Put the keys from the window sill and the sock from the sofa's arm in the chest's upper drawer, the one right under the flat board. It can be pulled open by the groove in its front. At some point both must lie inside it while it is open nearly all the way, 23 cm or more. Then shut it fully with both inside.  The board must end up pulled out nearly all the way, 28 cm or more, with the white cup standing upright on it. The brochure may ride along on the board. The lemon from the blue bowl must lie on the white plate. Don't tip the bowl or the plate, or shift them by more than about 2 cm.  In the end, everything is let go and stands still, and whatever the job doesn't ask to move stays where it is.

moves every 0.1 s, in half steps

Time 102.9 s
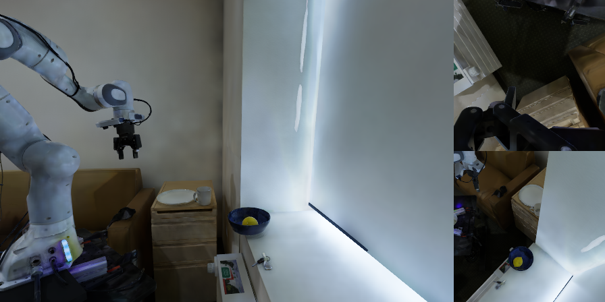C509 R389549498508599487411513544089e341455398

R509522509507508505500
R519544521515516508500
R528568530522524513500
R533582535526528518500
R528570528522526515500
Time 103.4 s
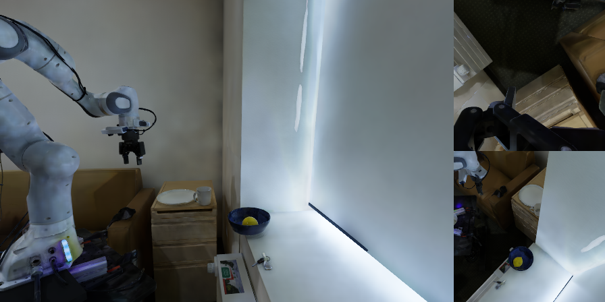C509 R393558502502600496415504553089e343453401

R530570531522526515500
R529572535524528516500
R526560530520524513500
R528566530522524513500
R531570535524526516500
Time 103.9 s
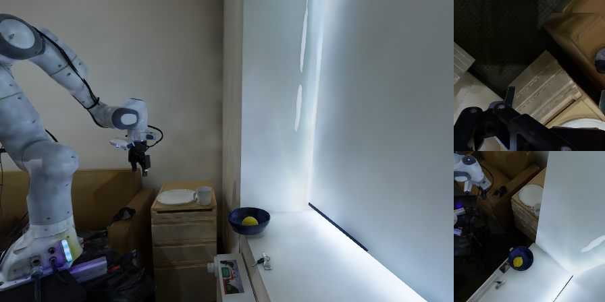C509 R397570507494599510425489565089e350451408

R528560530522520513500
R530566531522520513500
R531572535524522516500
R524562532520518513500
R530570531520520513500
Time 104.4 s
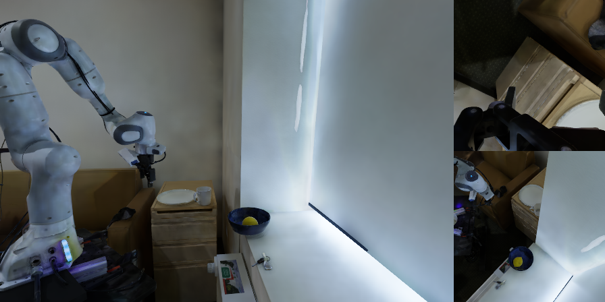C509 R402582512488596526437472573089e359450418

R533574535523522511500
R530562533519520509500
R537568536519520509500
R542572545521522511500
R542564545519518509500
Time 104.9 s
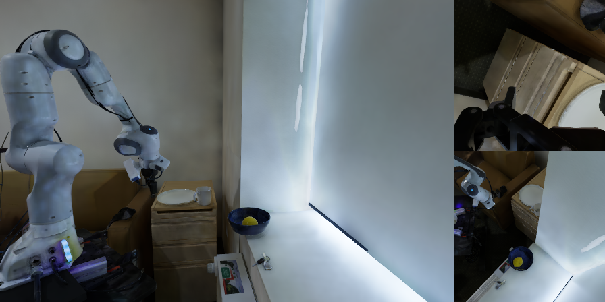C509 R406593517484590541452456576089e367451432

R550574546519518507500
R552580548519518507500
R549582552519518509500
R553586550519518509500
R557590551519518509500
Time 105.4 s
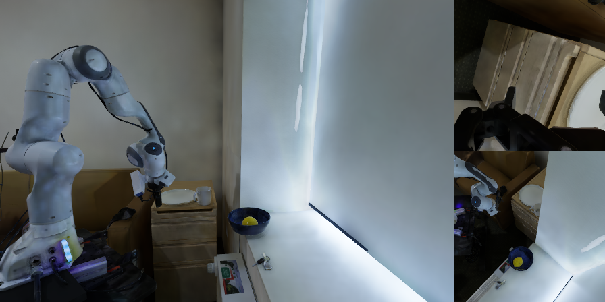C509 R411607523484583553465445576089e375457450

R559590551519518507500
R559592549517516507500
R559592549515516506500
R558590549516514504500
R556592549514514504500
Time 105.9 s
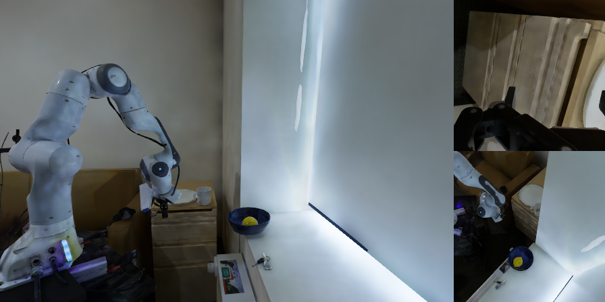C509 R419622530485576563476435573089e385469465

R556594549514514504500
R554592546512512504500
R556594547512512502500
R556594547510510501500
R554592546510510501500
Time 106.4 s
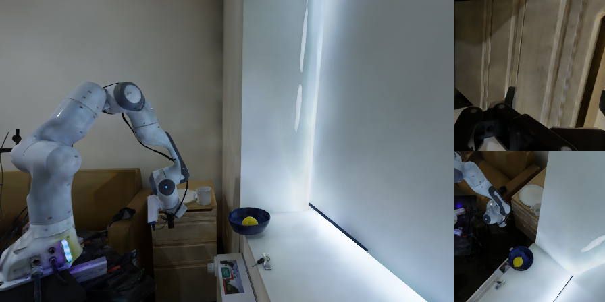C509 R426637537487571569484430570089e394483476

R552594546510510501500
R552594548510510501500
R548590545510510501500
R539570536508508501500
R534560533508506501500
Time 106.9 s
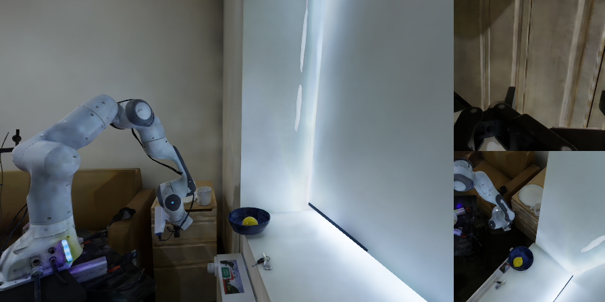C509 R432650543488568572489427567089e399497482

R532550531508506501500
R530542529506506501500
R526538526506506501500
R523532524506506501500
R519528521506506501500
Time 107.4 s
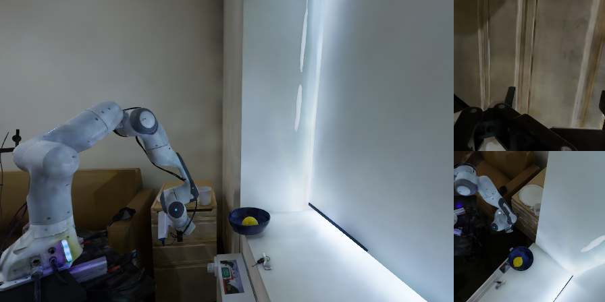C509 R435658546489566574490425566089e403506484

R517524519504506501500
R518522517504506501500
R518522517504506501500
R516520514504506501500
R514516512504506503500
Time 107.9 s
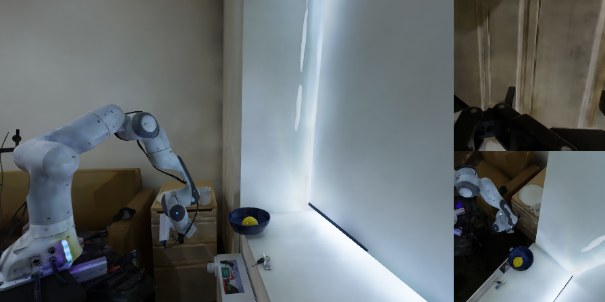C509 R437661548490566575491425565089e403510485

R513510510504506503500
R511506510504506503500
R509502509504506503500
R509502507504506503500
R507502507
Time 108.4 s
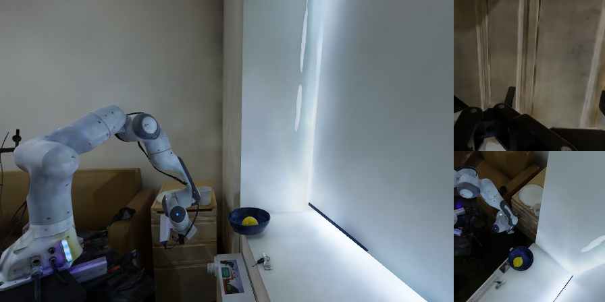C509 R438662548490565575492424564089e404511485

R507502505
R506502503
hold
hold
hold
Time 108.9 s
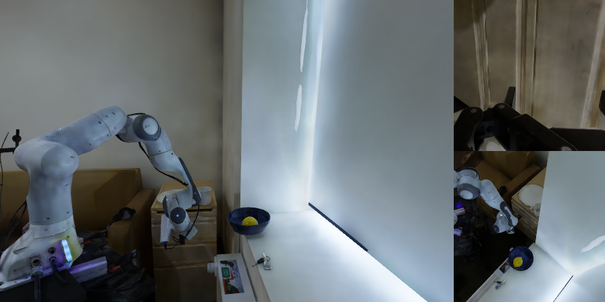C509 R439662549491564576494423564089e405512484

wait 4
R496506516
R495512532
R493518546
R492526551
R494530544
R497530536494498497500
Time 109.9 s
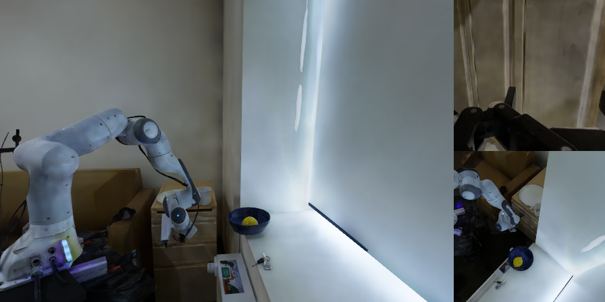C509 R437664557490562578494422562089e404516486

R500528526494500497500
R503526523494500497500
R503524521494500497500
R501524520494500497500
R500522524
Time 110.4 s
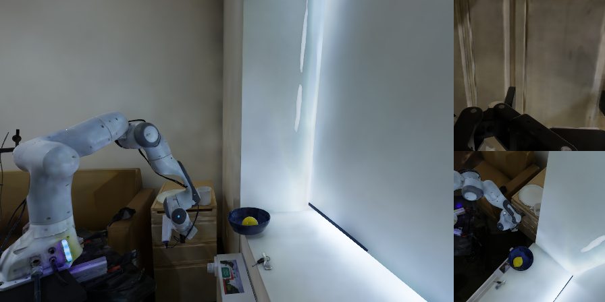C509 R437668560490563577494422563089e403520487

R498520530
R498516528
R497510524
R500512514
R501518506
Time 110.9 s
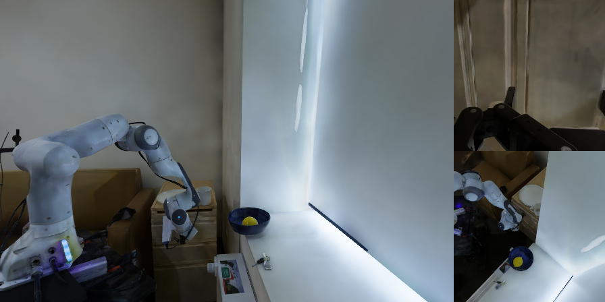C509 R437670562490564577494423563089e403522488

R502526502
R502534500
R503540490
R505546481
R505548464
R508548447495500495500
R510548429493500495500
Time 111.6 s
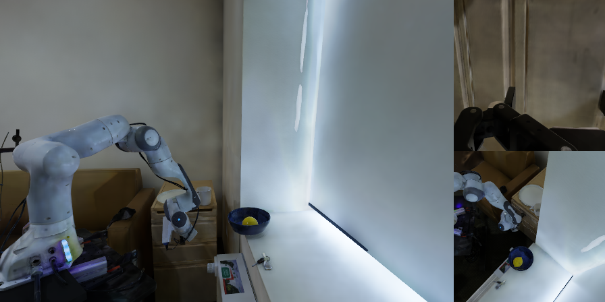C509 R437670562490561579495421561089e404523487

R511550409491500495500
R515550381489500494500
R517548357488500496500
R517548357484500496500
R518548347482500495500
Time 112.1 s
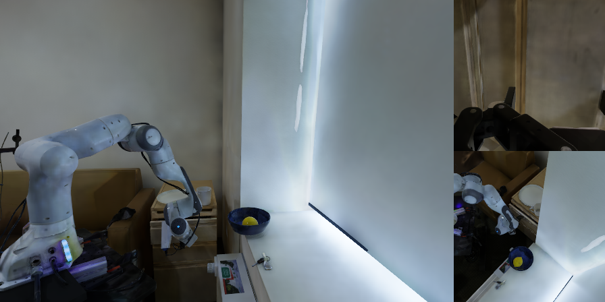C509 R438670552490558581494418557090e407522485

R519548343481500495500
R516546365481500495500
R515546369481500495500
R516546363481498495500
R518546353480498497500
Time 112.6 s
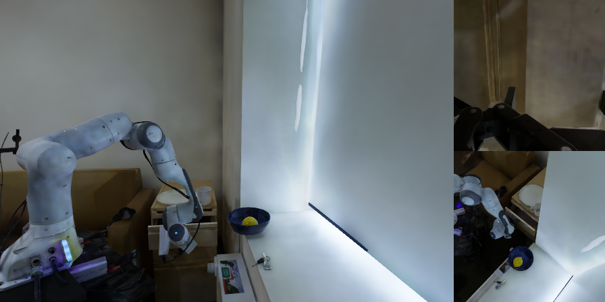C509 R439670539491558581494418558090e411519481

R518546349482498497500
R519546343482498497500
R520546339482500495500
R515544367481500495500
R514544375480500497500
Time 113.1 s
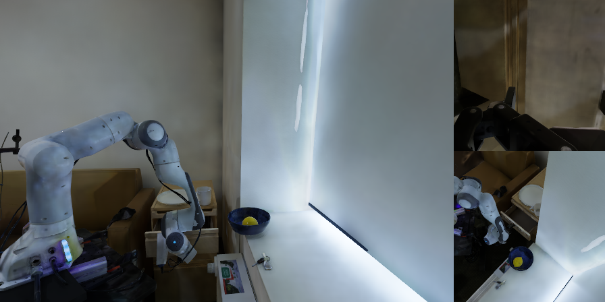C509 R441671523491558581494418557090e416518477

R515544373480498497500
R516544365480498497500
R516544361482498497500
R514544379482498497500
R515544387482498497500
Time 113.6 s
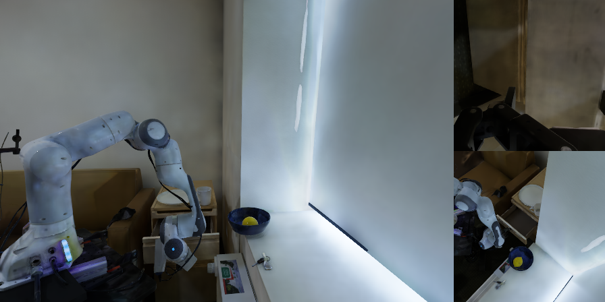C509 R442671510490558581494419558090e419518473

R513542399482498495500
R512542407482498495500
R511542413482498497500
R510542417484498498500
R510542421484498498500
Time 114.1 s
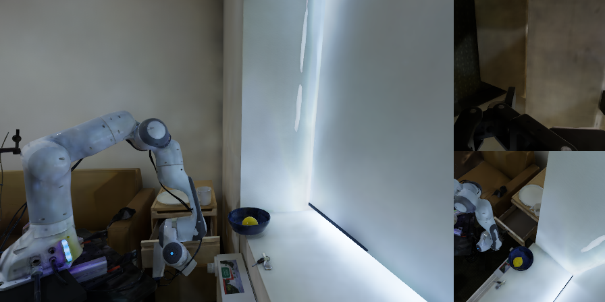C509 R443671503491559580494419559090e421518471

R509542425484498498500
R509542426484498498500
R509542426484498498500
R508542430486498498500
R509542437486498498500
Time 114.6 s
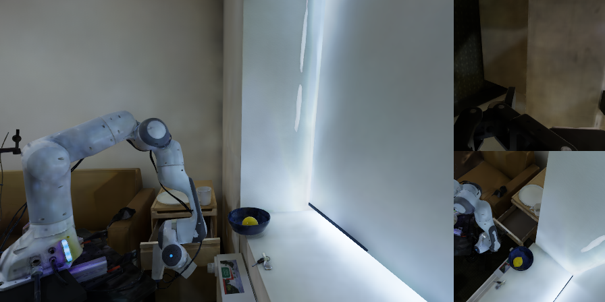C509 R444671499491559580494419559090e422518470

R508542443486498498500
R508542447486498498500
R508542449486498498500
R507542451486498498500
R507542451486498498500
R507542451486498498500
R507542451486498498500
R506522460486498498500
R504502472486498498500
R506480458484498498500
R508460445484498498500
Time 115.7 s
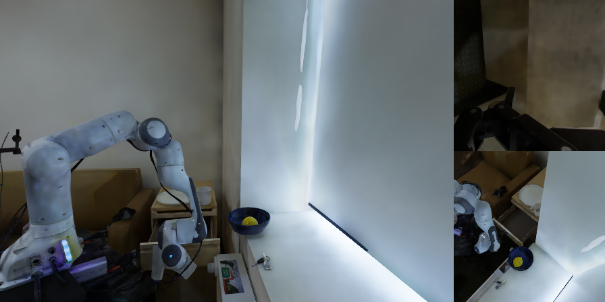C509 R444671497491561579494420560089e422516469

R513430437484498498500
R511402439486496498500
R512368449484496500500
R512342459482496501500
R515326464478496499500
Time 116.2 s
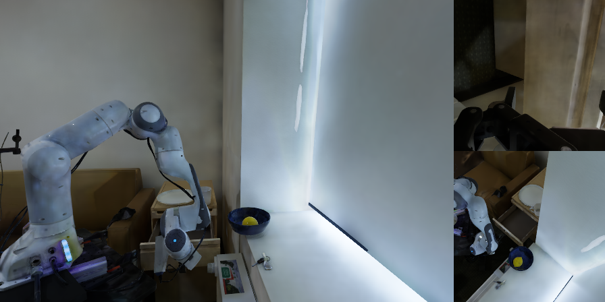C509 R451656488492567574492426566089e419503466

R502362476484496500500
R500362474484496500500
R504368460480490497500
R518364446474484496500
R535362438473478490500
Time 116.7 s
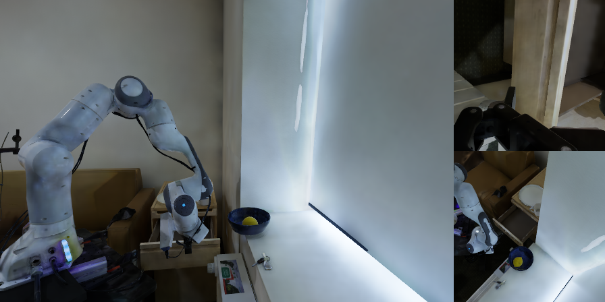C509 R456636483491574567488433573089e410483462

R546364434471474488500
R551380431472470486500
R551396429472468484500
R555408429472466484500
R559414430470464483500
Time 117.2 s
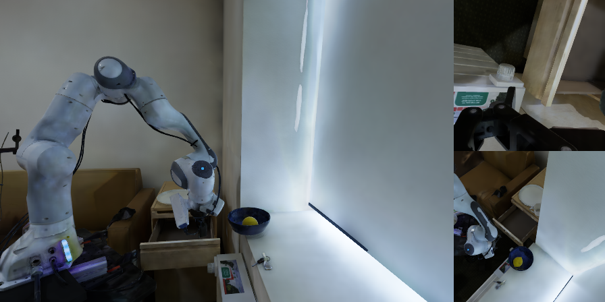C509 R470615469487586549466450579089e401470453

R560426432472466484500
R562434438474468484500
R555446445478474487500
R555454443477476489491
R559460440479476489491
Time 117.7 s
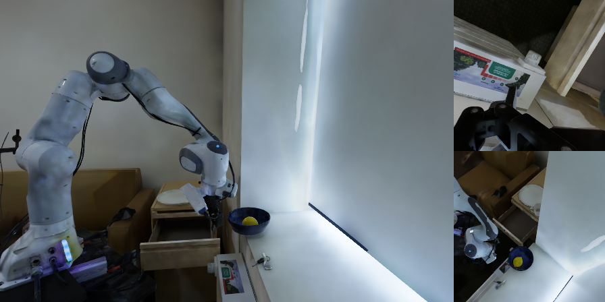C509 R481605459488593536449463578088e399467450

R559464440479476491493
R566470435479476491500
R569478429479476491500
R569486429481476493500
R569494427483476493500
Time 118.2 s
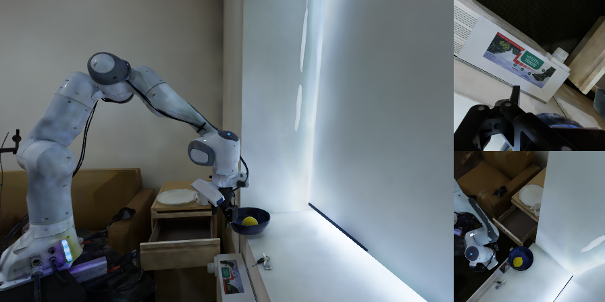C509 R495599448492597523437477574081e402469450

R572498426482476495500
R571500428484476496500
R573502428484476498500
R575502430484476498500
R572504434484476498500
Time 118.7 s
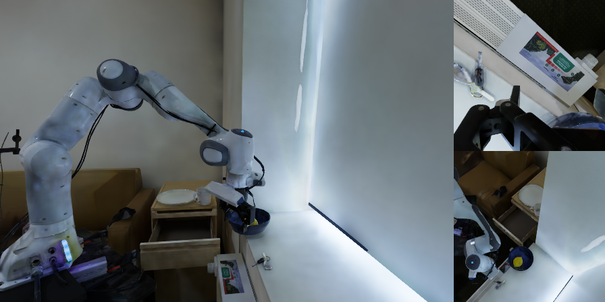C509 R508599436495599514429487569081e409475450

R574504434484476496500
R574504434484476496500
R570502437486478498500
R553502453488482500500
R546502460490482501500
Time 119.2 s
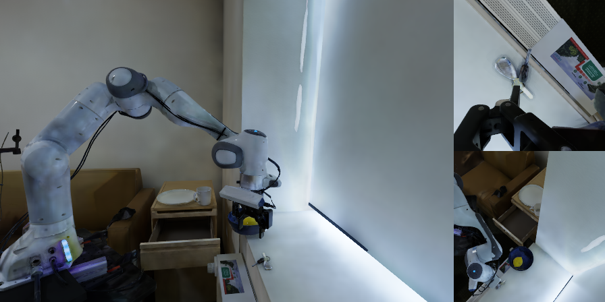C509 R520599426498600506422495563081e417481449

R539500465490484501500
R535498469492484501500
R531498470492486501500
R526496474494488501500
R522496475494488501500
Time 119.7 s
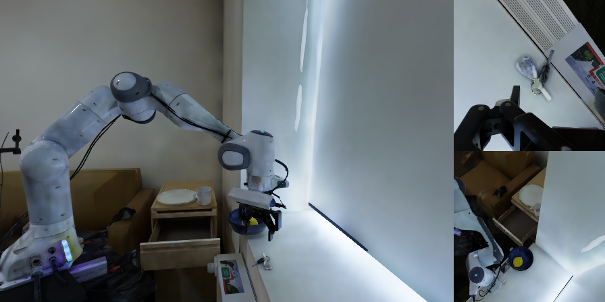C509 R526600421500600502420499559081e420485448

R519496479496488501500
R517496478496488501500
R515496480496490501500
R515496480495490503500
R510496485495490503500
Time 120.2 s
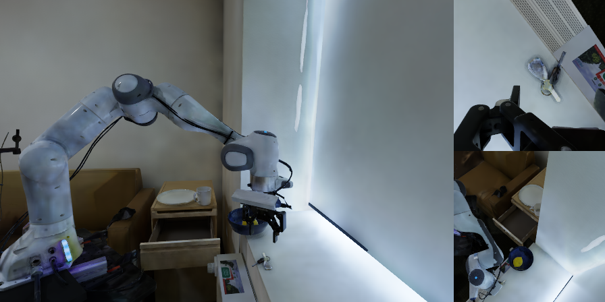C509 R529600419501600501418500558081e422487447

R506496489495492503500
R501496492497492504500
R499496492497492504500
R499494492497492504500
R499494492497494504500
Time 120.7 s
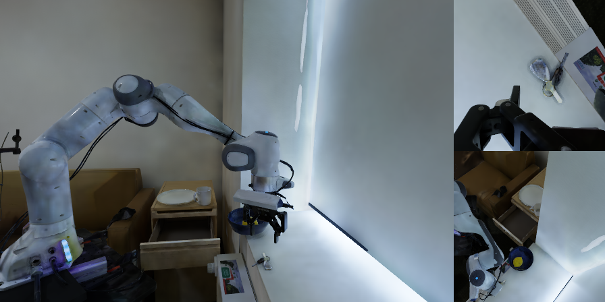C509 R529600418501600500417500557081e422487447

R501494494
R501496496
hold
hold
hold
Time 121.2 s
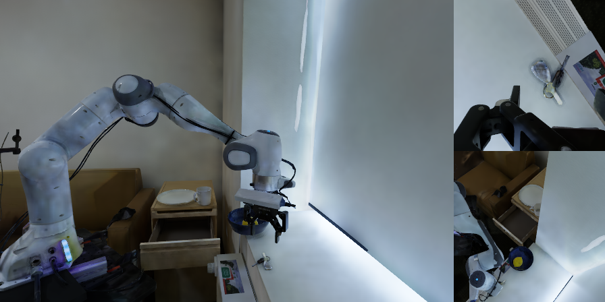C509 R529599417499600499416500555081e423488446

hold
R500526502
R500552500
R502580498500504500500
R507598495498506498500
R513582496499506496500
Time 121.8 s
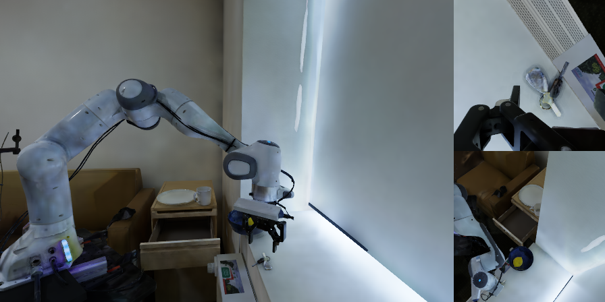C509 R528609418497600499416498555081e425491445

R516574498501506494500
R518566501501506492500
R518554503501506492500
R516548500501504492500
R516538500501504494500
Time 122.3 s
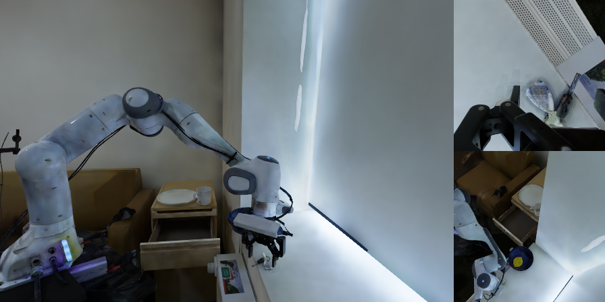C509 R528621417497600499417498555081e429497445

R516532500503504494500
R516522500503504492500
R516514500503504492500
R514508502501504492500
R514506502501504494500
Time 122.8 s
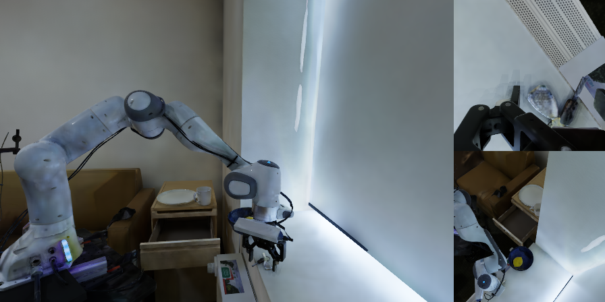C509 R528623417497600499417498556081e430499445

R514504502501504494460
R512506502501504494460
R508506499501504494460
R504504499501502496460
R498500500500502498460
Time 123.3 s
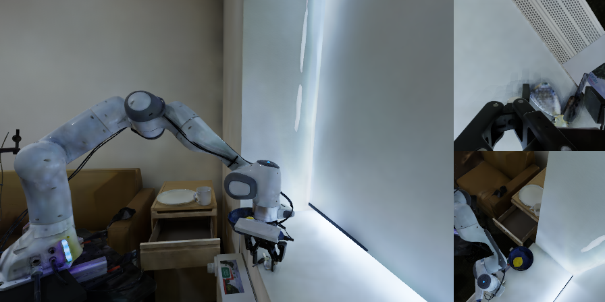C509 R530623418499600499418499557062e430500445

R498500500500502498460
R496500501500500498460
R496500501
R496500501
R494500501
R494500501
R494476501
R494452501
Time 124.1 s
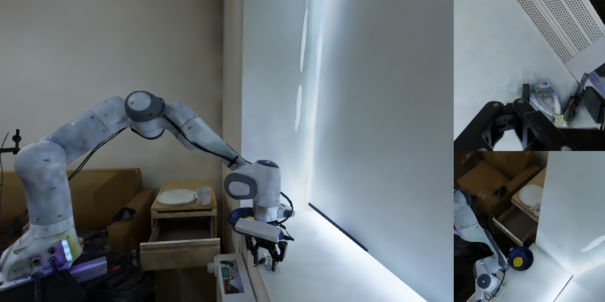C509 R530623418500600499418500557062e430500445

R492416501
R490384501
R482362499
R472352500499502506490
R468390499499502508490
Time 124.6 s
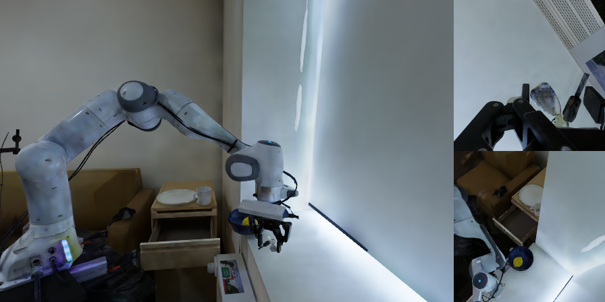C509 R534605418503600500417502556062e426492444

R464432501499504508490
R464470499499504508490
R466490495497504510490
R468494495495504509490
R472490496495502507490
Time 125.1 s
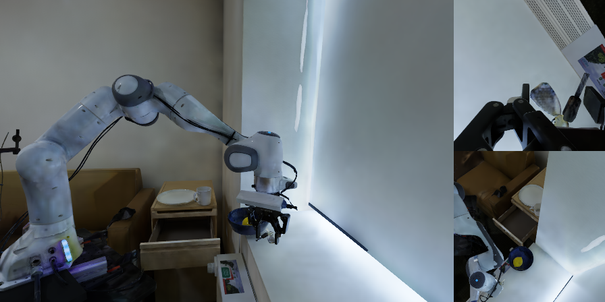C509 R532600418501600501417501556062e424487443

R480488497497502506490
R486486500
R492488499
R496492497
hold
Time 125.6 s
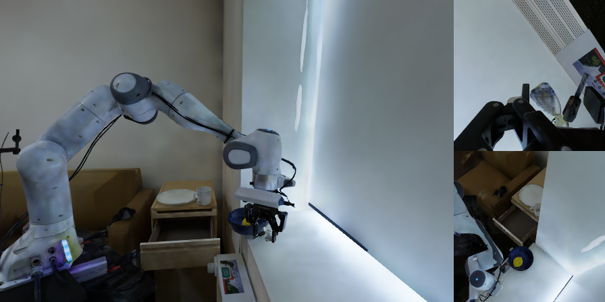C509 R529599418499600500418499557062e423486443

hold
R502504500
R502504500
R504504501
R504502501
R504502501
R504502501
R504502501
R504502501
R504502501
R504502501
R504502501
R504502501
R504502501
R483502520498506498490
R462502541498512498490
R460502541498512498490
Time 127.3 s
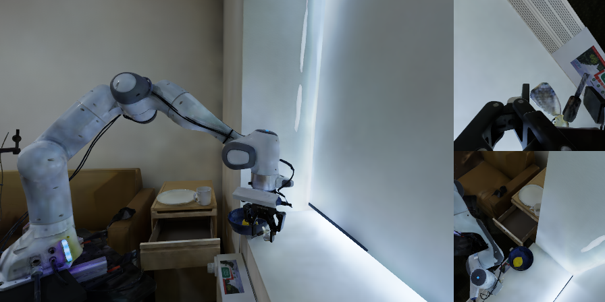C509 R528600421499600500419499559062e421485445

R444498552500514498490
R431492555500518498490
R425488554500520498490
R417486557500522498490
R412486560500522498490
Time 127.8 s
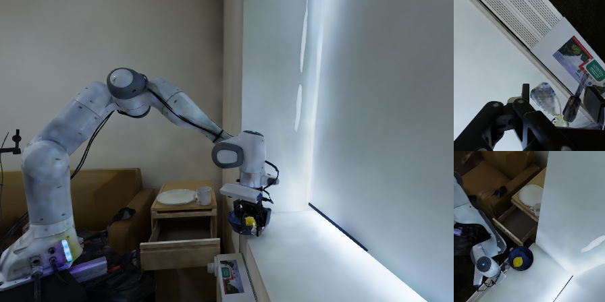C509 R520601431499600499424500565062e416481450

R415486558500522498490
R413486558502522498490
R413488558502522498490
R416488552502522498490
R415488554500522498490
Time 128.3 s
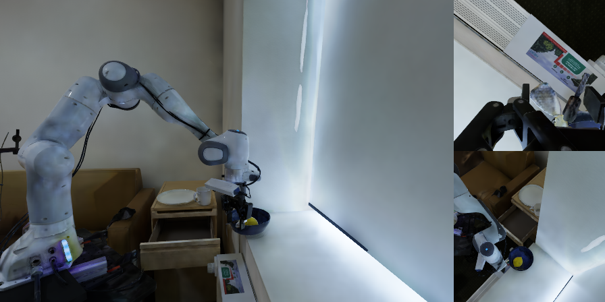C509 R507601444499600499432500573062e406474453

R415488556500522498490
R417488555502522498490
R417490555502522498490
R417490555502522498490
R422490551502522498490
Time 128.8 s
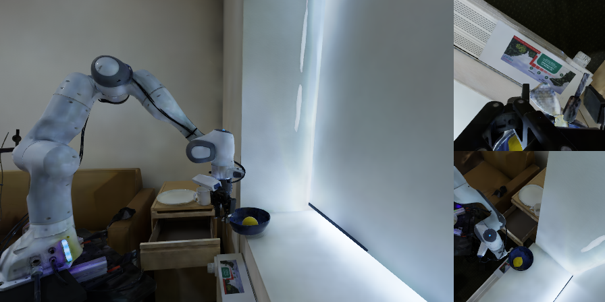C509 R493601458498600499442500581062e397468456

R421494553502522498490
R421498555502522498490
R424500551502520498490
R424504551503520496490
R424508551503518496490
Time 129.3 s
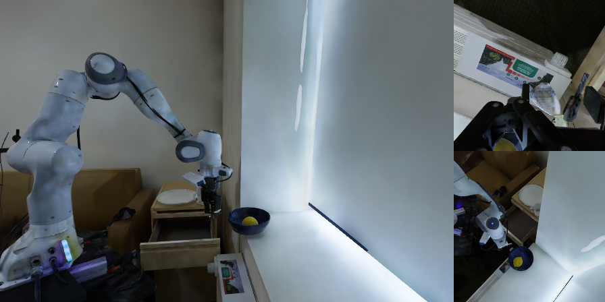C509 R482602470499600499450500587062e390466457

R426508550502518498490
R426512552502518498490
R427516554502518498490
R432518553502518498490
R431524555502516498490
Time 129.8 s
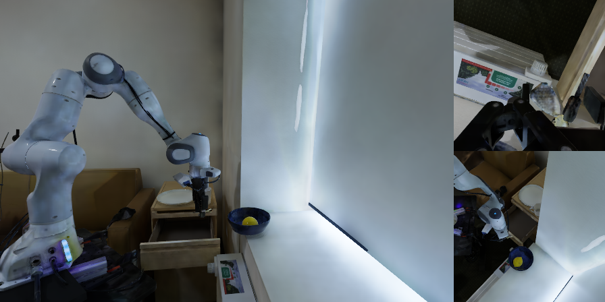C509 R469607483499600498458502591062e384465460

R433528555504516499490
R436530551504516499490
R438534554504518499490
R440538554504518499490
R444540550502518498490
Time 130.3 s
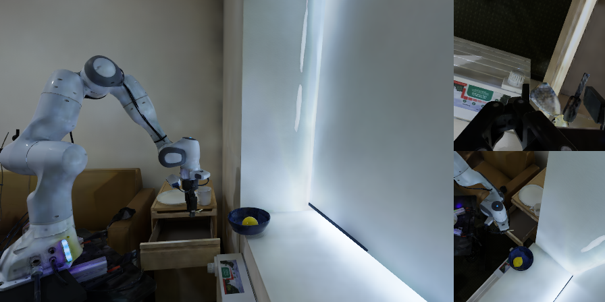C509 R457612495498600499464500593062e381466463

R444544550500518498490
R444546550500518498490
R448544549501516496490
R448544551501516496490
R450544553501518496490
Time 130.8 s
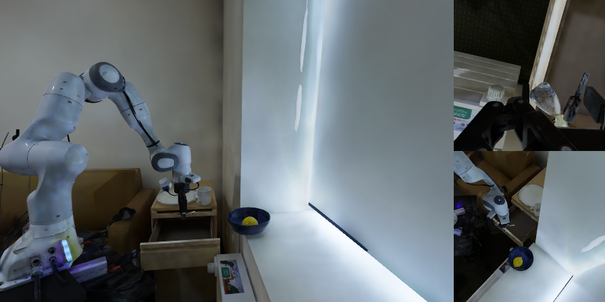C509 R445619506499600499470500596062e377469469

R454544554500518498490
R455544556500518498490
R455546558500518498490
R459544559501516496490
R457550558501516496490
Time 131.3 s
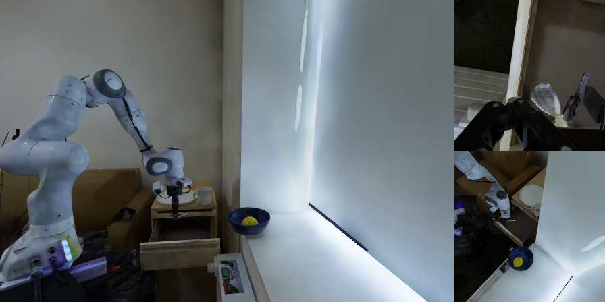C509 R434626517498600499477500597062e374474476

R457554558501516496490
R462556553500516498490
R467568548500516498490
R473576545501516496490
R480580538501514496490
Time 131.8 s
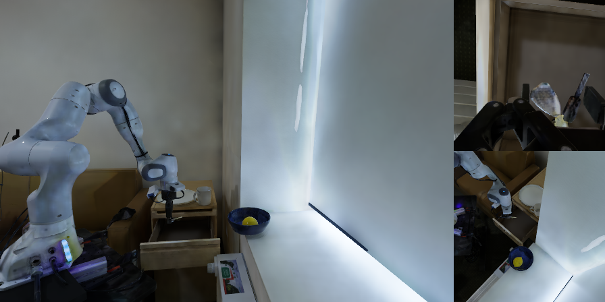C509 R424636527498600499483500598062e371481483

R488592529501512496490
R495600521501512496490
R502600516502510498490
R509604509502510498490
R515606506502508498490
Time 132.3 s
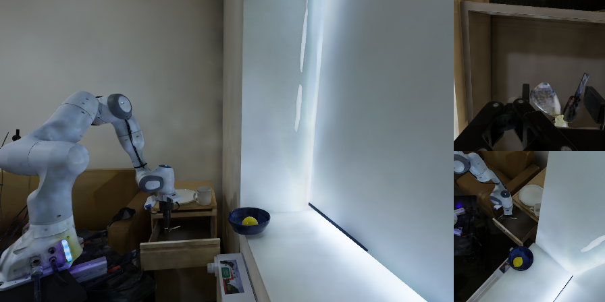C509 R420652531499600499486501599062e373493491

R518602503502506498490
R518596501
R516584500
R516572500
R514558500
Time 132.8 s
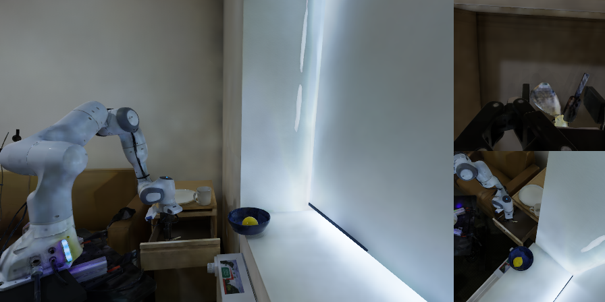C509 R421666531499600499487501599062e377505495

R514540500
R512534500
R512530498
R511528496
R511526494
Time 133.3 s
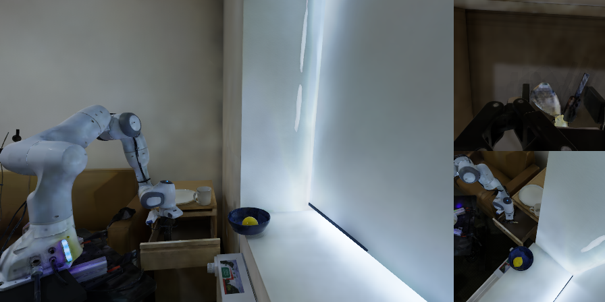C509 R421672532499600499487501599062e379510496

R511526494
R511526494
R511526494
R511522494
R511518492502502498514
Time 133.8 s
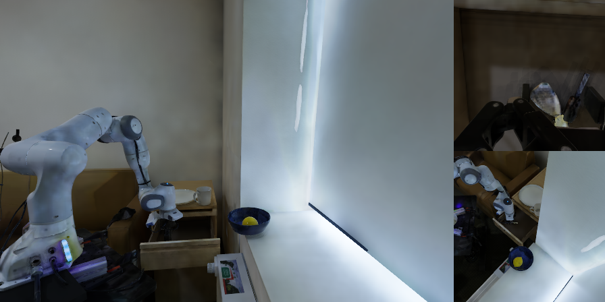C509 R421675532499600499487501599062e379513497

R511512492502502498514
R511510492502502498514
R511508492502502498508
R511508492
R509508491
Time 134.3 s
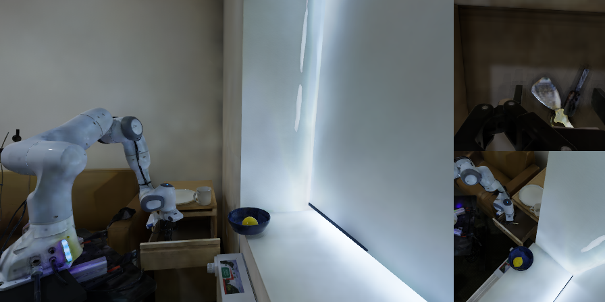C509 R422676531500600500488500599076e380514497

R505506495
R502504498
hold
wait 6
R498468498
R498438498
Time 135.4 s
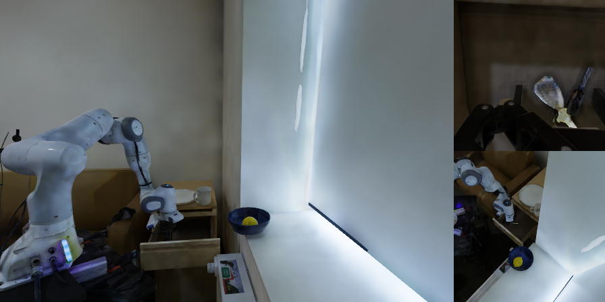C509 R423676531500600501488499599076e380513496

R494394497
R491356493
R478332487
R466320481495502505500
R464364472493502507500
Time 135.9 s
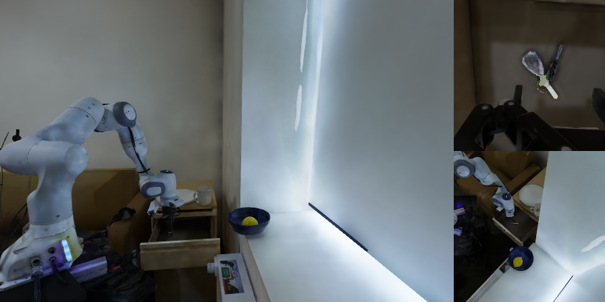C509 R424655535502600503487497599076e374498492

R450372470493502507500
R440378471491502505500
R423378475491504505500
R408374482493504503500
R391380488493504505500
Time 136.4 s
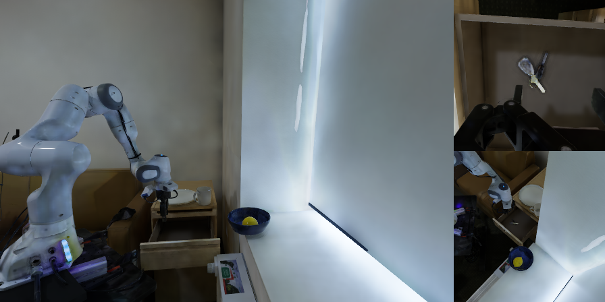C509 R415635537501600503487498599076e364482484

R383388487493504505500
R387404485493504505500
R395418485493504503500
R412434481493504503500
R414446483493504503500
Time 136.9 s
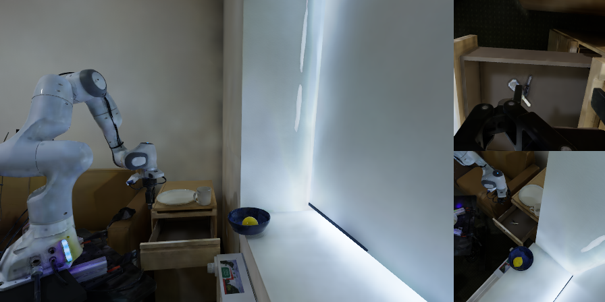C509 R396621541501600503486498599076e353471475

R413452485493504503500
R419456488493504503500
R414462491493504503500
R412466495493504503500
R418470494494504501500
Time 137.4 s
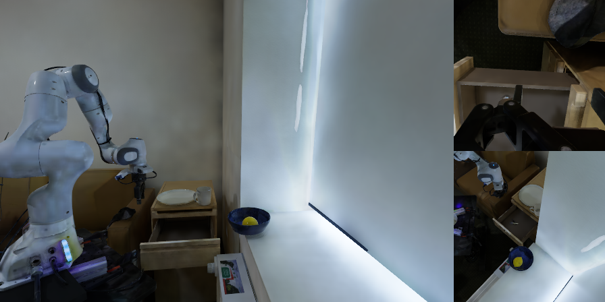C509 R382616545500600503486497599076e348468470

R416474496494504501500
R417478498494504501500
R423480499494504501500
R446482496494504501500
R454484497492504501500
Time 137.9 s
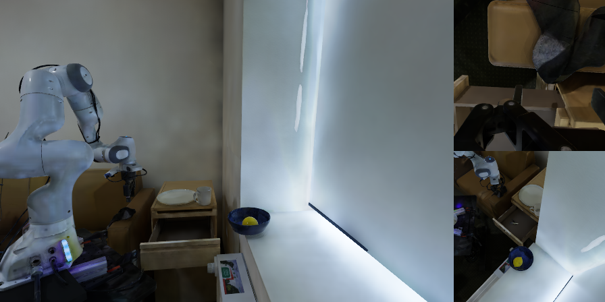C509 R367614548500600503486497599076e343467467

R460486496492504501500
R462486496494504499500
R464488497494504499500
R468490495494504499500
R475490494492504499500
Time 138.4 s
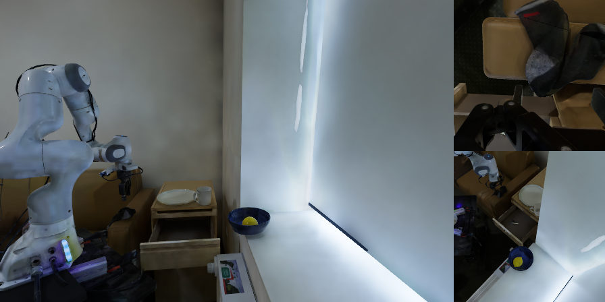C509 R360613550499600503487497599076e341467467

R479492493492504499500
R481492493492504499500
R481494493494504499500
R483494491494502499500
R489496490492502499500
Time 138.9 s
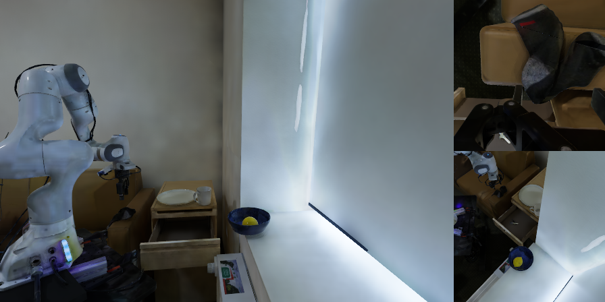C509 R357612551499600503487497599076e340467466

R494496489492504499500
R498496488492504499500
R498496488494504497500
R500496488494504497500
R499496490494502497500
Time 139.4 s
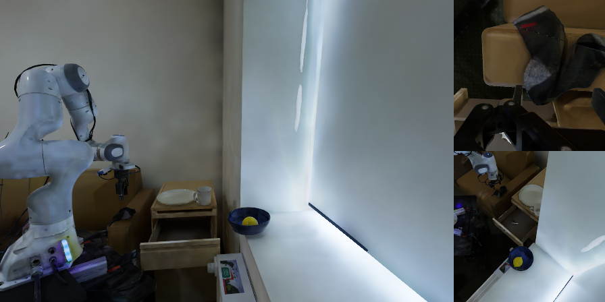C509 R356613550500600501487499599076e340467466

R499496492
R501494496
R500494498
R500496498
R500496498
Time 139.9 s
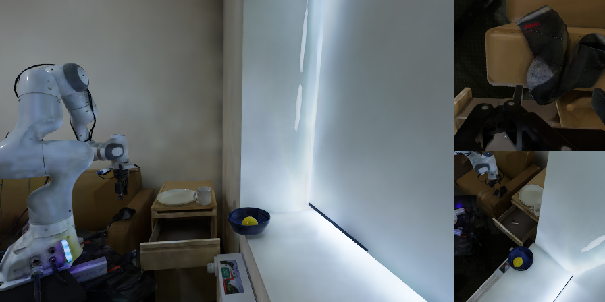C509 R356612549500600500488500599076e340467466

hold
hold
hold
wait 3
R503528496
R503556496
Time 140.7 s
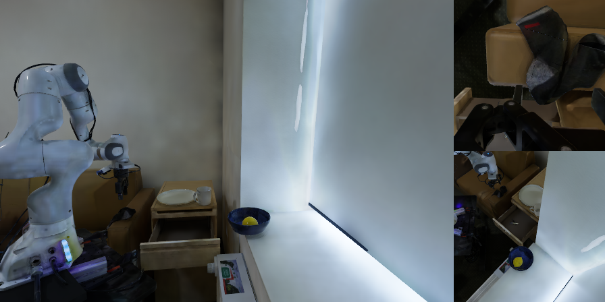C509 R356612549500600499488501599076e340467467

R505584497
R508608503
R509600507
R510602512
R507598519
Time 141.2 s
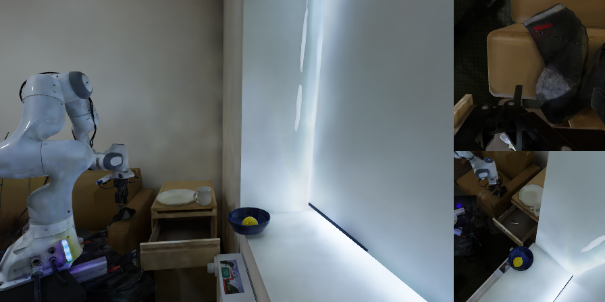C509 R356626546501600498488502599076e339473473

R505592523
R505588523
R503578523
R503570521
R501552520
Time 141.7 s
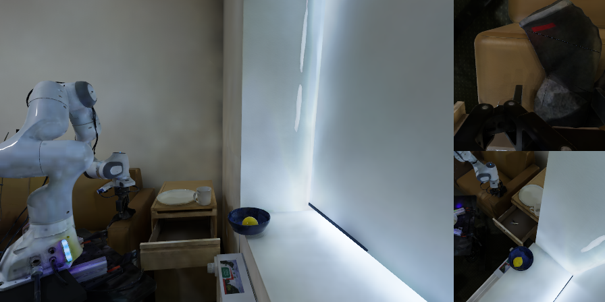C509 R356637546501600498488502599076e338480480

R501538518
R502528516506500503460
R502524516506500503460
R502524514504500503460
R504524511504500503460
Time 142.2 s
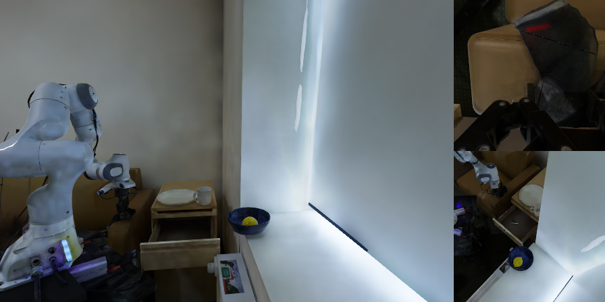C509 R356638548500600499488501599048e339482482

R507522509504500503460
R505518507502500500460
R501510504500500500464
R499508506500500498465
R499508506500500498465
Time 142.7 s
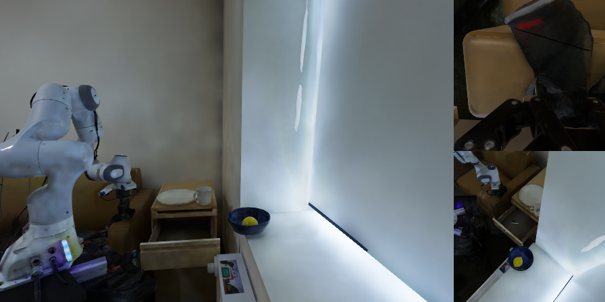C509 R357640548499600499488500599035e340483483

R499508506
R499508506
R499506506
R499506506
R499478506
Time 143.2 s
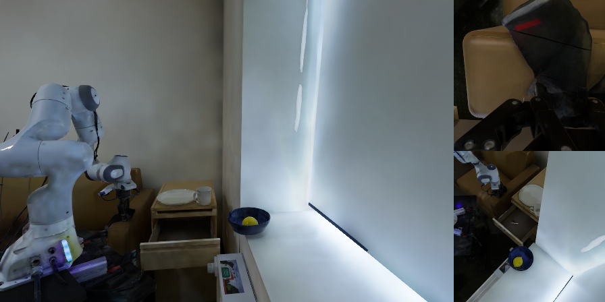C509 R357640548499600499488501599035e339483482

R499452506
R500410500
R499372492
R496346469
R494334445
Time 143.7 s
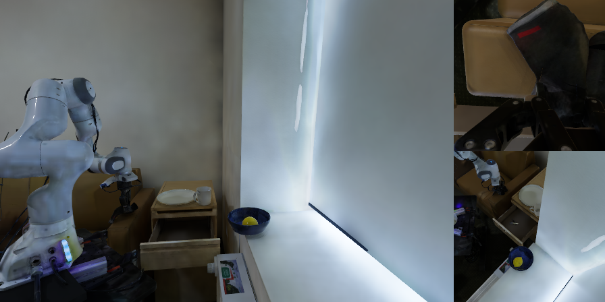C509 R358626552501600502487498599033e339476476

R491374438495504503490
R491376426495504503490
R493376422493504503490
R494404430494504501490
R488432442493504503490
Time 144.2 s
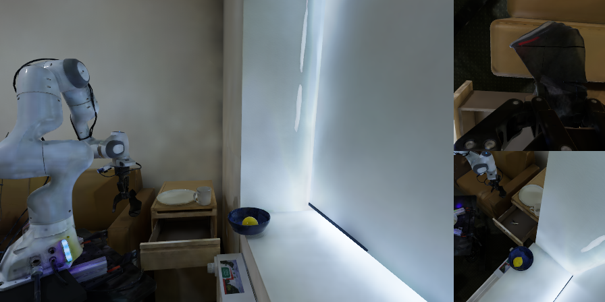C509 R359607547501600502487498599033e343463462

R487462450495504503490
R492482458494502501490
R495490463494502499490
R494490469494502499490
R494488475
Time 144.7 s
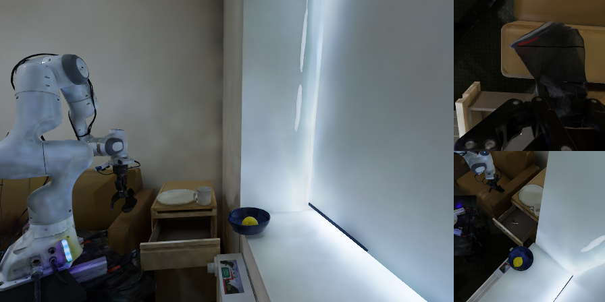C509 R358605543500600500487500599033e345460458

R494486483
R497490492
R501494496
hold
hold
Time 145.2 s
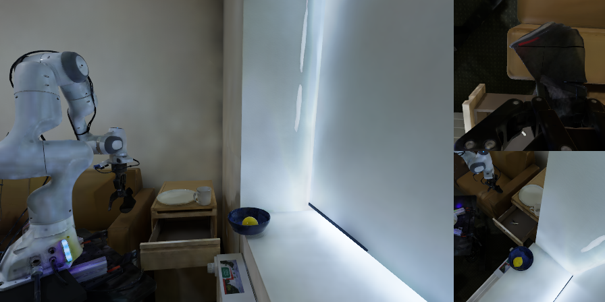C509 R357603541499600500488500599033e347459455

R501504504
R501504504
R501504504
R501504504
R501504504
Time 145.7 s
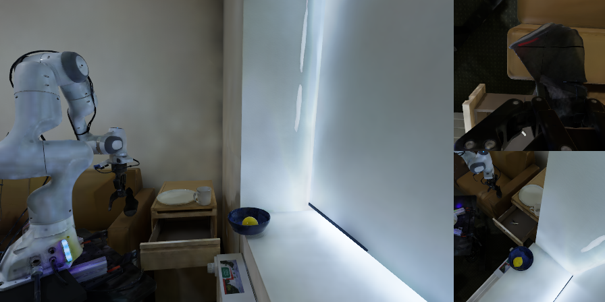C509 R357603541499600500488500599033e347459455

R501504504
R501504504
R501504504
R501504504
R501502504
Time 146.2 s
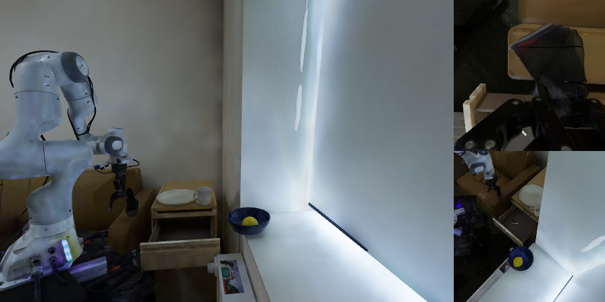C509 R358603541499600500488500599033e347459455

R499500506
R499500506
R499500504
hold
R530506500
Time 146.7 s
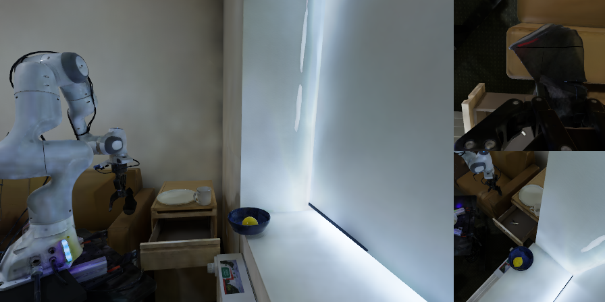C509 R358603541500600500488500599033e347459456

R559510499
R559510499
R573512499
R577514501
R579516501
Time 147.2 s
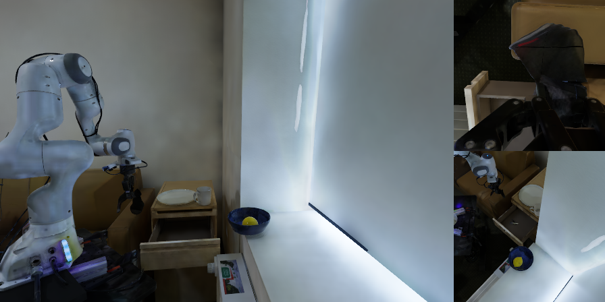C509 R370605540501600498489502599033e349460458

R585518502
R587518503
R584518504
R586520505
R586520505
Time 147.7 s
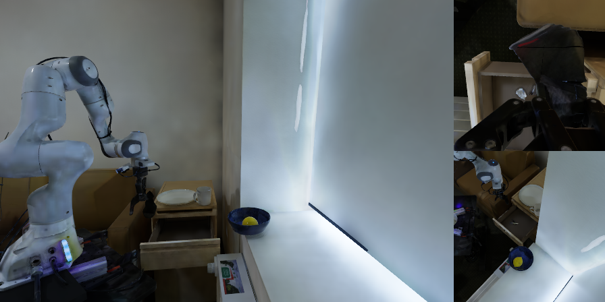C509 R386608539500600498489502599032e353462462

R584520504
R586520505
R588520505
R584520506
R584528506
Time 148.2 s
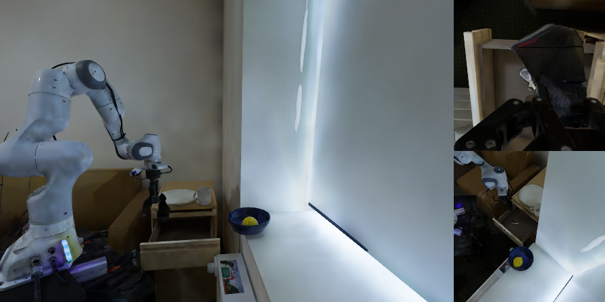C509 R403611538500600498489502599032e358465467

R584538508
R578542507
R574558509
R565570512
R559574513
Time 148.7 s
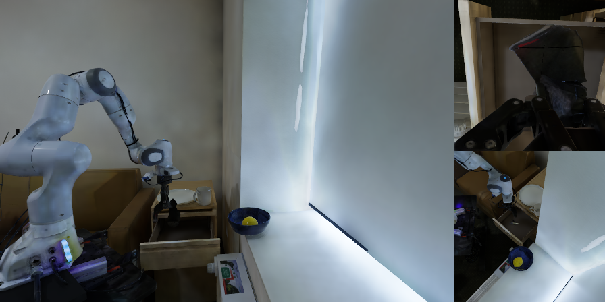C509 R418619538499600498489502599032e365472476

R549584513
R542592514
R536592515
R541592512
R545592511
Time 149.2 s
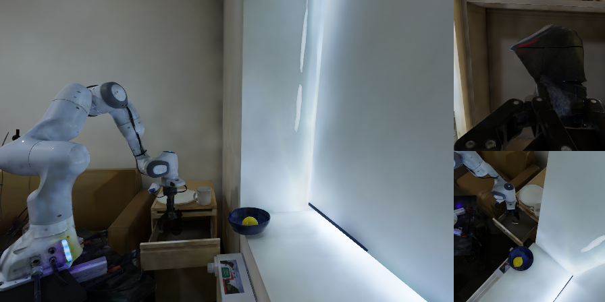C509 R425635538499600498488502599032e372483484

R549586509
R558582502
R565578499
R567572498
R571570496
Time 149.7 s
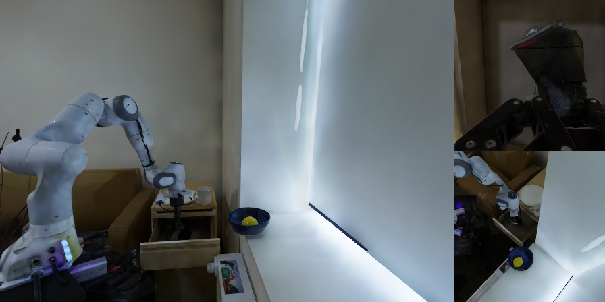C509 R434649536499600497488503599032e381495490

R574570495
R572568494
R574568493
R574570493
R570566494
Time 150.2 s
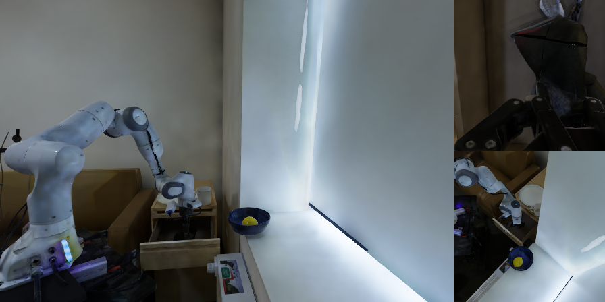C509 R446661533499600497489502599032e390506491

R563562497
R559558499
R540544500504498499531
R525538506504498499531
R509530507502498498531
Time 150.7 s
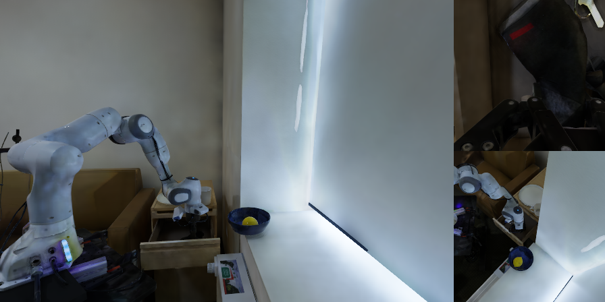C509 R455667531499600498489501599044e396513490

R501518510502498498523
R499510510502498498513
R499508508
R499506506
R499506504
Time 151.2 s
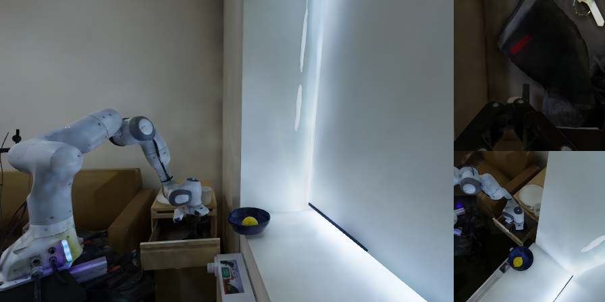C509 R455669532499600499489501599062e396515490

R498504502
hold
hold
hold
hold
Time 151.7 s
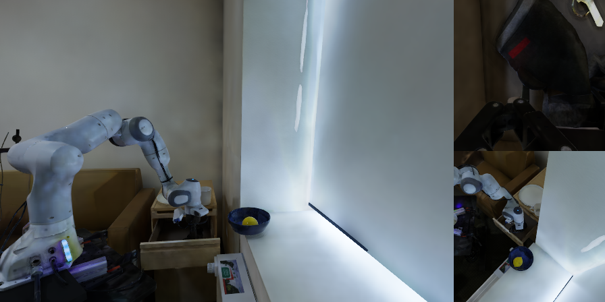C509 R455669532500600500488500599062e396516491

R498474498
R498450498
R494412497
R491378493
R485352478500502502527
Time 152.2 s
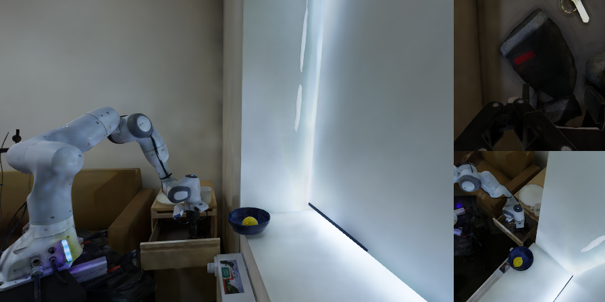C509 R456662535502600501487499599063e394510490

R477338462497502504527
R468338441495502505525
R469378439495502507515
R462382428495502507505
R469418435493500505500
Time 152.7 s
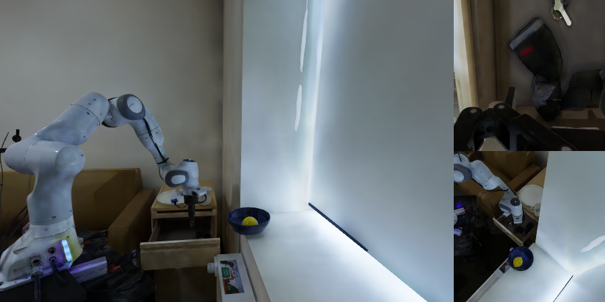C509 R453642533501600503488498599089e388493486

R476442444493500505500
R480460457493500505500
R485472463493500503500
R491476466493500503500
R494476469
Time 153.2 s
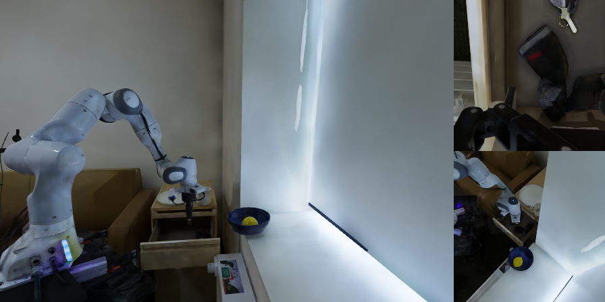C509 R451638529500600501487499599089e387488483

R496476475
R496480485
R497488493
R496496499
hold
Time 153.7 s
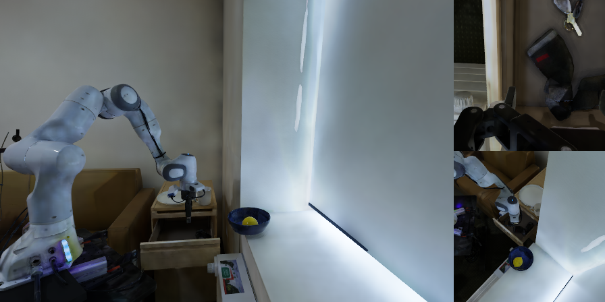C509 R450635526499600499488500599089e386485481

R502506502
R501506504
R501506504
R503506505
R503506505
R503506505
R503506505
R503506505
R503506505
R505504505
R505502505
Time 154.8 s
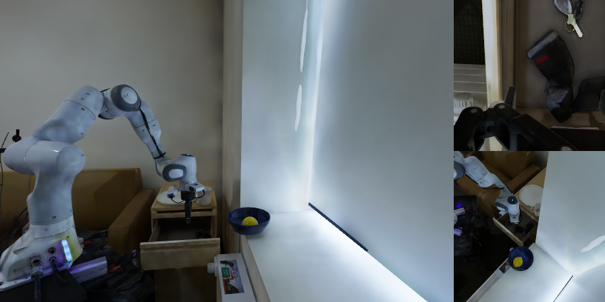C509 R450635526499600499488501599089e386485481

R505502505
R504500503
hold
hold
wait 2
R500504470506500501500
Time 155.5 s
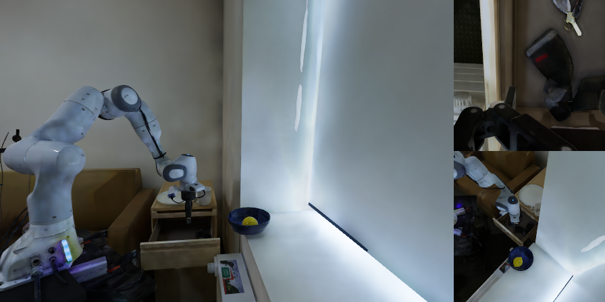C509 R451636527499600499488501599089e387486481

R501506439512500502500
R497506437512500502500
R492502418516498502500
R486492415520498503500
R481488410522496503500
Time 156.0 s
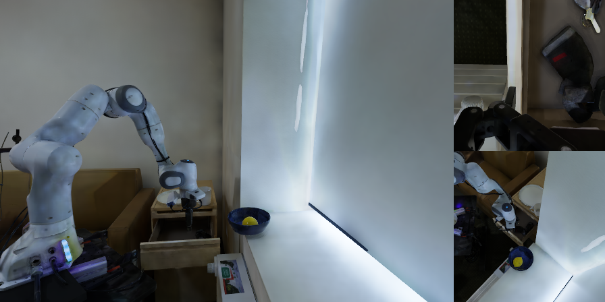C509 R453640517500600505490495599089e394485477

R480484402522496503500
R483484396522496503500
R483484398520496503500
R485490397520496503500
R485498399520496501500
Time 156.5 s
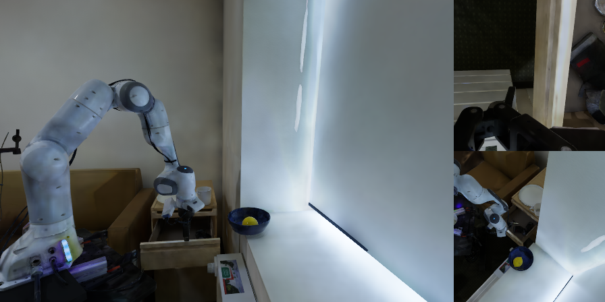C509 R452642498497598520490480598089e410482459

R483502407518496501500
R483528423518496501500
R485556439518496501500
R483554463512496500500
R483574481512498502500
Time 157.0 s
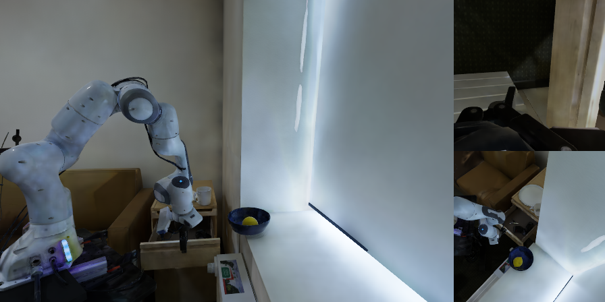C509 R452645486496595531490469595089e425486436

R486588498512498502500
R489572508508498501500
R489568521508498501500
R492560529506496499500
R490542543504494499500
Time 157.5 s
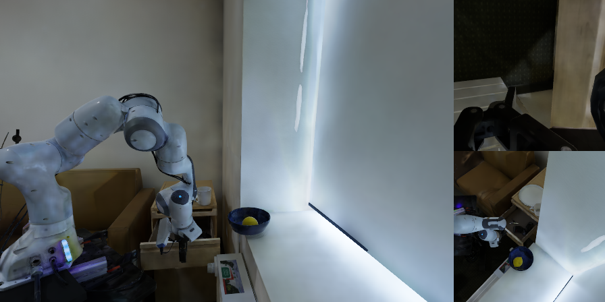C509 R451657488495592538492462592089e436503423

R487528551502494498500
R483518560502494498500
R482512568501494496500
R475510585502494498500
R471512601502494498500
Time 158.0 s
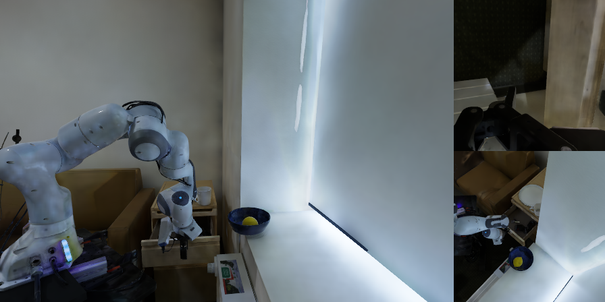C509 R450659497496591540492459591089e438510424

R469512605502496500500
R464512608502496500500
R462512608504496501500
R461512603
R459514603504498503500
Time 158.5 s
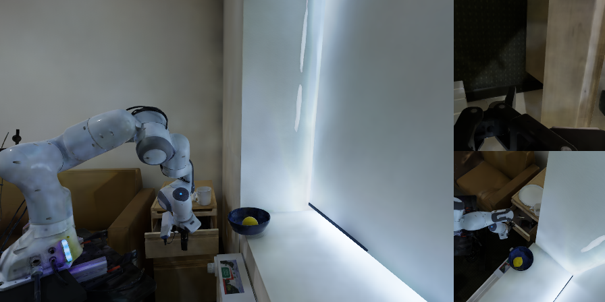C509 R447659516496590544491456589089e437515435

R461514603
R459514601502496502500
R459516603504496501500e480526582
R456516605e476526581
R457518599504496503500
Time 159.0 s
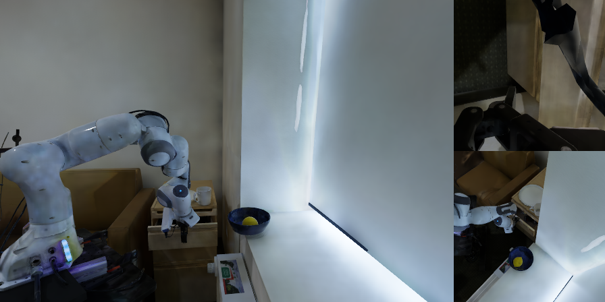C509 R444659534496588548491452587089e435518446

R459518597
R462518593502498502500
R463518586
R465516572502496502500
R467516560e469510560
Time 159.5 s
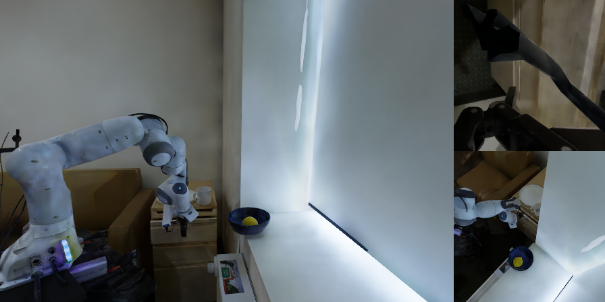C509 R441659549496587550490450586089e431521457

R471516546
R474516539
R478514525
R478514523
R479512521
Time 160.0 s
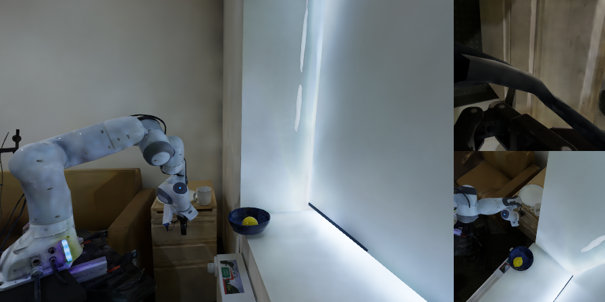C509 R440660555495586550490449586089e428521462

R481510521
R480508523
R480506525
R479502531
R479498531
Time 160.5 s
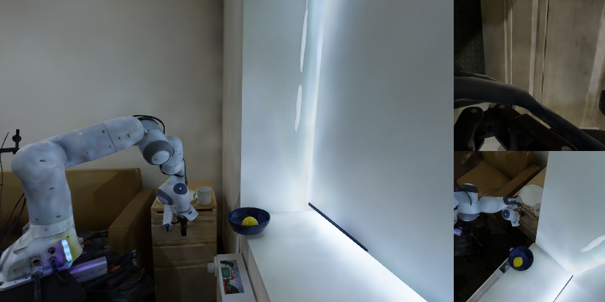C509 R440662555495587549490451586089e426522465

R479494531
R477490531
R477490533
R477490533
R477490533
R477490533
R477490533
R480486511
R483480489
R483462481
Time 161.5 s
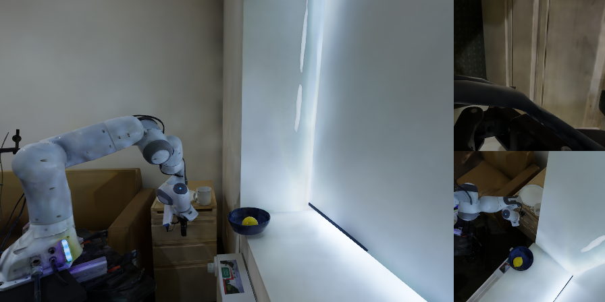C509 R440662555495587549491450586089e426521465

R484446473
R484430473
R479422475496494499500
R475420480494494499500
R468422487494492501500
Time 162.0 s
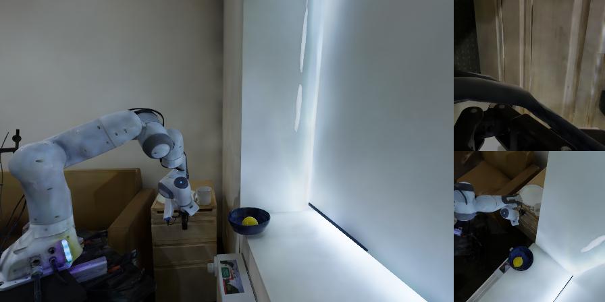C509 R441652555496585552492448585089e428515461

R466444495494494501500
R470466500492496501500e455436534
R472484496492496501500
R474498496492496501500
R477504495494494501500
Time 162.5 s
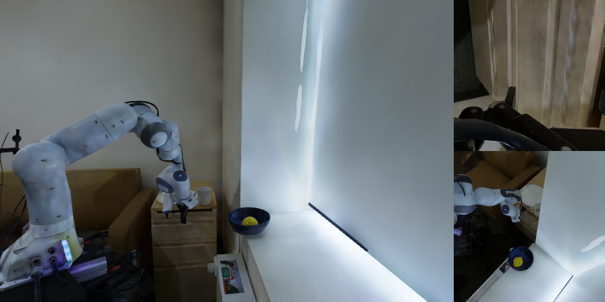C509 R439645559495586552492448585089e423507465

R481506495494494501500
R486508496496496499500
R490510499
R490514499e485498520
R490520499e487504520
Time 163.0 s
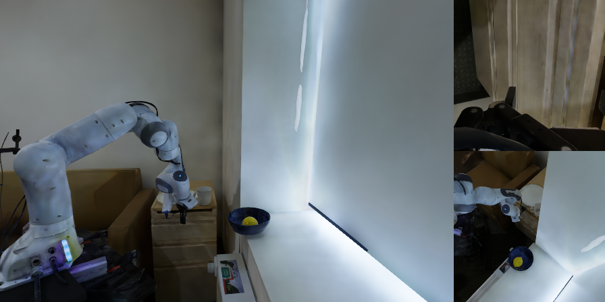C509 R438646559494586551492449585089e422507466

R488520498
R488518498496494499500
R488516496496494499500
R490512497e490500511
R490508497e493500507
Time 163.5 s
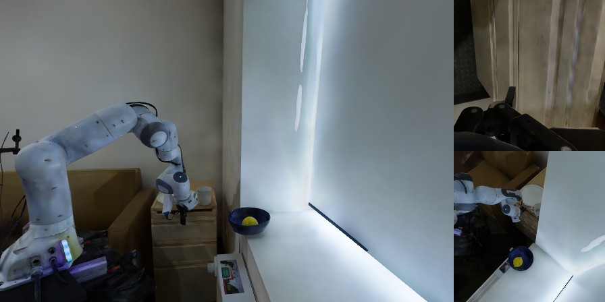C509 R438648560494586551491449586089e421508468

R489506494
R487508492
R487506492
R491504493
R495500495
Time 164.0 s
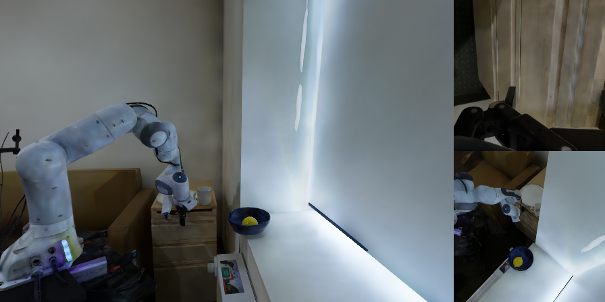C509 R437649560494587549490450586089e420508469

R499498496
R503496496
R502496498
R502496498
R500496498
R500496500
R500496498
R500496498
R500496498
hold
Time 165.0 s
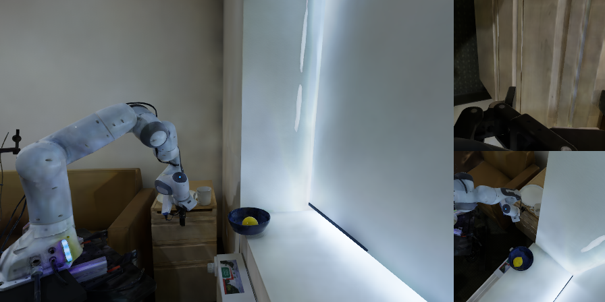C509 R437649559494587549490450586089e420508468

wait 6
R499504506
R499504504
R499504504
R499504504
R499504504
R499504504
R499504504
R501504504
R498540524
R498542524
R502544525
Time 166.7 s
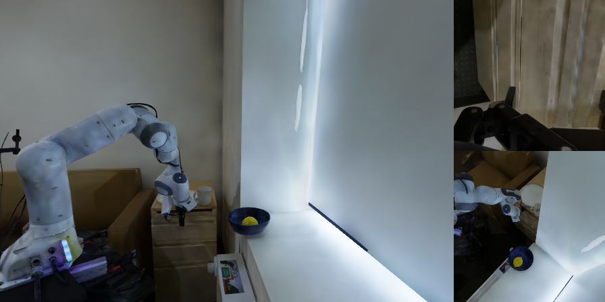C509 R436650560493587549490450586089e420509469

R505540521
R505538521
R505536519
R505532519
R506530517
R506528515
R506526515
R509524495
R511522477
R512522461
R514526445
R517528424
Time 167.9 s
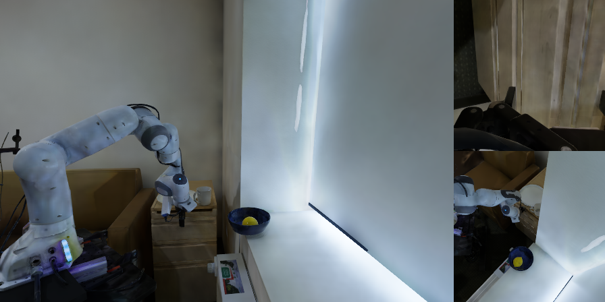C509 R436650558492586551491449585089e423510465

R516532407495500495500
R516536391493500495500
R515538381491500495500
R515542381491500495500
R516544377490500497500
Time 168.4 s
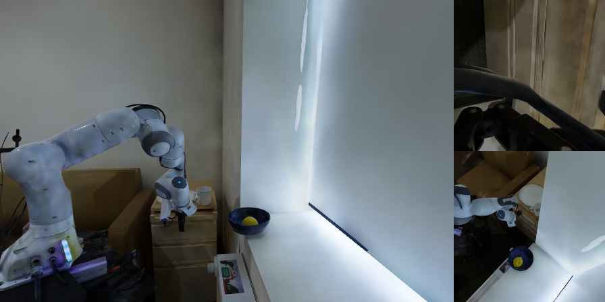C509 R438650545492586551491448585089e431511452

R517546373488500496500
R516548375489500494500
R517550369487502494500
R518552365485502494500
R515552367485502494500
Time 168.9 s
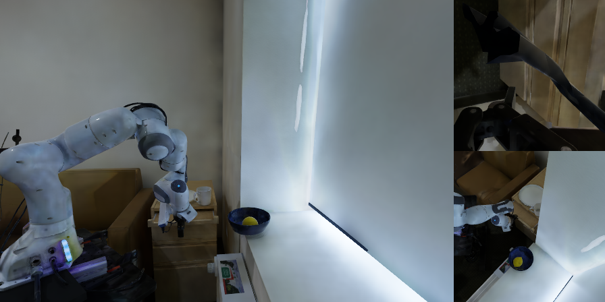C509 R440650530492586551491449585089e436511438

R516552363485502494500
R517552355485502494500
R517552355483502493500e509506437
R518550349482502495500e505500438
R519548343481502495500
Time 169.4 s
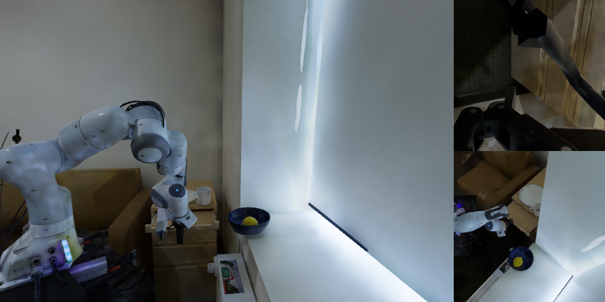C509 R442650515492586550490449586090e438510424

R519548345481504495500
R519548343481502495500
R519548345481502495500
R518546349481500495500
R515544373482500497500
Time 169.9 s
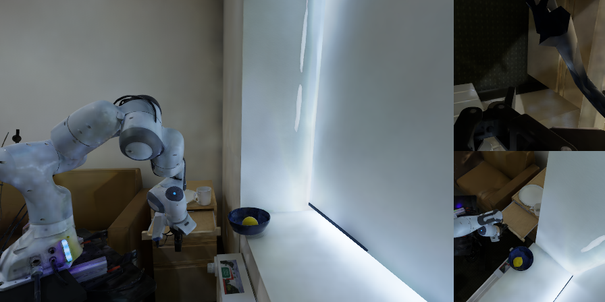C509 R444650498494588547491452587090e436506414

R515544383484500498500
R514542393484500498500
R513542401484500496500
R512542407486500496500
R511542413486498496500
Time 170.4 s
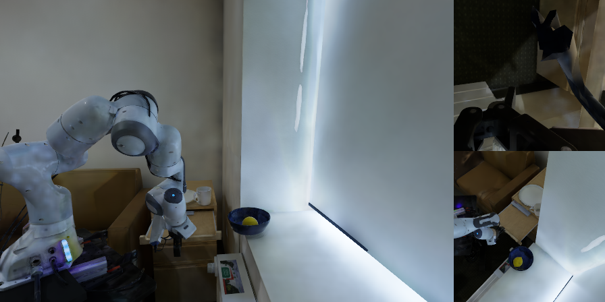C509 R445650489494589546491454588090e435503409

R510540419486498498500
R510540421488498498500
R509540423488498498500
R511538425488500496500
R510538429488500496500
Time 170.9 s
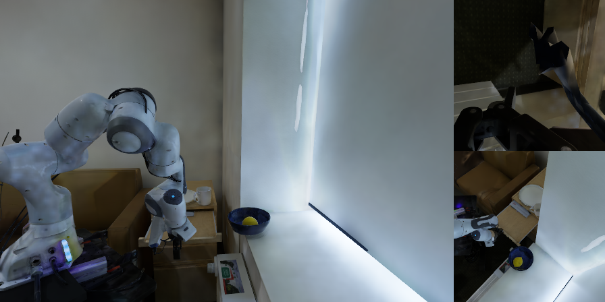C509 R445650484494589545491455589090e434501407

R510538435488500496500
R509538441488500496500
R508538447488498496500
R508538449488498496500
R500500500500500500500
hold
R500498498
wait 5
R503474496494500499500
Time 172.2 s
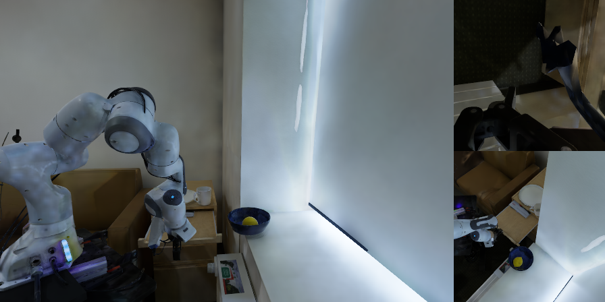C509 R445650483494589545491455589089e433499407

R503450494486500498500
R508426511482498497460
R516406529479496495460
R524396558477498493463
R529392579477498493473
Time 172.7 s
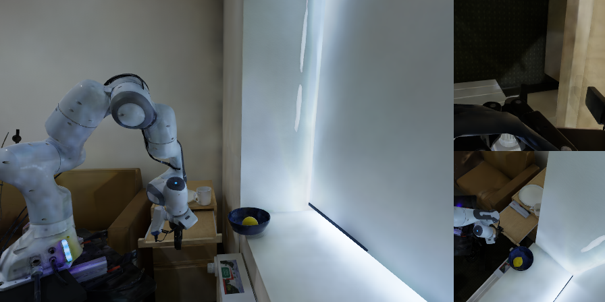C509 R446640487493592538490462592061e425485423

R535390594481500493483
R540388603483502493493
R541390605485502492500
R540398601487502494500
R538406597486502496500
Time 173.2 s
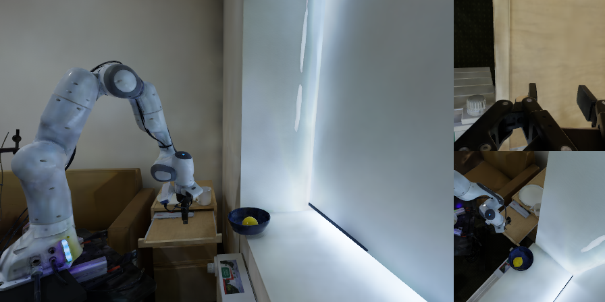C509 R450621508496596528489471595049e403469448

R539414595486502498500
R541418595486502498500
R540420599486500498500
R540420603486500496500
R539422605486500496500
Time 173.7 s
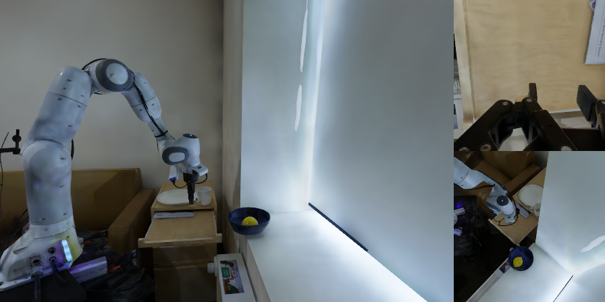C509 R455605526496598521489479597049e393466454

R538434601486500496500
R537444594486500496500
R536460584488500496500
R538478586488500496500
R539488591488500496500
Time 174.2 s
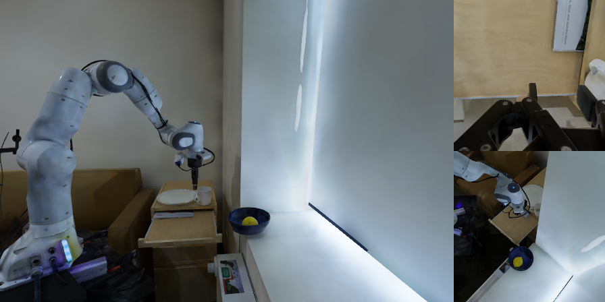C509 R458593542496599516489483598049e391467459

R537496590488500496500
R538502599490500497500
R536506600491500495500
R536508596491500495500
R534512574491500495500
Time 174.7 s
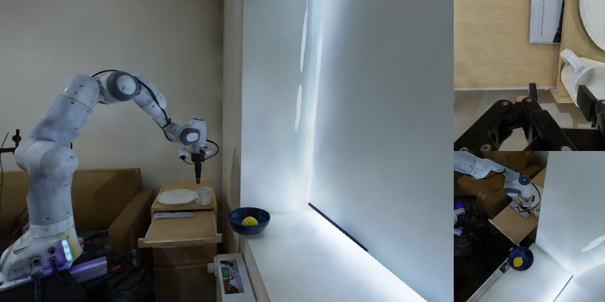C509 R460590556496599513489486599049e393473466

R531514565493500495500
R530514555493498495500
R529512551493498495500
R527510548493498495500
R524512542495500495500
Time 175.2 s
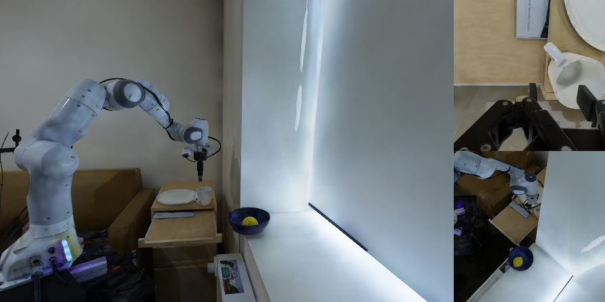C509 R462590566496599511489488599049e395480472

R523512538495500495500
R521514533495500495500
R520512531495500495500
R520512531495500493500
R518512527495498493500
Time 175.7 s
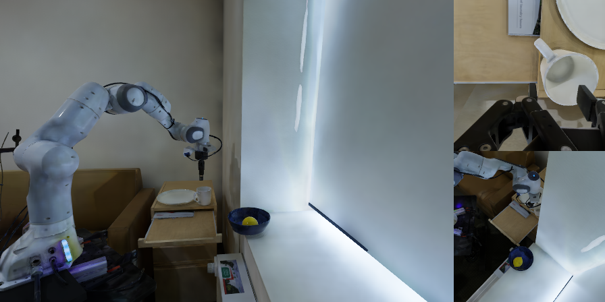C509 R463590570496599511490489599049e396483474

R517512521495498493500
R516514516495498495500
R516514513495500495500
R515514510495500495500
R515512508495500495500
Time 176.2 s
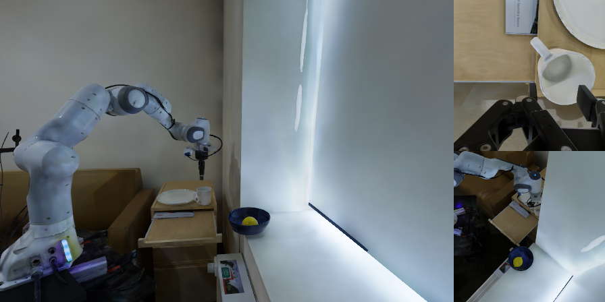C509 R463590571496599510489489599049e397485475

R515512508495500493500
R513512508497500495500
R507510507
R504506503
hold
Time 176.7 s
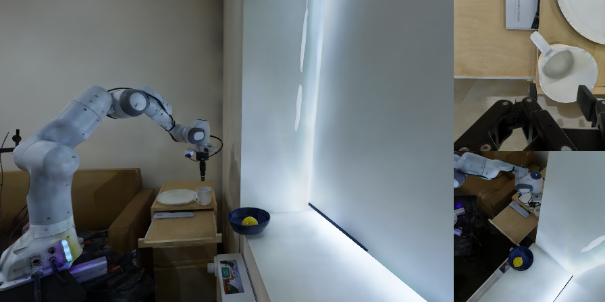C509 R465592573498600508489491599049e397487477

R500496498
R498494498
R498496498
R496498497
R496498497
R496498497
R496498497
R496498497
R496498497
R496498497
R496498497
R496498497
R496498497
R496498497
R496498497
R496500497
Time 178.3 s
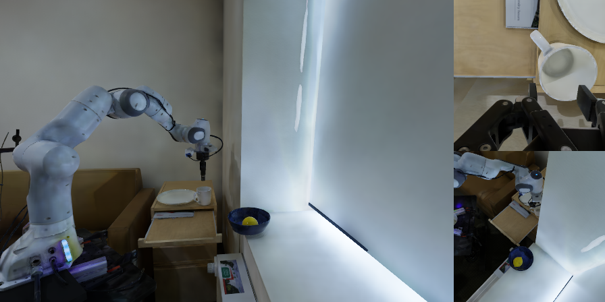C509 R465591573498600508489492599049e397487477

hold
hold
hold
hold
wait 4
R506530499
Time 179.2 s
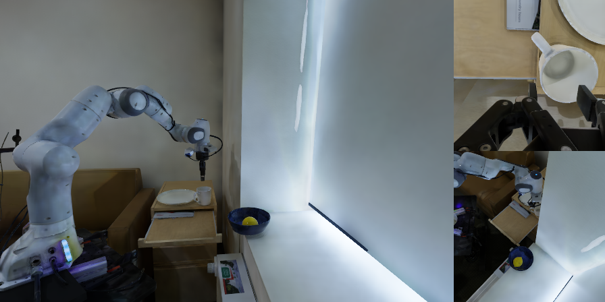C509 R465591572498600508489492599049e397487477

R508560499
R510562499
R514582504
R517592507
R517574509
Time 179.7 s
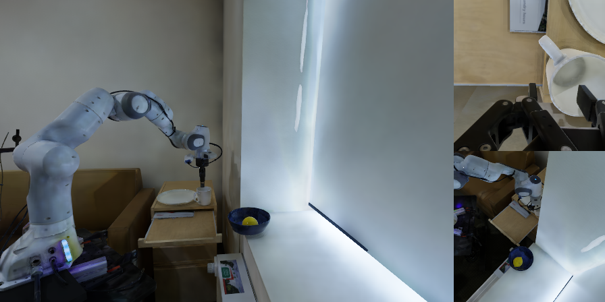C509 R464602570498600507490493599049e398490478

R515572510
R514570512
R512562514
R512558514
R514540516
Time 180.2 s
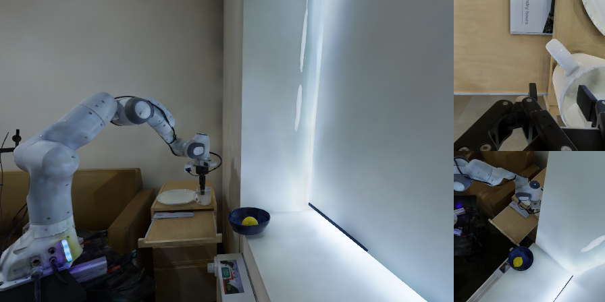C509 R464612570498600507490493599049e400495480

R514526516
R516514516
R516510516
R516510516504498499460
R516510516504498499460
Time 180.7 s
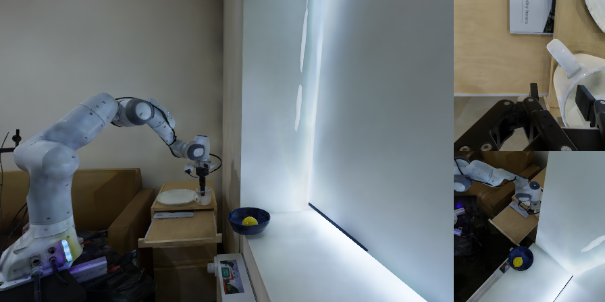C509 R465614570499600507490493599041e400496481

R514510516504498501460
R510510512502496500464
R505508509502498500474
R501504504502498500484
R498500502500500502494
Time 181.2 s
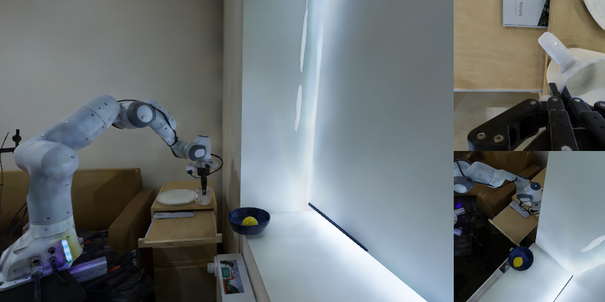C509 R467614572499600509489491599006e401498481

R495500495500500502494
R495502493498500502494
R495502493
R495502493
R495502493
R495500493
R495484493
R495468493
R495450493
R495432493
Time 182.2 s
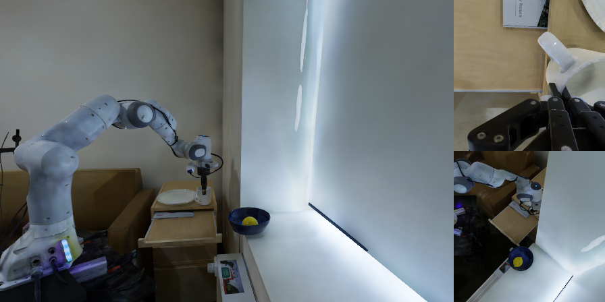C509 R466614572498600509489491599006e401498481

R497434493
R497442493
R497454492
R497466490
R497474490
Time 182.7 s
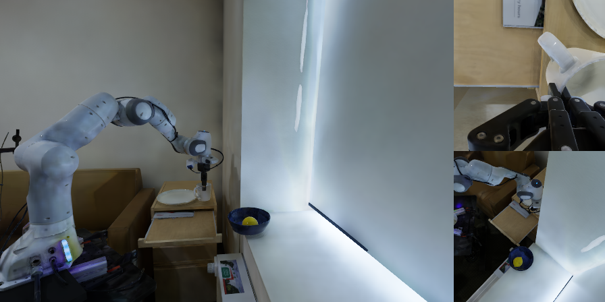C509 R466607573498600509489491599006e400495480

R497482490
R495492491
R495498493
R497502495
hold
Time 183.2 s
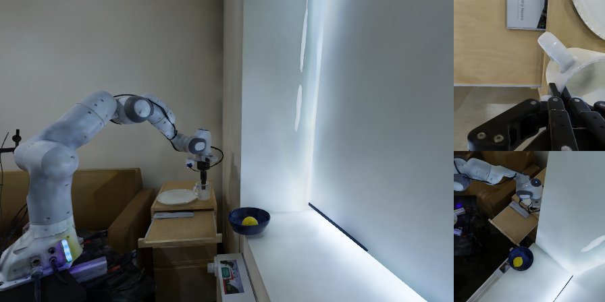C509 R466605571498600508489492599006e400493479

hold
R504500503
R504500503
R504500503
R504500503
R503500505
R503500505
R501500504
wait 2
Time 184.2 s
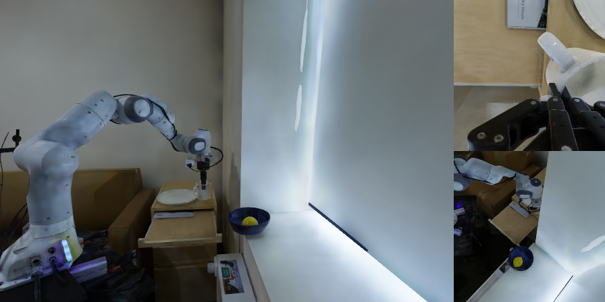C509 R466605571498600508489492599006e399493479

hold
R498502471502500500494
R495502441
R491502436
R486498417504498503494
R483494407506496503494
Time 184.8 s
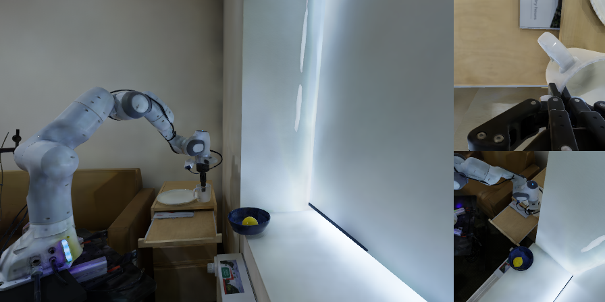C509 R466607564500600508490492599006e399488476

R480492400506496503494
R475492393505496505494
R469490392507496505494
R466490398509496505494
R466496398509496505494
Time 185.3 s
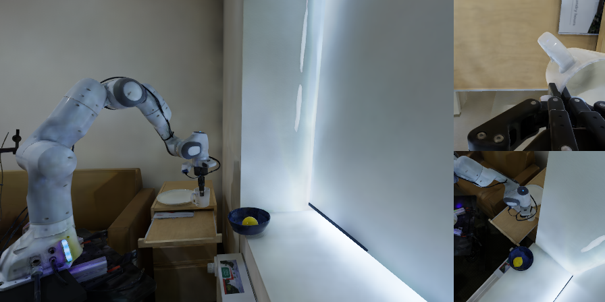C509 R466607547501600509490491599006e398478469

R468502400509496505494
R472504413507496505494
R479518420507498505494
R484530427507498505494
R487526448507498505494
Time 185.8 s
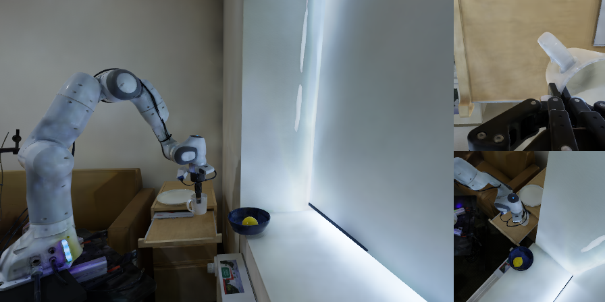C509 R463612529499599511490489599006e397472461

R492530456508496503494
R494530469506496503494
R496528475506498503494
R499528480506498503494
R500528488506498503494
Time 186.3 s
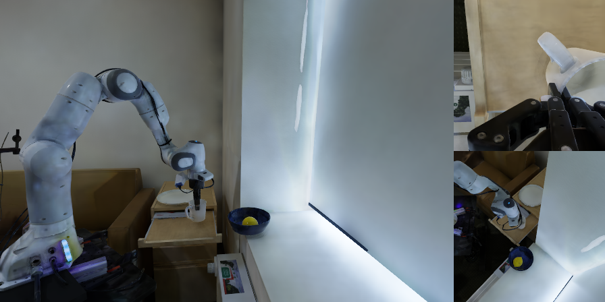C509 R462617521499599511490489599006e399472460

R503528492506498503494
R503526496506498503494
R504522501506498503494
R503522505506498503494
R503522507506498503494
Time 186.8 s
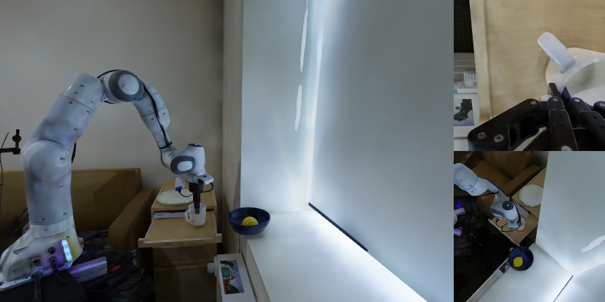C509 R462620519499599511489489599006e401474460

R503524508506498503494
R503522508506498503494
R505516509506498503494
R506512511506498501494
R506508511506498501494
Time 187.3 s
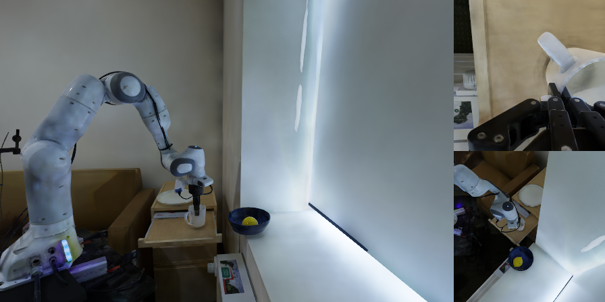C509 R462622519499599511489489599006e402475460

R506506511506498503494
R504506511506498503535
R505506509506500503535
R507506507504500501533
R503508505502500502523
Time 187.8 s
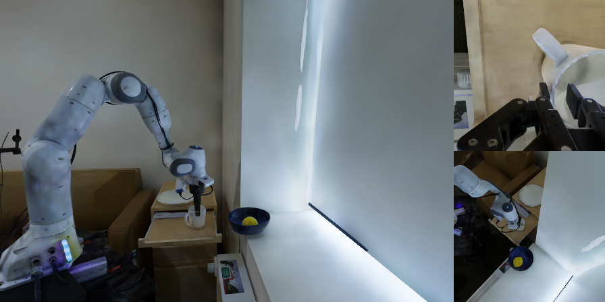C509 R463622520498599514489486598026e403475460

R500510502500500502514
R498510502
R498508500
hold
hold
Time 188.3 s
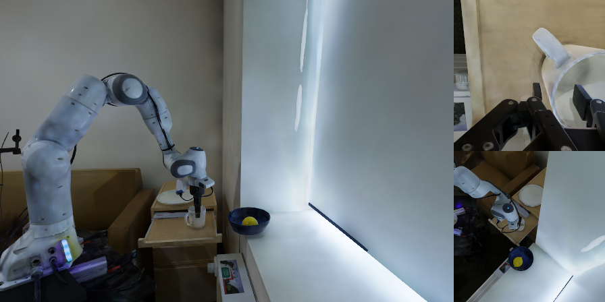C509 R463624520498599514489486598041e404476460

hold
R498496498
R498496498
R498496498
R498496498
R498496498
R498496498
R498496498
R498496498
R498496498
R498496498
R498498498
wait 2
R499466494
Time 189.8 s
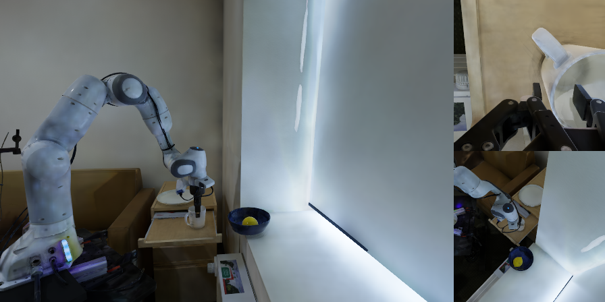C509 R463623520497599514489486598041e403475460

R499434490
R513406478498488498540
R523392465499476496540
R534410450497462495540
R543436442495454493537
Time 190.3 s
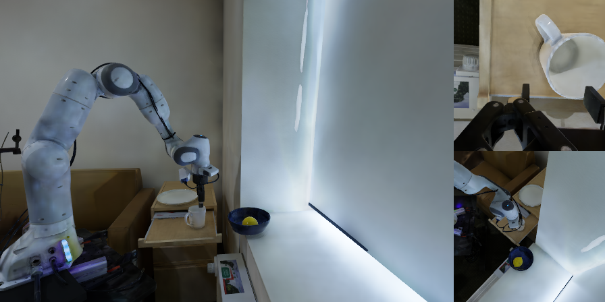C509 R467607518496599514479485597067e399469454

R549460439493450493527
R553474443493448493518
R556478450495446495508
R559476456495446495500
R560472460495446493500
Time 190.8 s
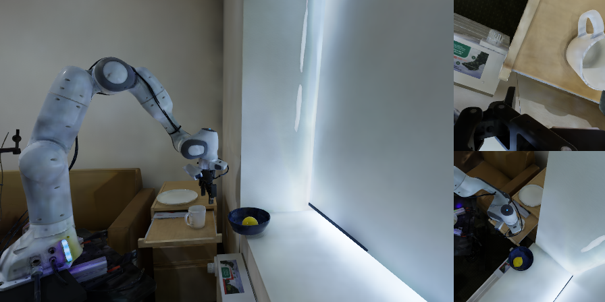C509 R477601507495599511450488586089e400466448

R562472463495446493500
R562472463495446493500
R562472463495446493500
R565474459497446493500
R567478459497446493500
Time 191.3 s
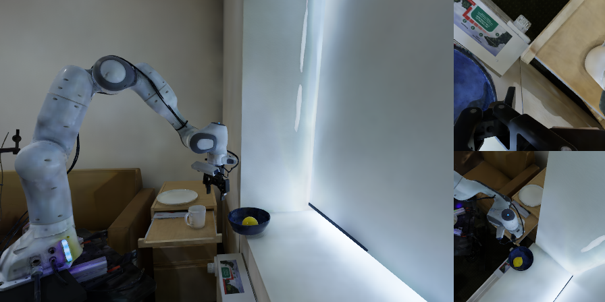C509 R487594499495600508425491566089e402466444

R571482456495444493500
R573486454495444493500
R577494455495446493500
R581500455495446495500
R584506454495446495500
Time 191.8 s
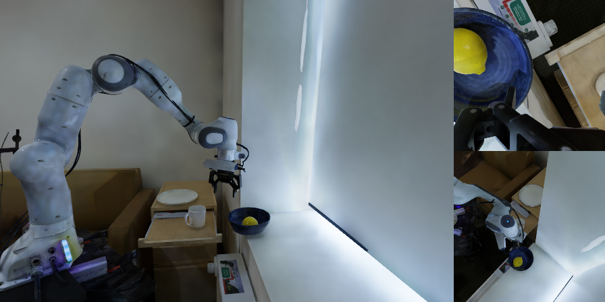C509 R498589488496600505408494539089e406467440

R588510454495446495500
R590512455495446493500
R590512455495446493500
R587512456495448493500
R578512463495454495500
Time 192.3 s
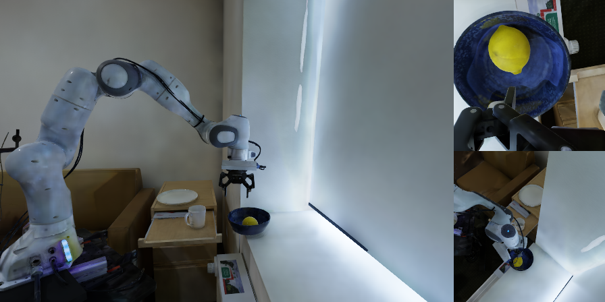C509 R511587478497600502400497508089e411471437

R569512470497460495500
R553514484497472495500
R546516489497476495500
R542516490496478497500
R540516492496480497500
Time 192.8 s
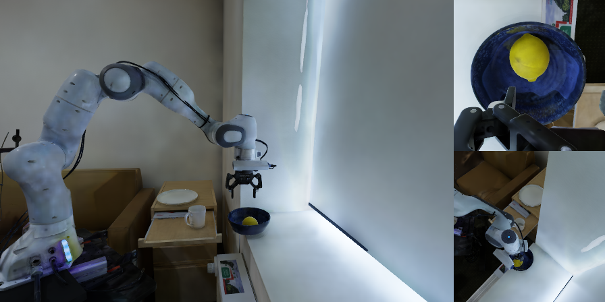C509 R517587474498600501400498494089e415473435

R540514490496482497500
R538516489497484495500
R538516489497484495500
R536516491497484495500
R533516493498486498500
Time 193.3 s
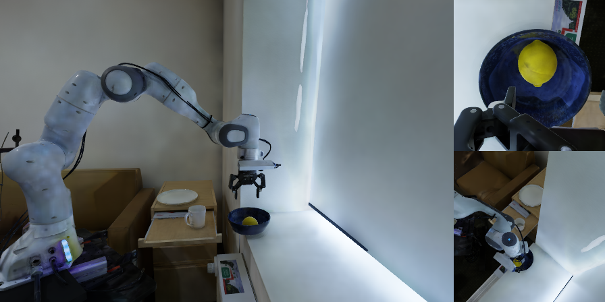C509 R520586471499600500401499486089e416475435

R529516496498490498500
R524516500498492498500
R522516501498494498500
R520516503498494498500
R520516503498496498500
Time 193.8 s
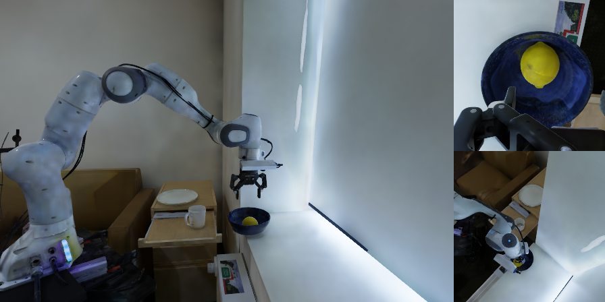C509 R522586471499600501402499482089e417476434

R518518501
R516516500
R514512502
R510506501
R506500503
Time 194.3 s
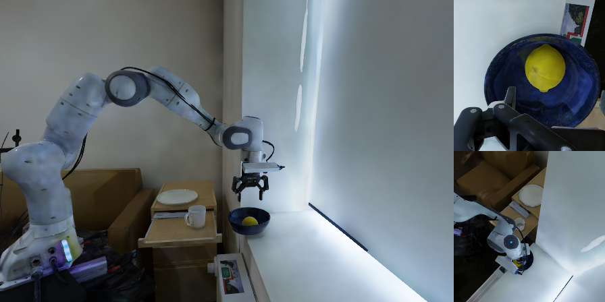C509 R524589470499600500402499481089e419478434

hold
hold
hold
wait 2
R498528502498502498494
R497556504498504500494
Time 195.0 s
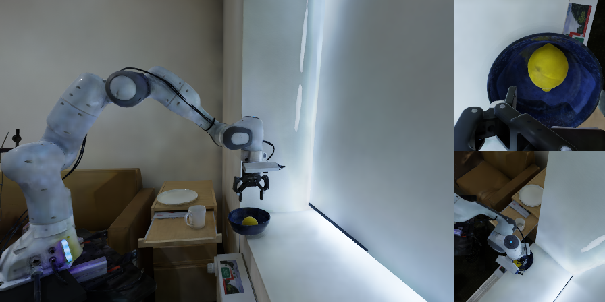C509 R525589471500600500402500481088e419478434

R495586505498504500495
R495604507500506500500
R495584507
R495578505
R497570504
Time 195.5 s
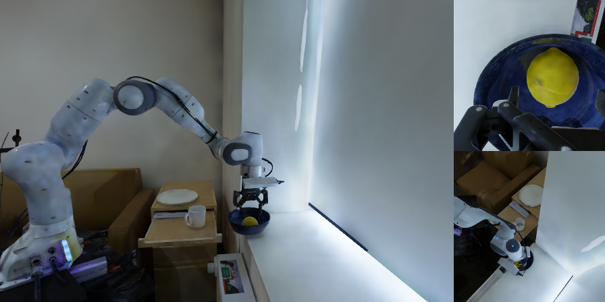C509 R524605472500600501402500482083e424485435

R498564500
R498562498
R499554494
R501544490
R501528490
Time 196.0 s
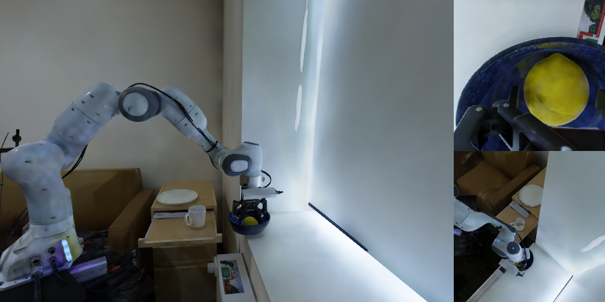C509 R524614472500600501402500482083e427489436

R503516490
R503506492
R503502492
R503502492496504499460
R503502492496504499460
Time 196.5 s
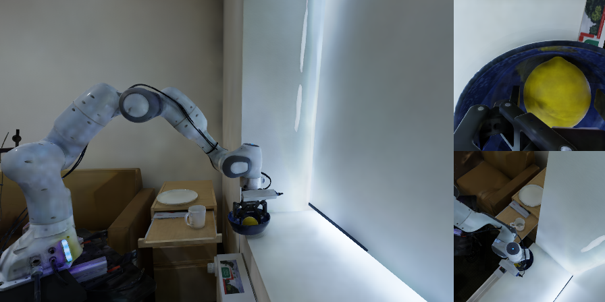C509 R524616471500600501401500483076e427490436

R503502494498502500460
R502502498498502500460
R498504498498500500460
R498504498498500502460
R498504498498500502460
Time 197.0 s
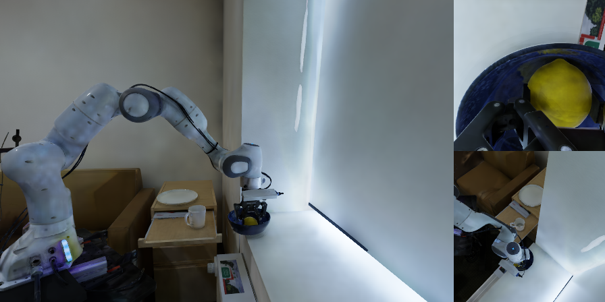C509 R524615471500600500401500483061e427490436

R498504498498500502460
R498504498
R498504498
R498504498
R498504498
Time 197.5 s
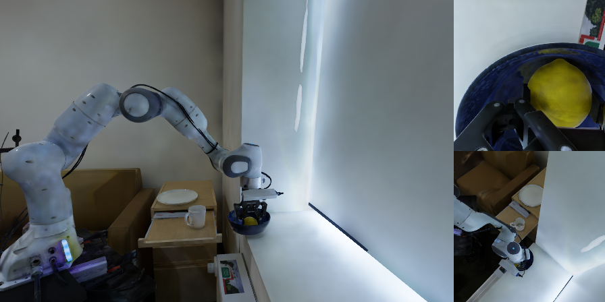C509 R524615471500600499401500483061e427490437

R498482498
R498460498
R498428498
R498396500
R498368502
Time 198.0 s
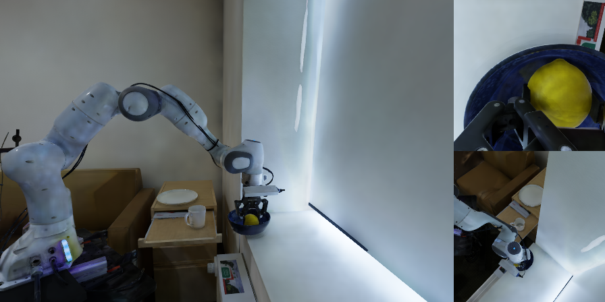C509 R525612470499600498401499484061e427489437

R493352503
R489384504
R487422506
R484458510
R482480510
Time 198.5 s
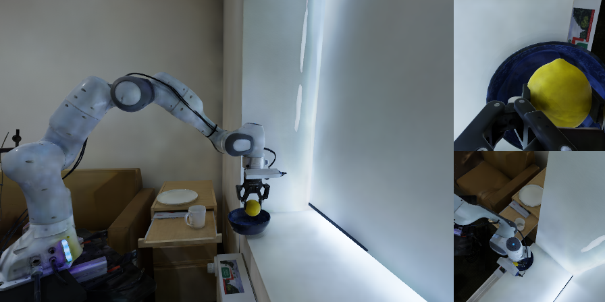C509 R526595469500600497401499484061e422482435

R484486510
R484484512
R486484510
R487484506
R492486501
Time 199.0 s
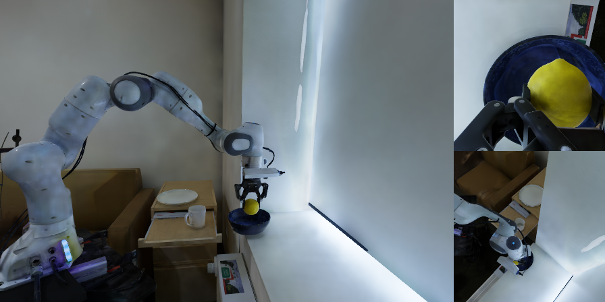C509 R525594471499600498401499483061e422481435

R494490497
R496496499
hold
R501504504
R503504505
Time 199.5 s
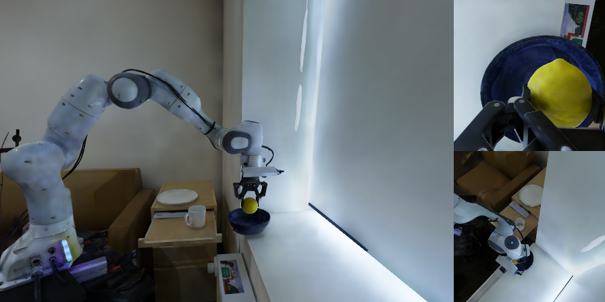C509 R524593470499600499401499484061e420479434

R506504503
R508502503
R506502501
R506504501
R506504501
R504504501
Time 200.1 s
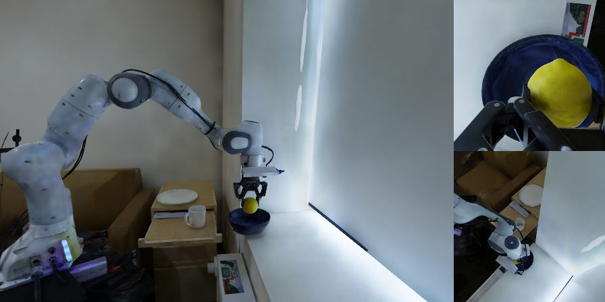C509 R524593471499600499401499484061e420479434

R504504501
R504504501
R504504501
R504502501
hold
hold
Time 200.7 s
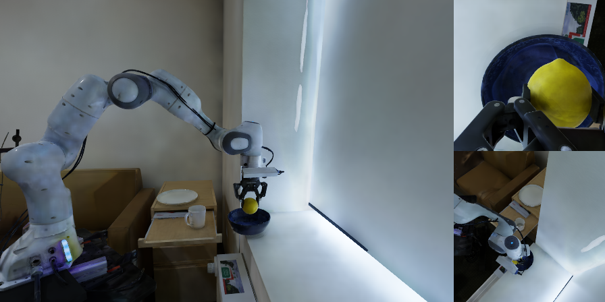C509 R524594471499600499401499483061e421480435

R479500517
R453500533
R448500535
R427498542
R415490542
R405486543
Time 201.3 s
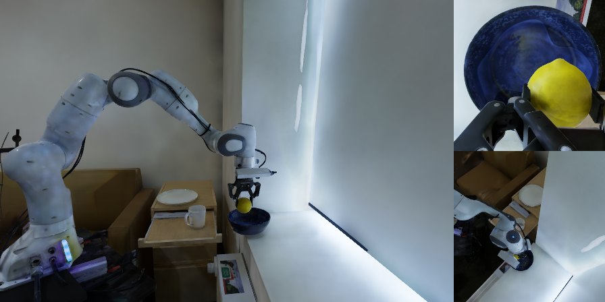C509 R517596479499600500402499481061e418478437

R397484543
R393484543
R393484539
R393486539
R395486539
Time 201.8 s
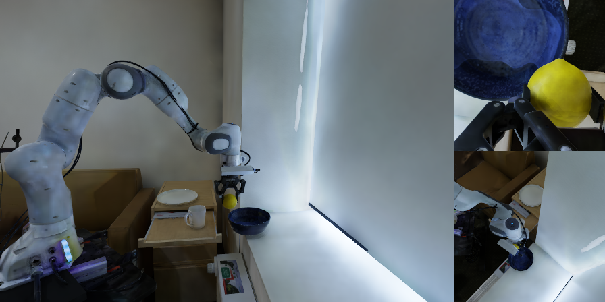C509 R501596490499600500402499482061e411472439

R397488538
R399488540498504498490
R401490540496504497490
R405490541496504497490
R409490543496504497490
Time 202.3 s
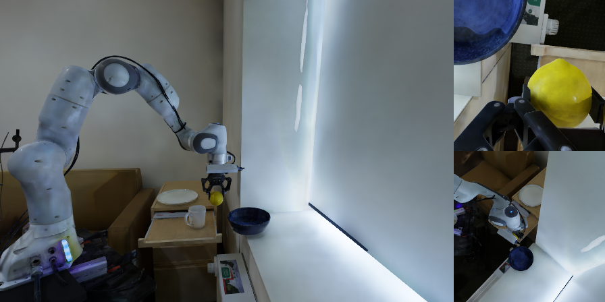C509 R486596501498600501402498482061e405468442

R410492545497504495490
R414492546497504495490
R416494548497504495490
R420496549495504495490
R424496550495502495490
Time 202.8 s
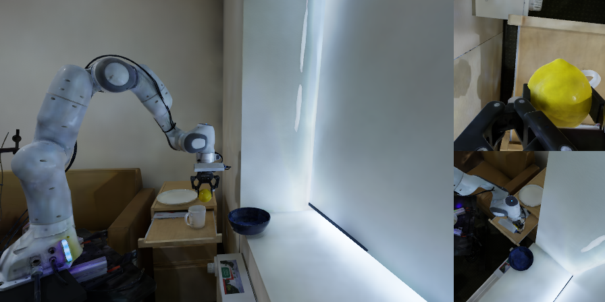C509 R473597512498600502402498483061e401466445

R428498552495502495490
R431498555495502495490
R436500553495502495490
R439504558495502493490
R442510562495502495490
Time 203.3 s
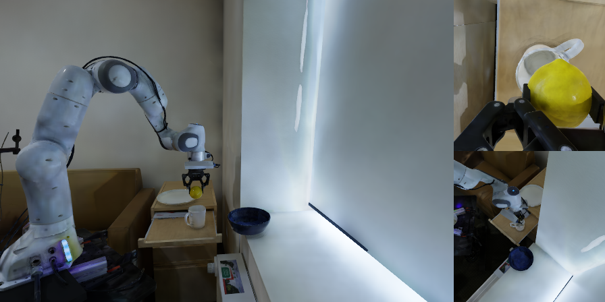C509 R459597526498600501402498482061e398466449

R446514565495502495490
R451516572497502495490
R458516577497502495490
R462516579497504495490
R464516582497504495490e499528550
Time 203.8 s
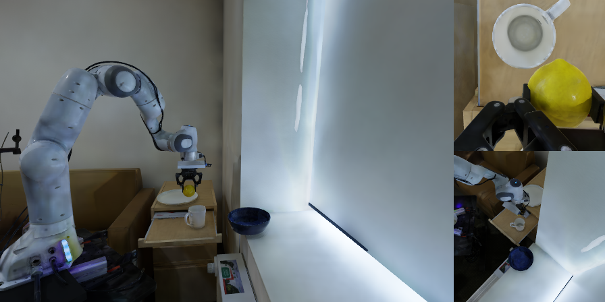C509 R449600540498600501402498482061e397469456

R462518583497502495490e498532552
R464518582495502495490
R464518580495502495490
R466518578493504495490
R467518574493504495490
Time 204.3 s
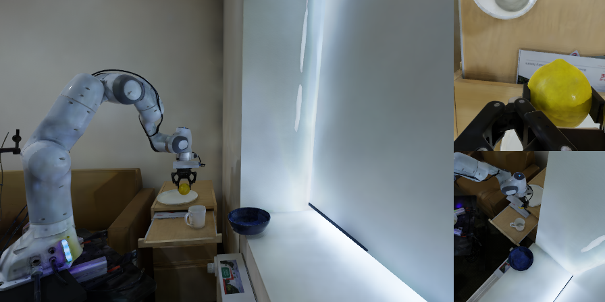C509 R439603556498600503402498482061e397474464

R467516576493502495490
R467516576493502495490
R469516576491502495490
R468518578491504495490
R468518580493504495490
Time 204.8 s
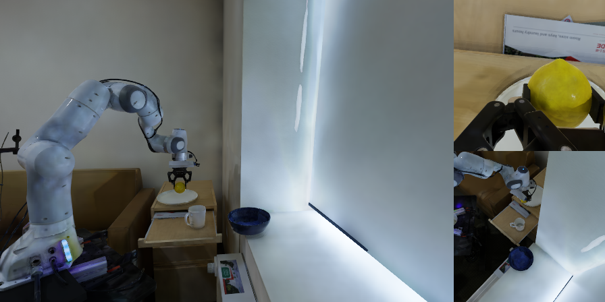C509 R431605570497600503402498482061e396480472

R470520579493504495490
R470520579493502493490
R470520581493502493490
R472520581493504493490
R476532579493504493490
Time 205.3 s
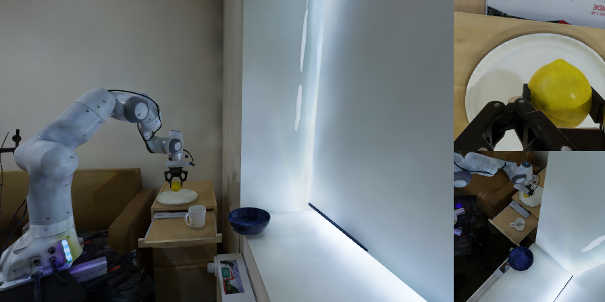C509 R421609586497600502402497482061e394491481

R483542576493504493490
R494540558493504493490
R503546549493504493490
R511546538493504493490
R513542532493504491490
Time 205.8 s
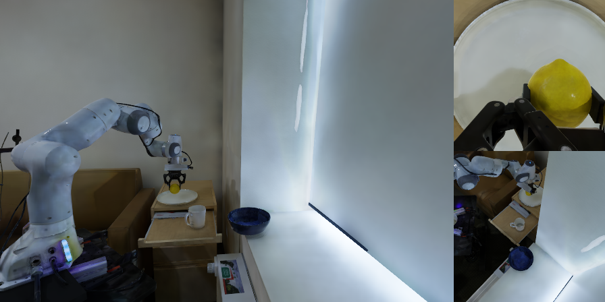C509 R418616596496600502402497482061e392503489

R514536526493504491490
R511530520493504491490
R510524516495504491490
R510520512495504491490
R511516506493504491490
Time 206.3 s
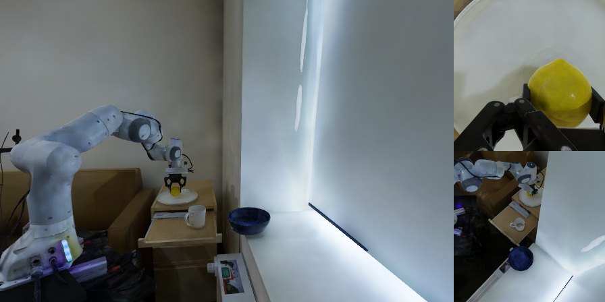C509 R418622600496600502402497482061e392510492

R512516502493502491490
R512516500493502491490
R510518497493502493490
R510514497493504493490
R511508496493502493490
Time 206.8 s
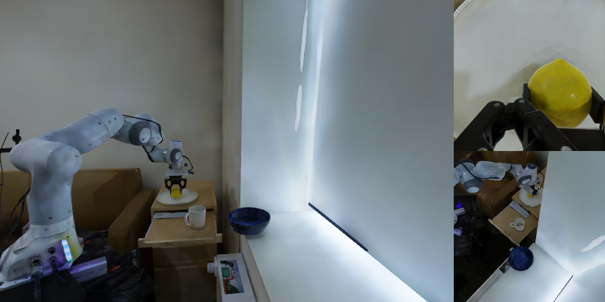C509 R418625601496600502402497482061e391513492

R511504496495502491490
R511504496495502491490
R509504495495502491490
R509504495495502491529
R509504495495502493529
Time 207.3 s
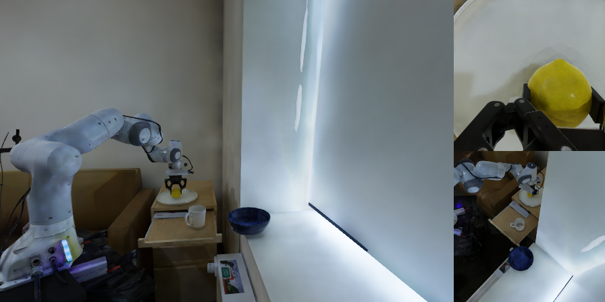C509 R418625601498600501402498482061e391514493

R507504495495502495529
R505502497496502497522
R502500498498502500512
hold
hold
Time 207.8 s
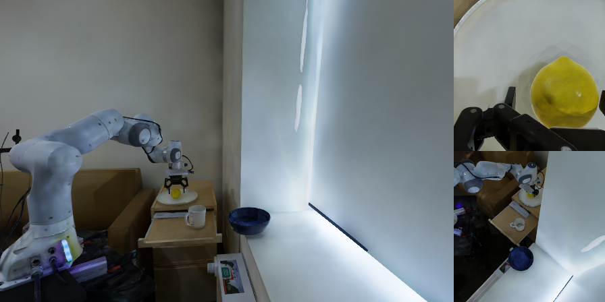C509 R419625600500600499401500484089e391515493

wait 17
R496476499
R498452500
R498416498
R501388494
R501370478
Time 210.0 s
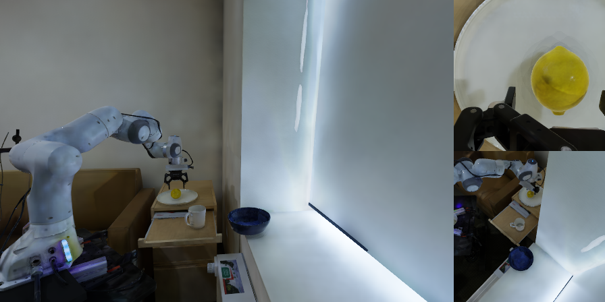C509 R419618602501600499401501483089e390512493

R502366462
R500372441
R501378427
R497416435
R494450447
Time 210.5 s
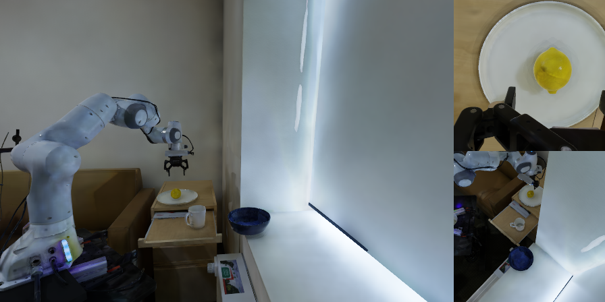C509 R421594597501600500401501485089e390495486

R492480460
R490498472
R493502481
R496500485
R499494492
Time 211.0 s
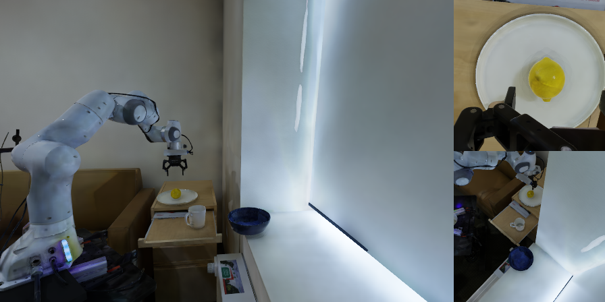C509 R420594593500600498401500485089e390491484

R501492496
R500492500
hold
hold
R499504504
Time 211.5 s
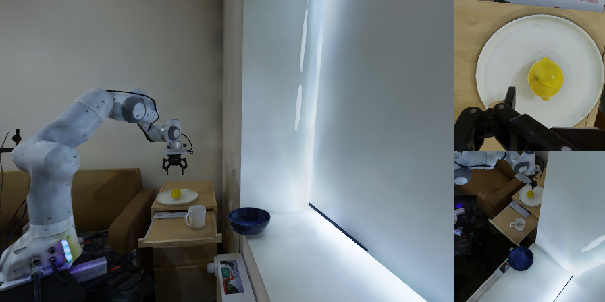C509 R420592593500600499401500484089e390490483

R502504502
R502504502
R501502504
R501502504
R501502504
R501502504
R501502504
R501502504
R501502504
R501502504
R501502504
R501502504
R501502504
R501500504
R502500502
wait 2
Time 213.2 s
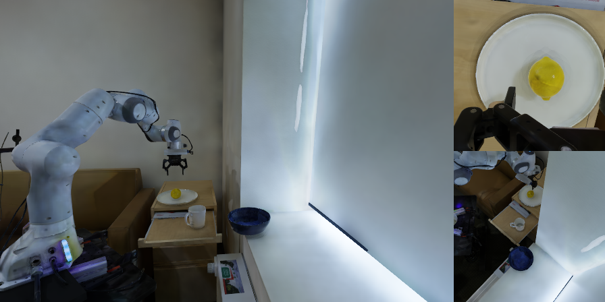C509 R420593593500600499401500484089e390490483

hold
hold
hold
hold
hold
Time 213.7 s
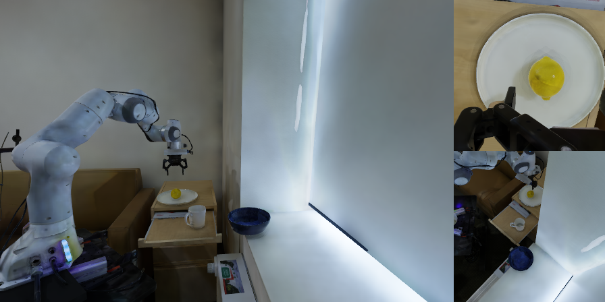C509 R420593593500600499401500484089e390490483

hold
hold
hold
hold
hold
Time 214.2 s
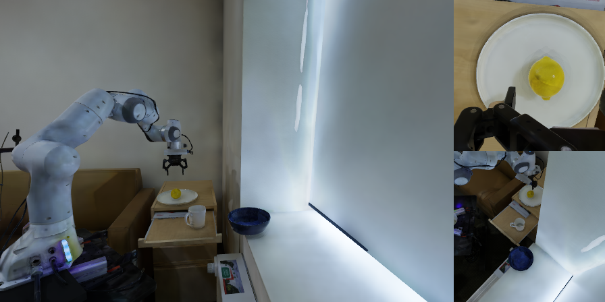C509 R420593593500600499401500484089e390490483

done
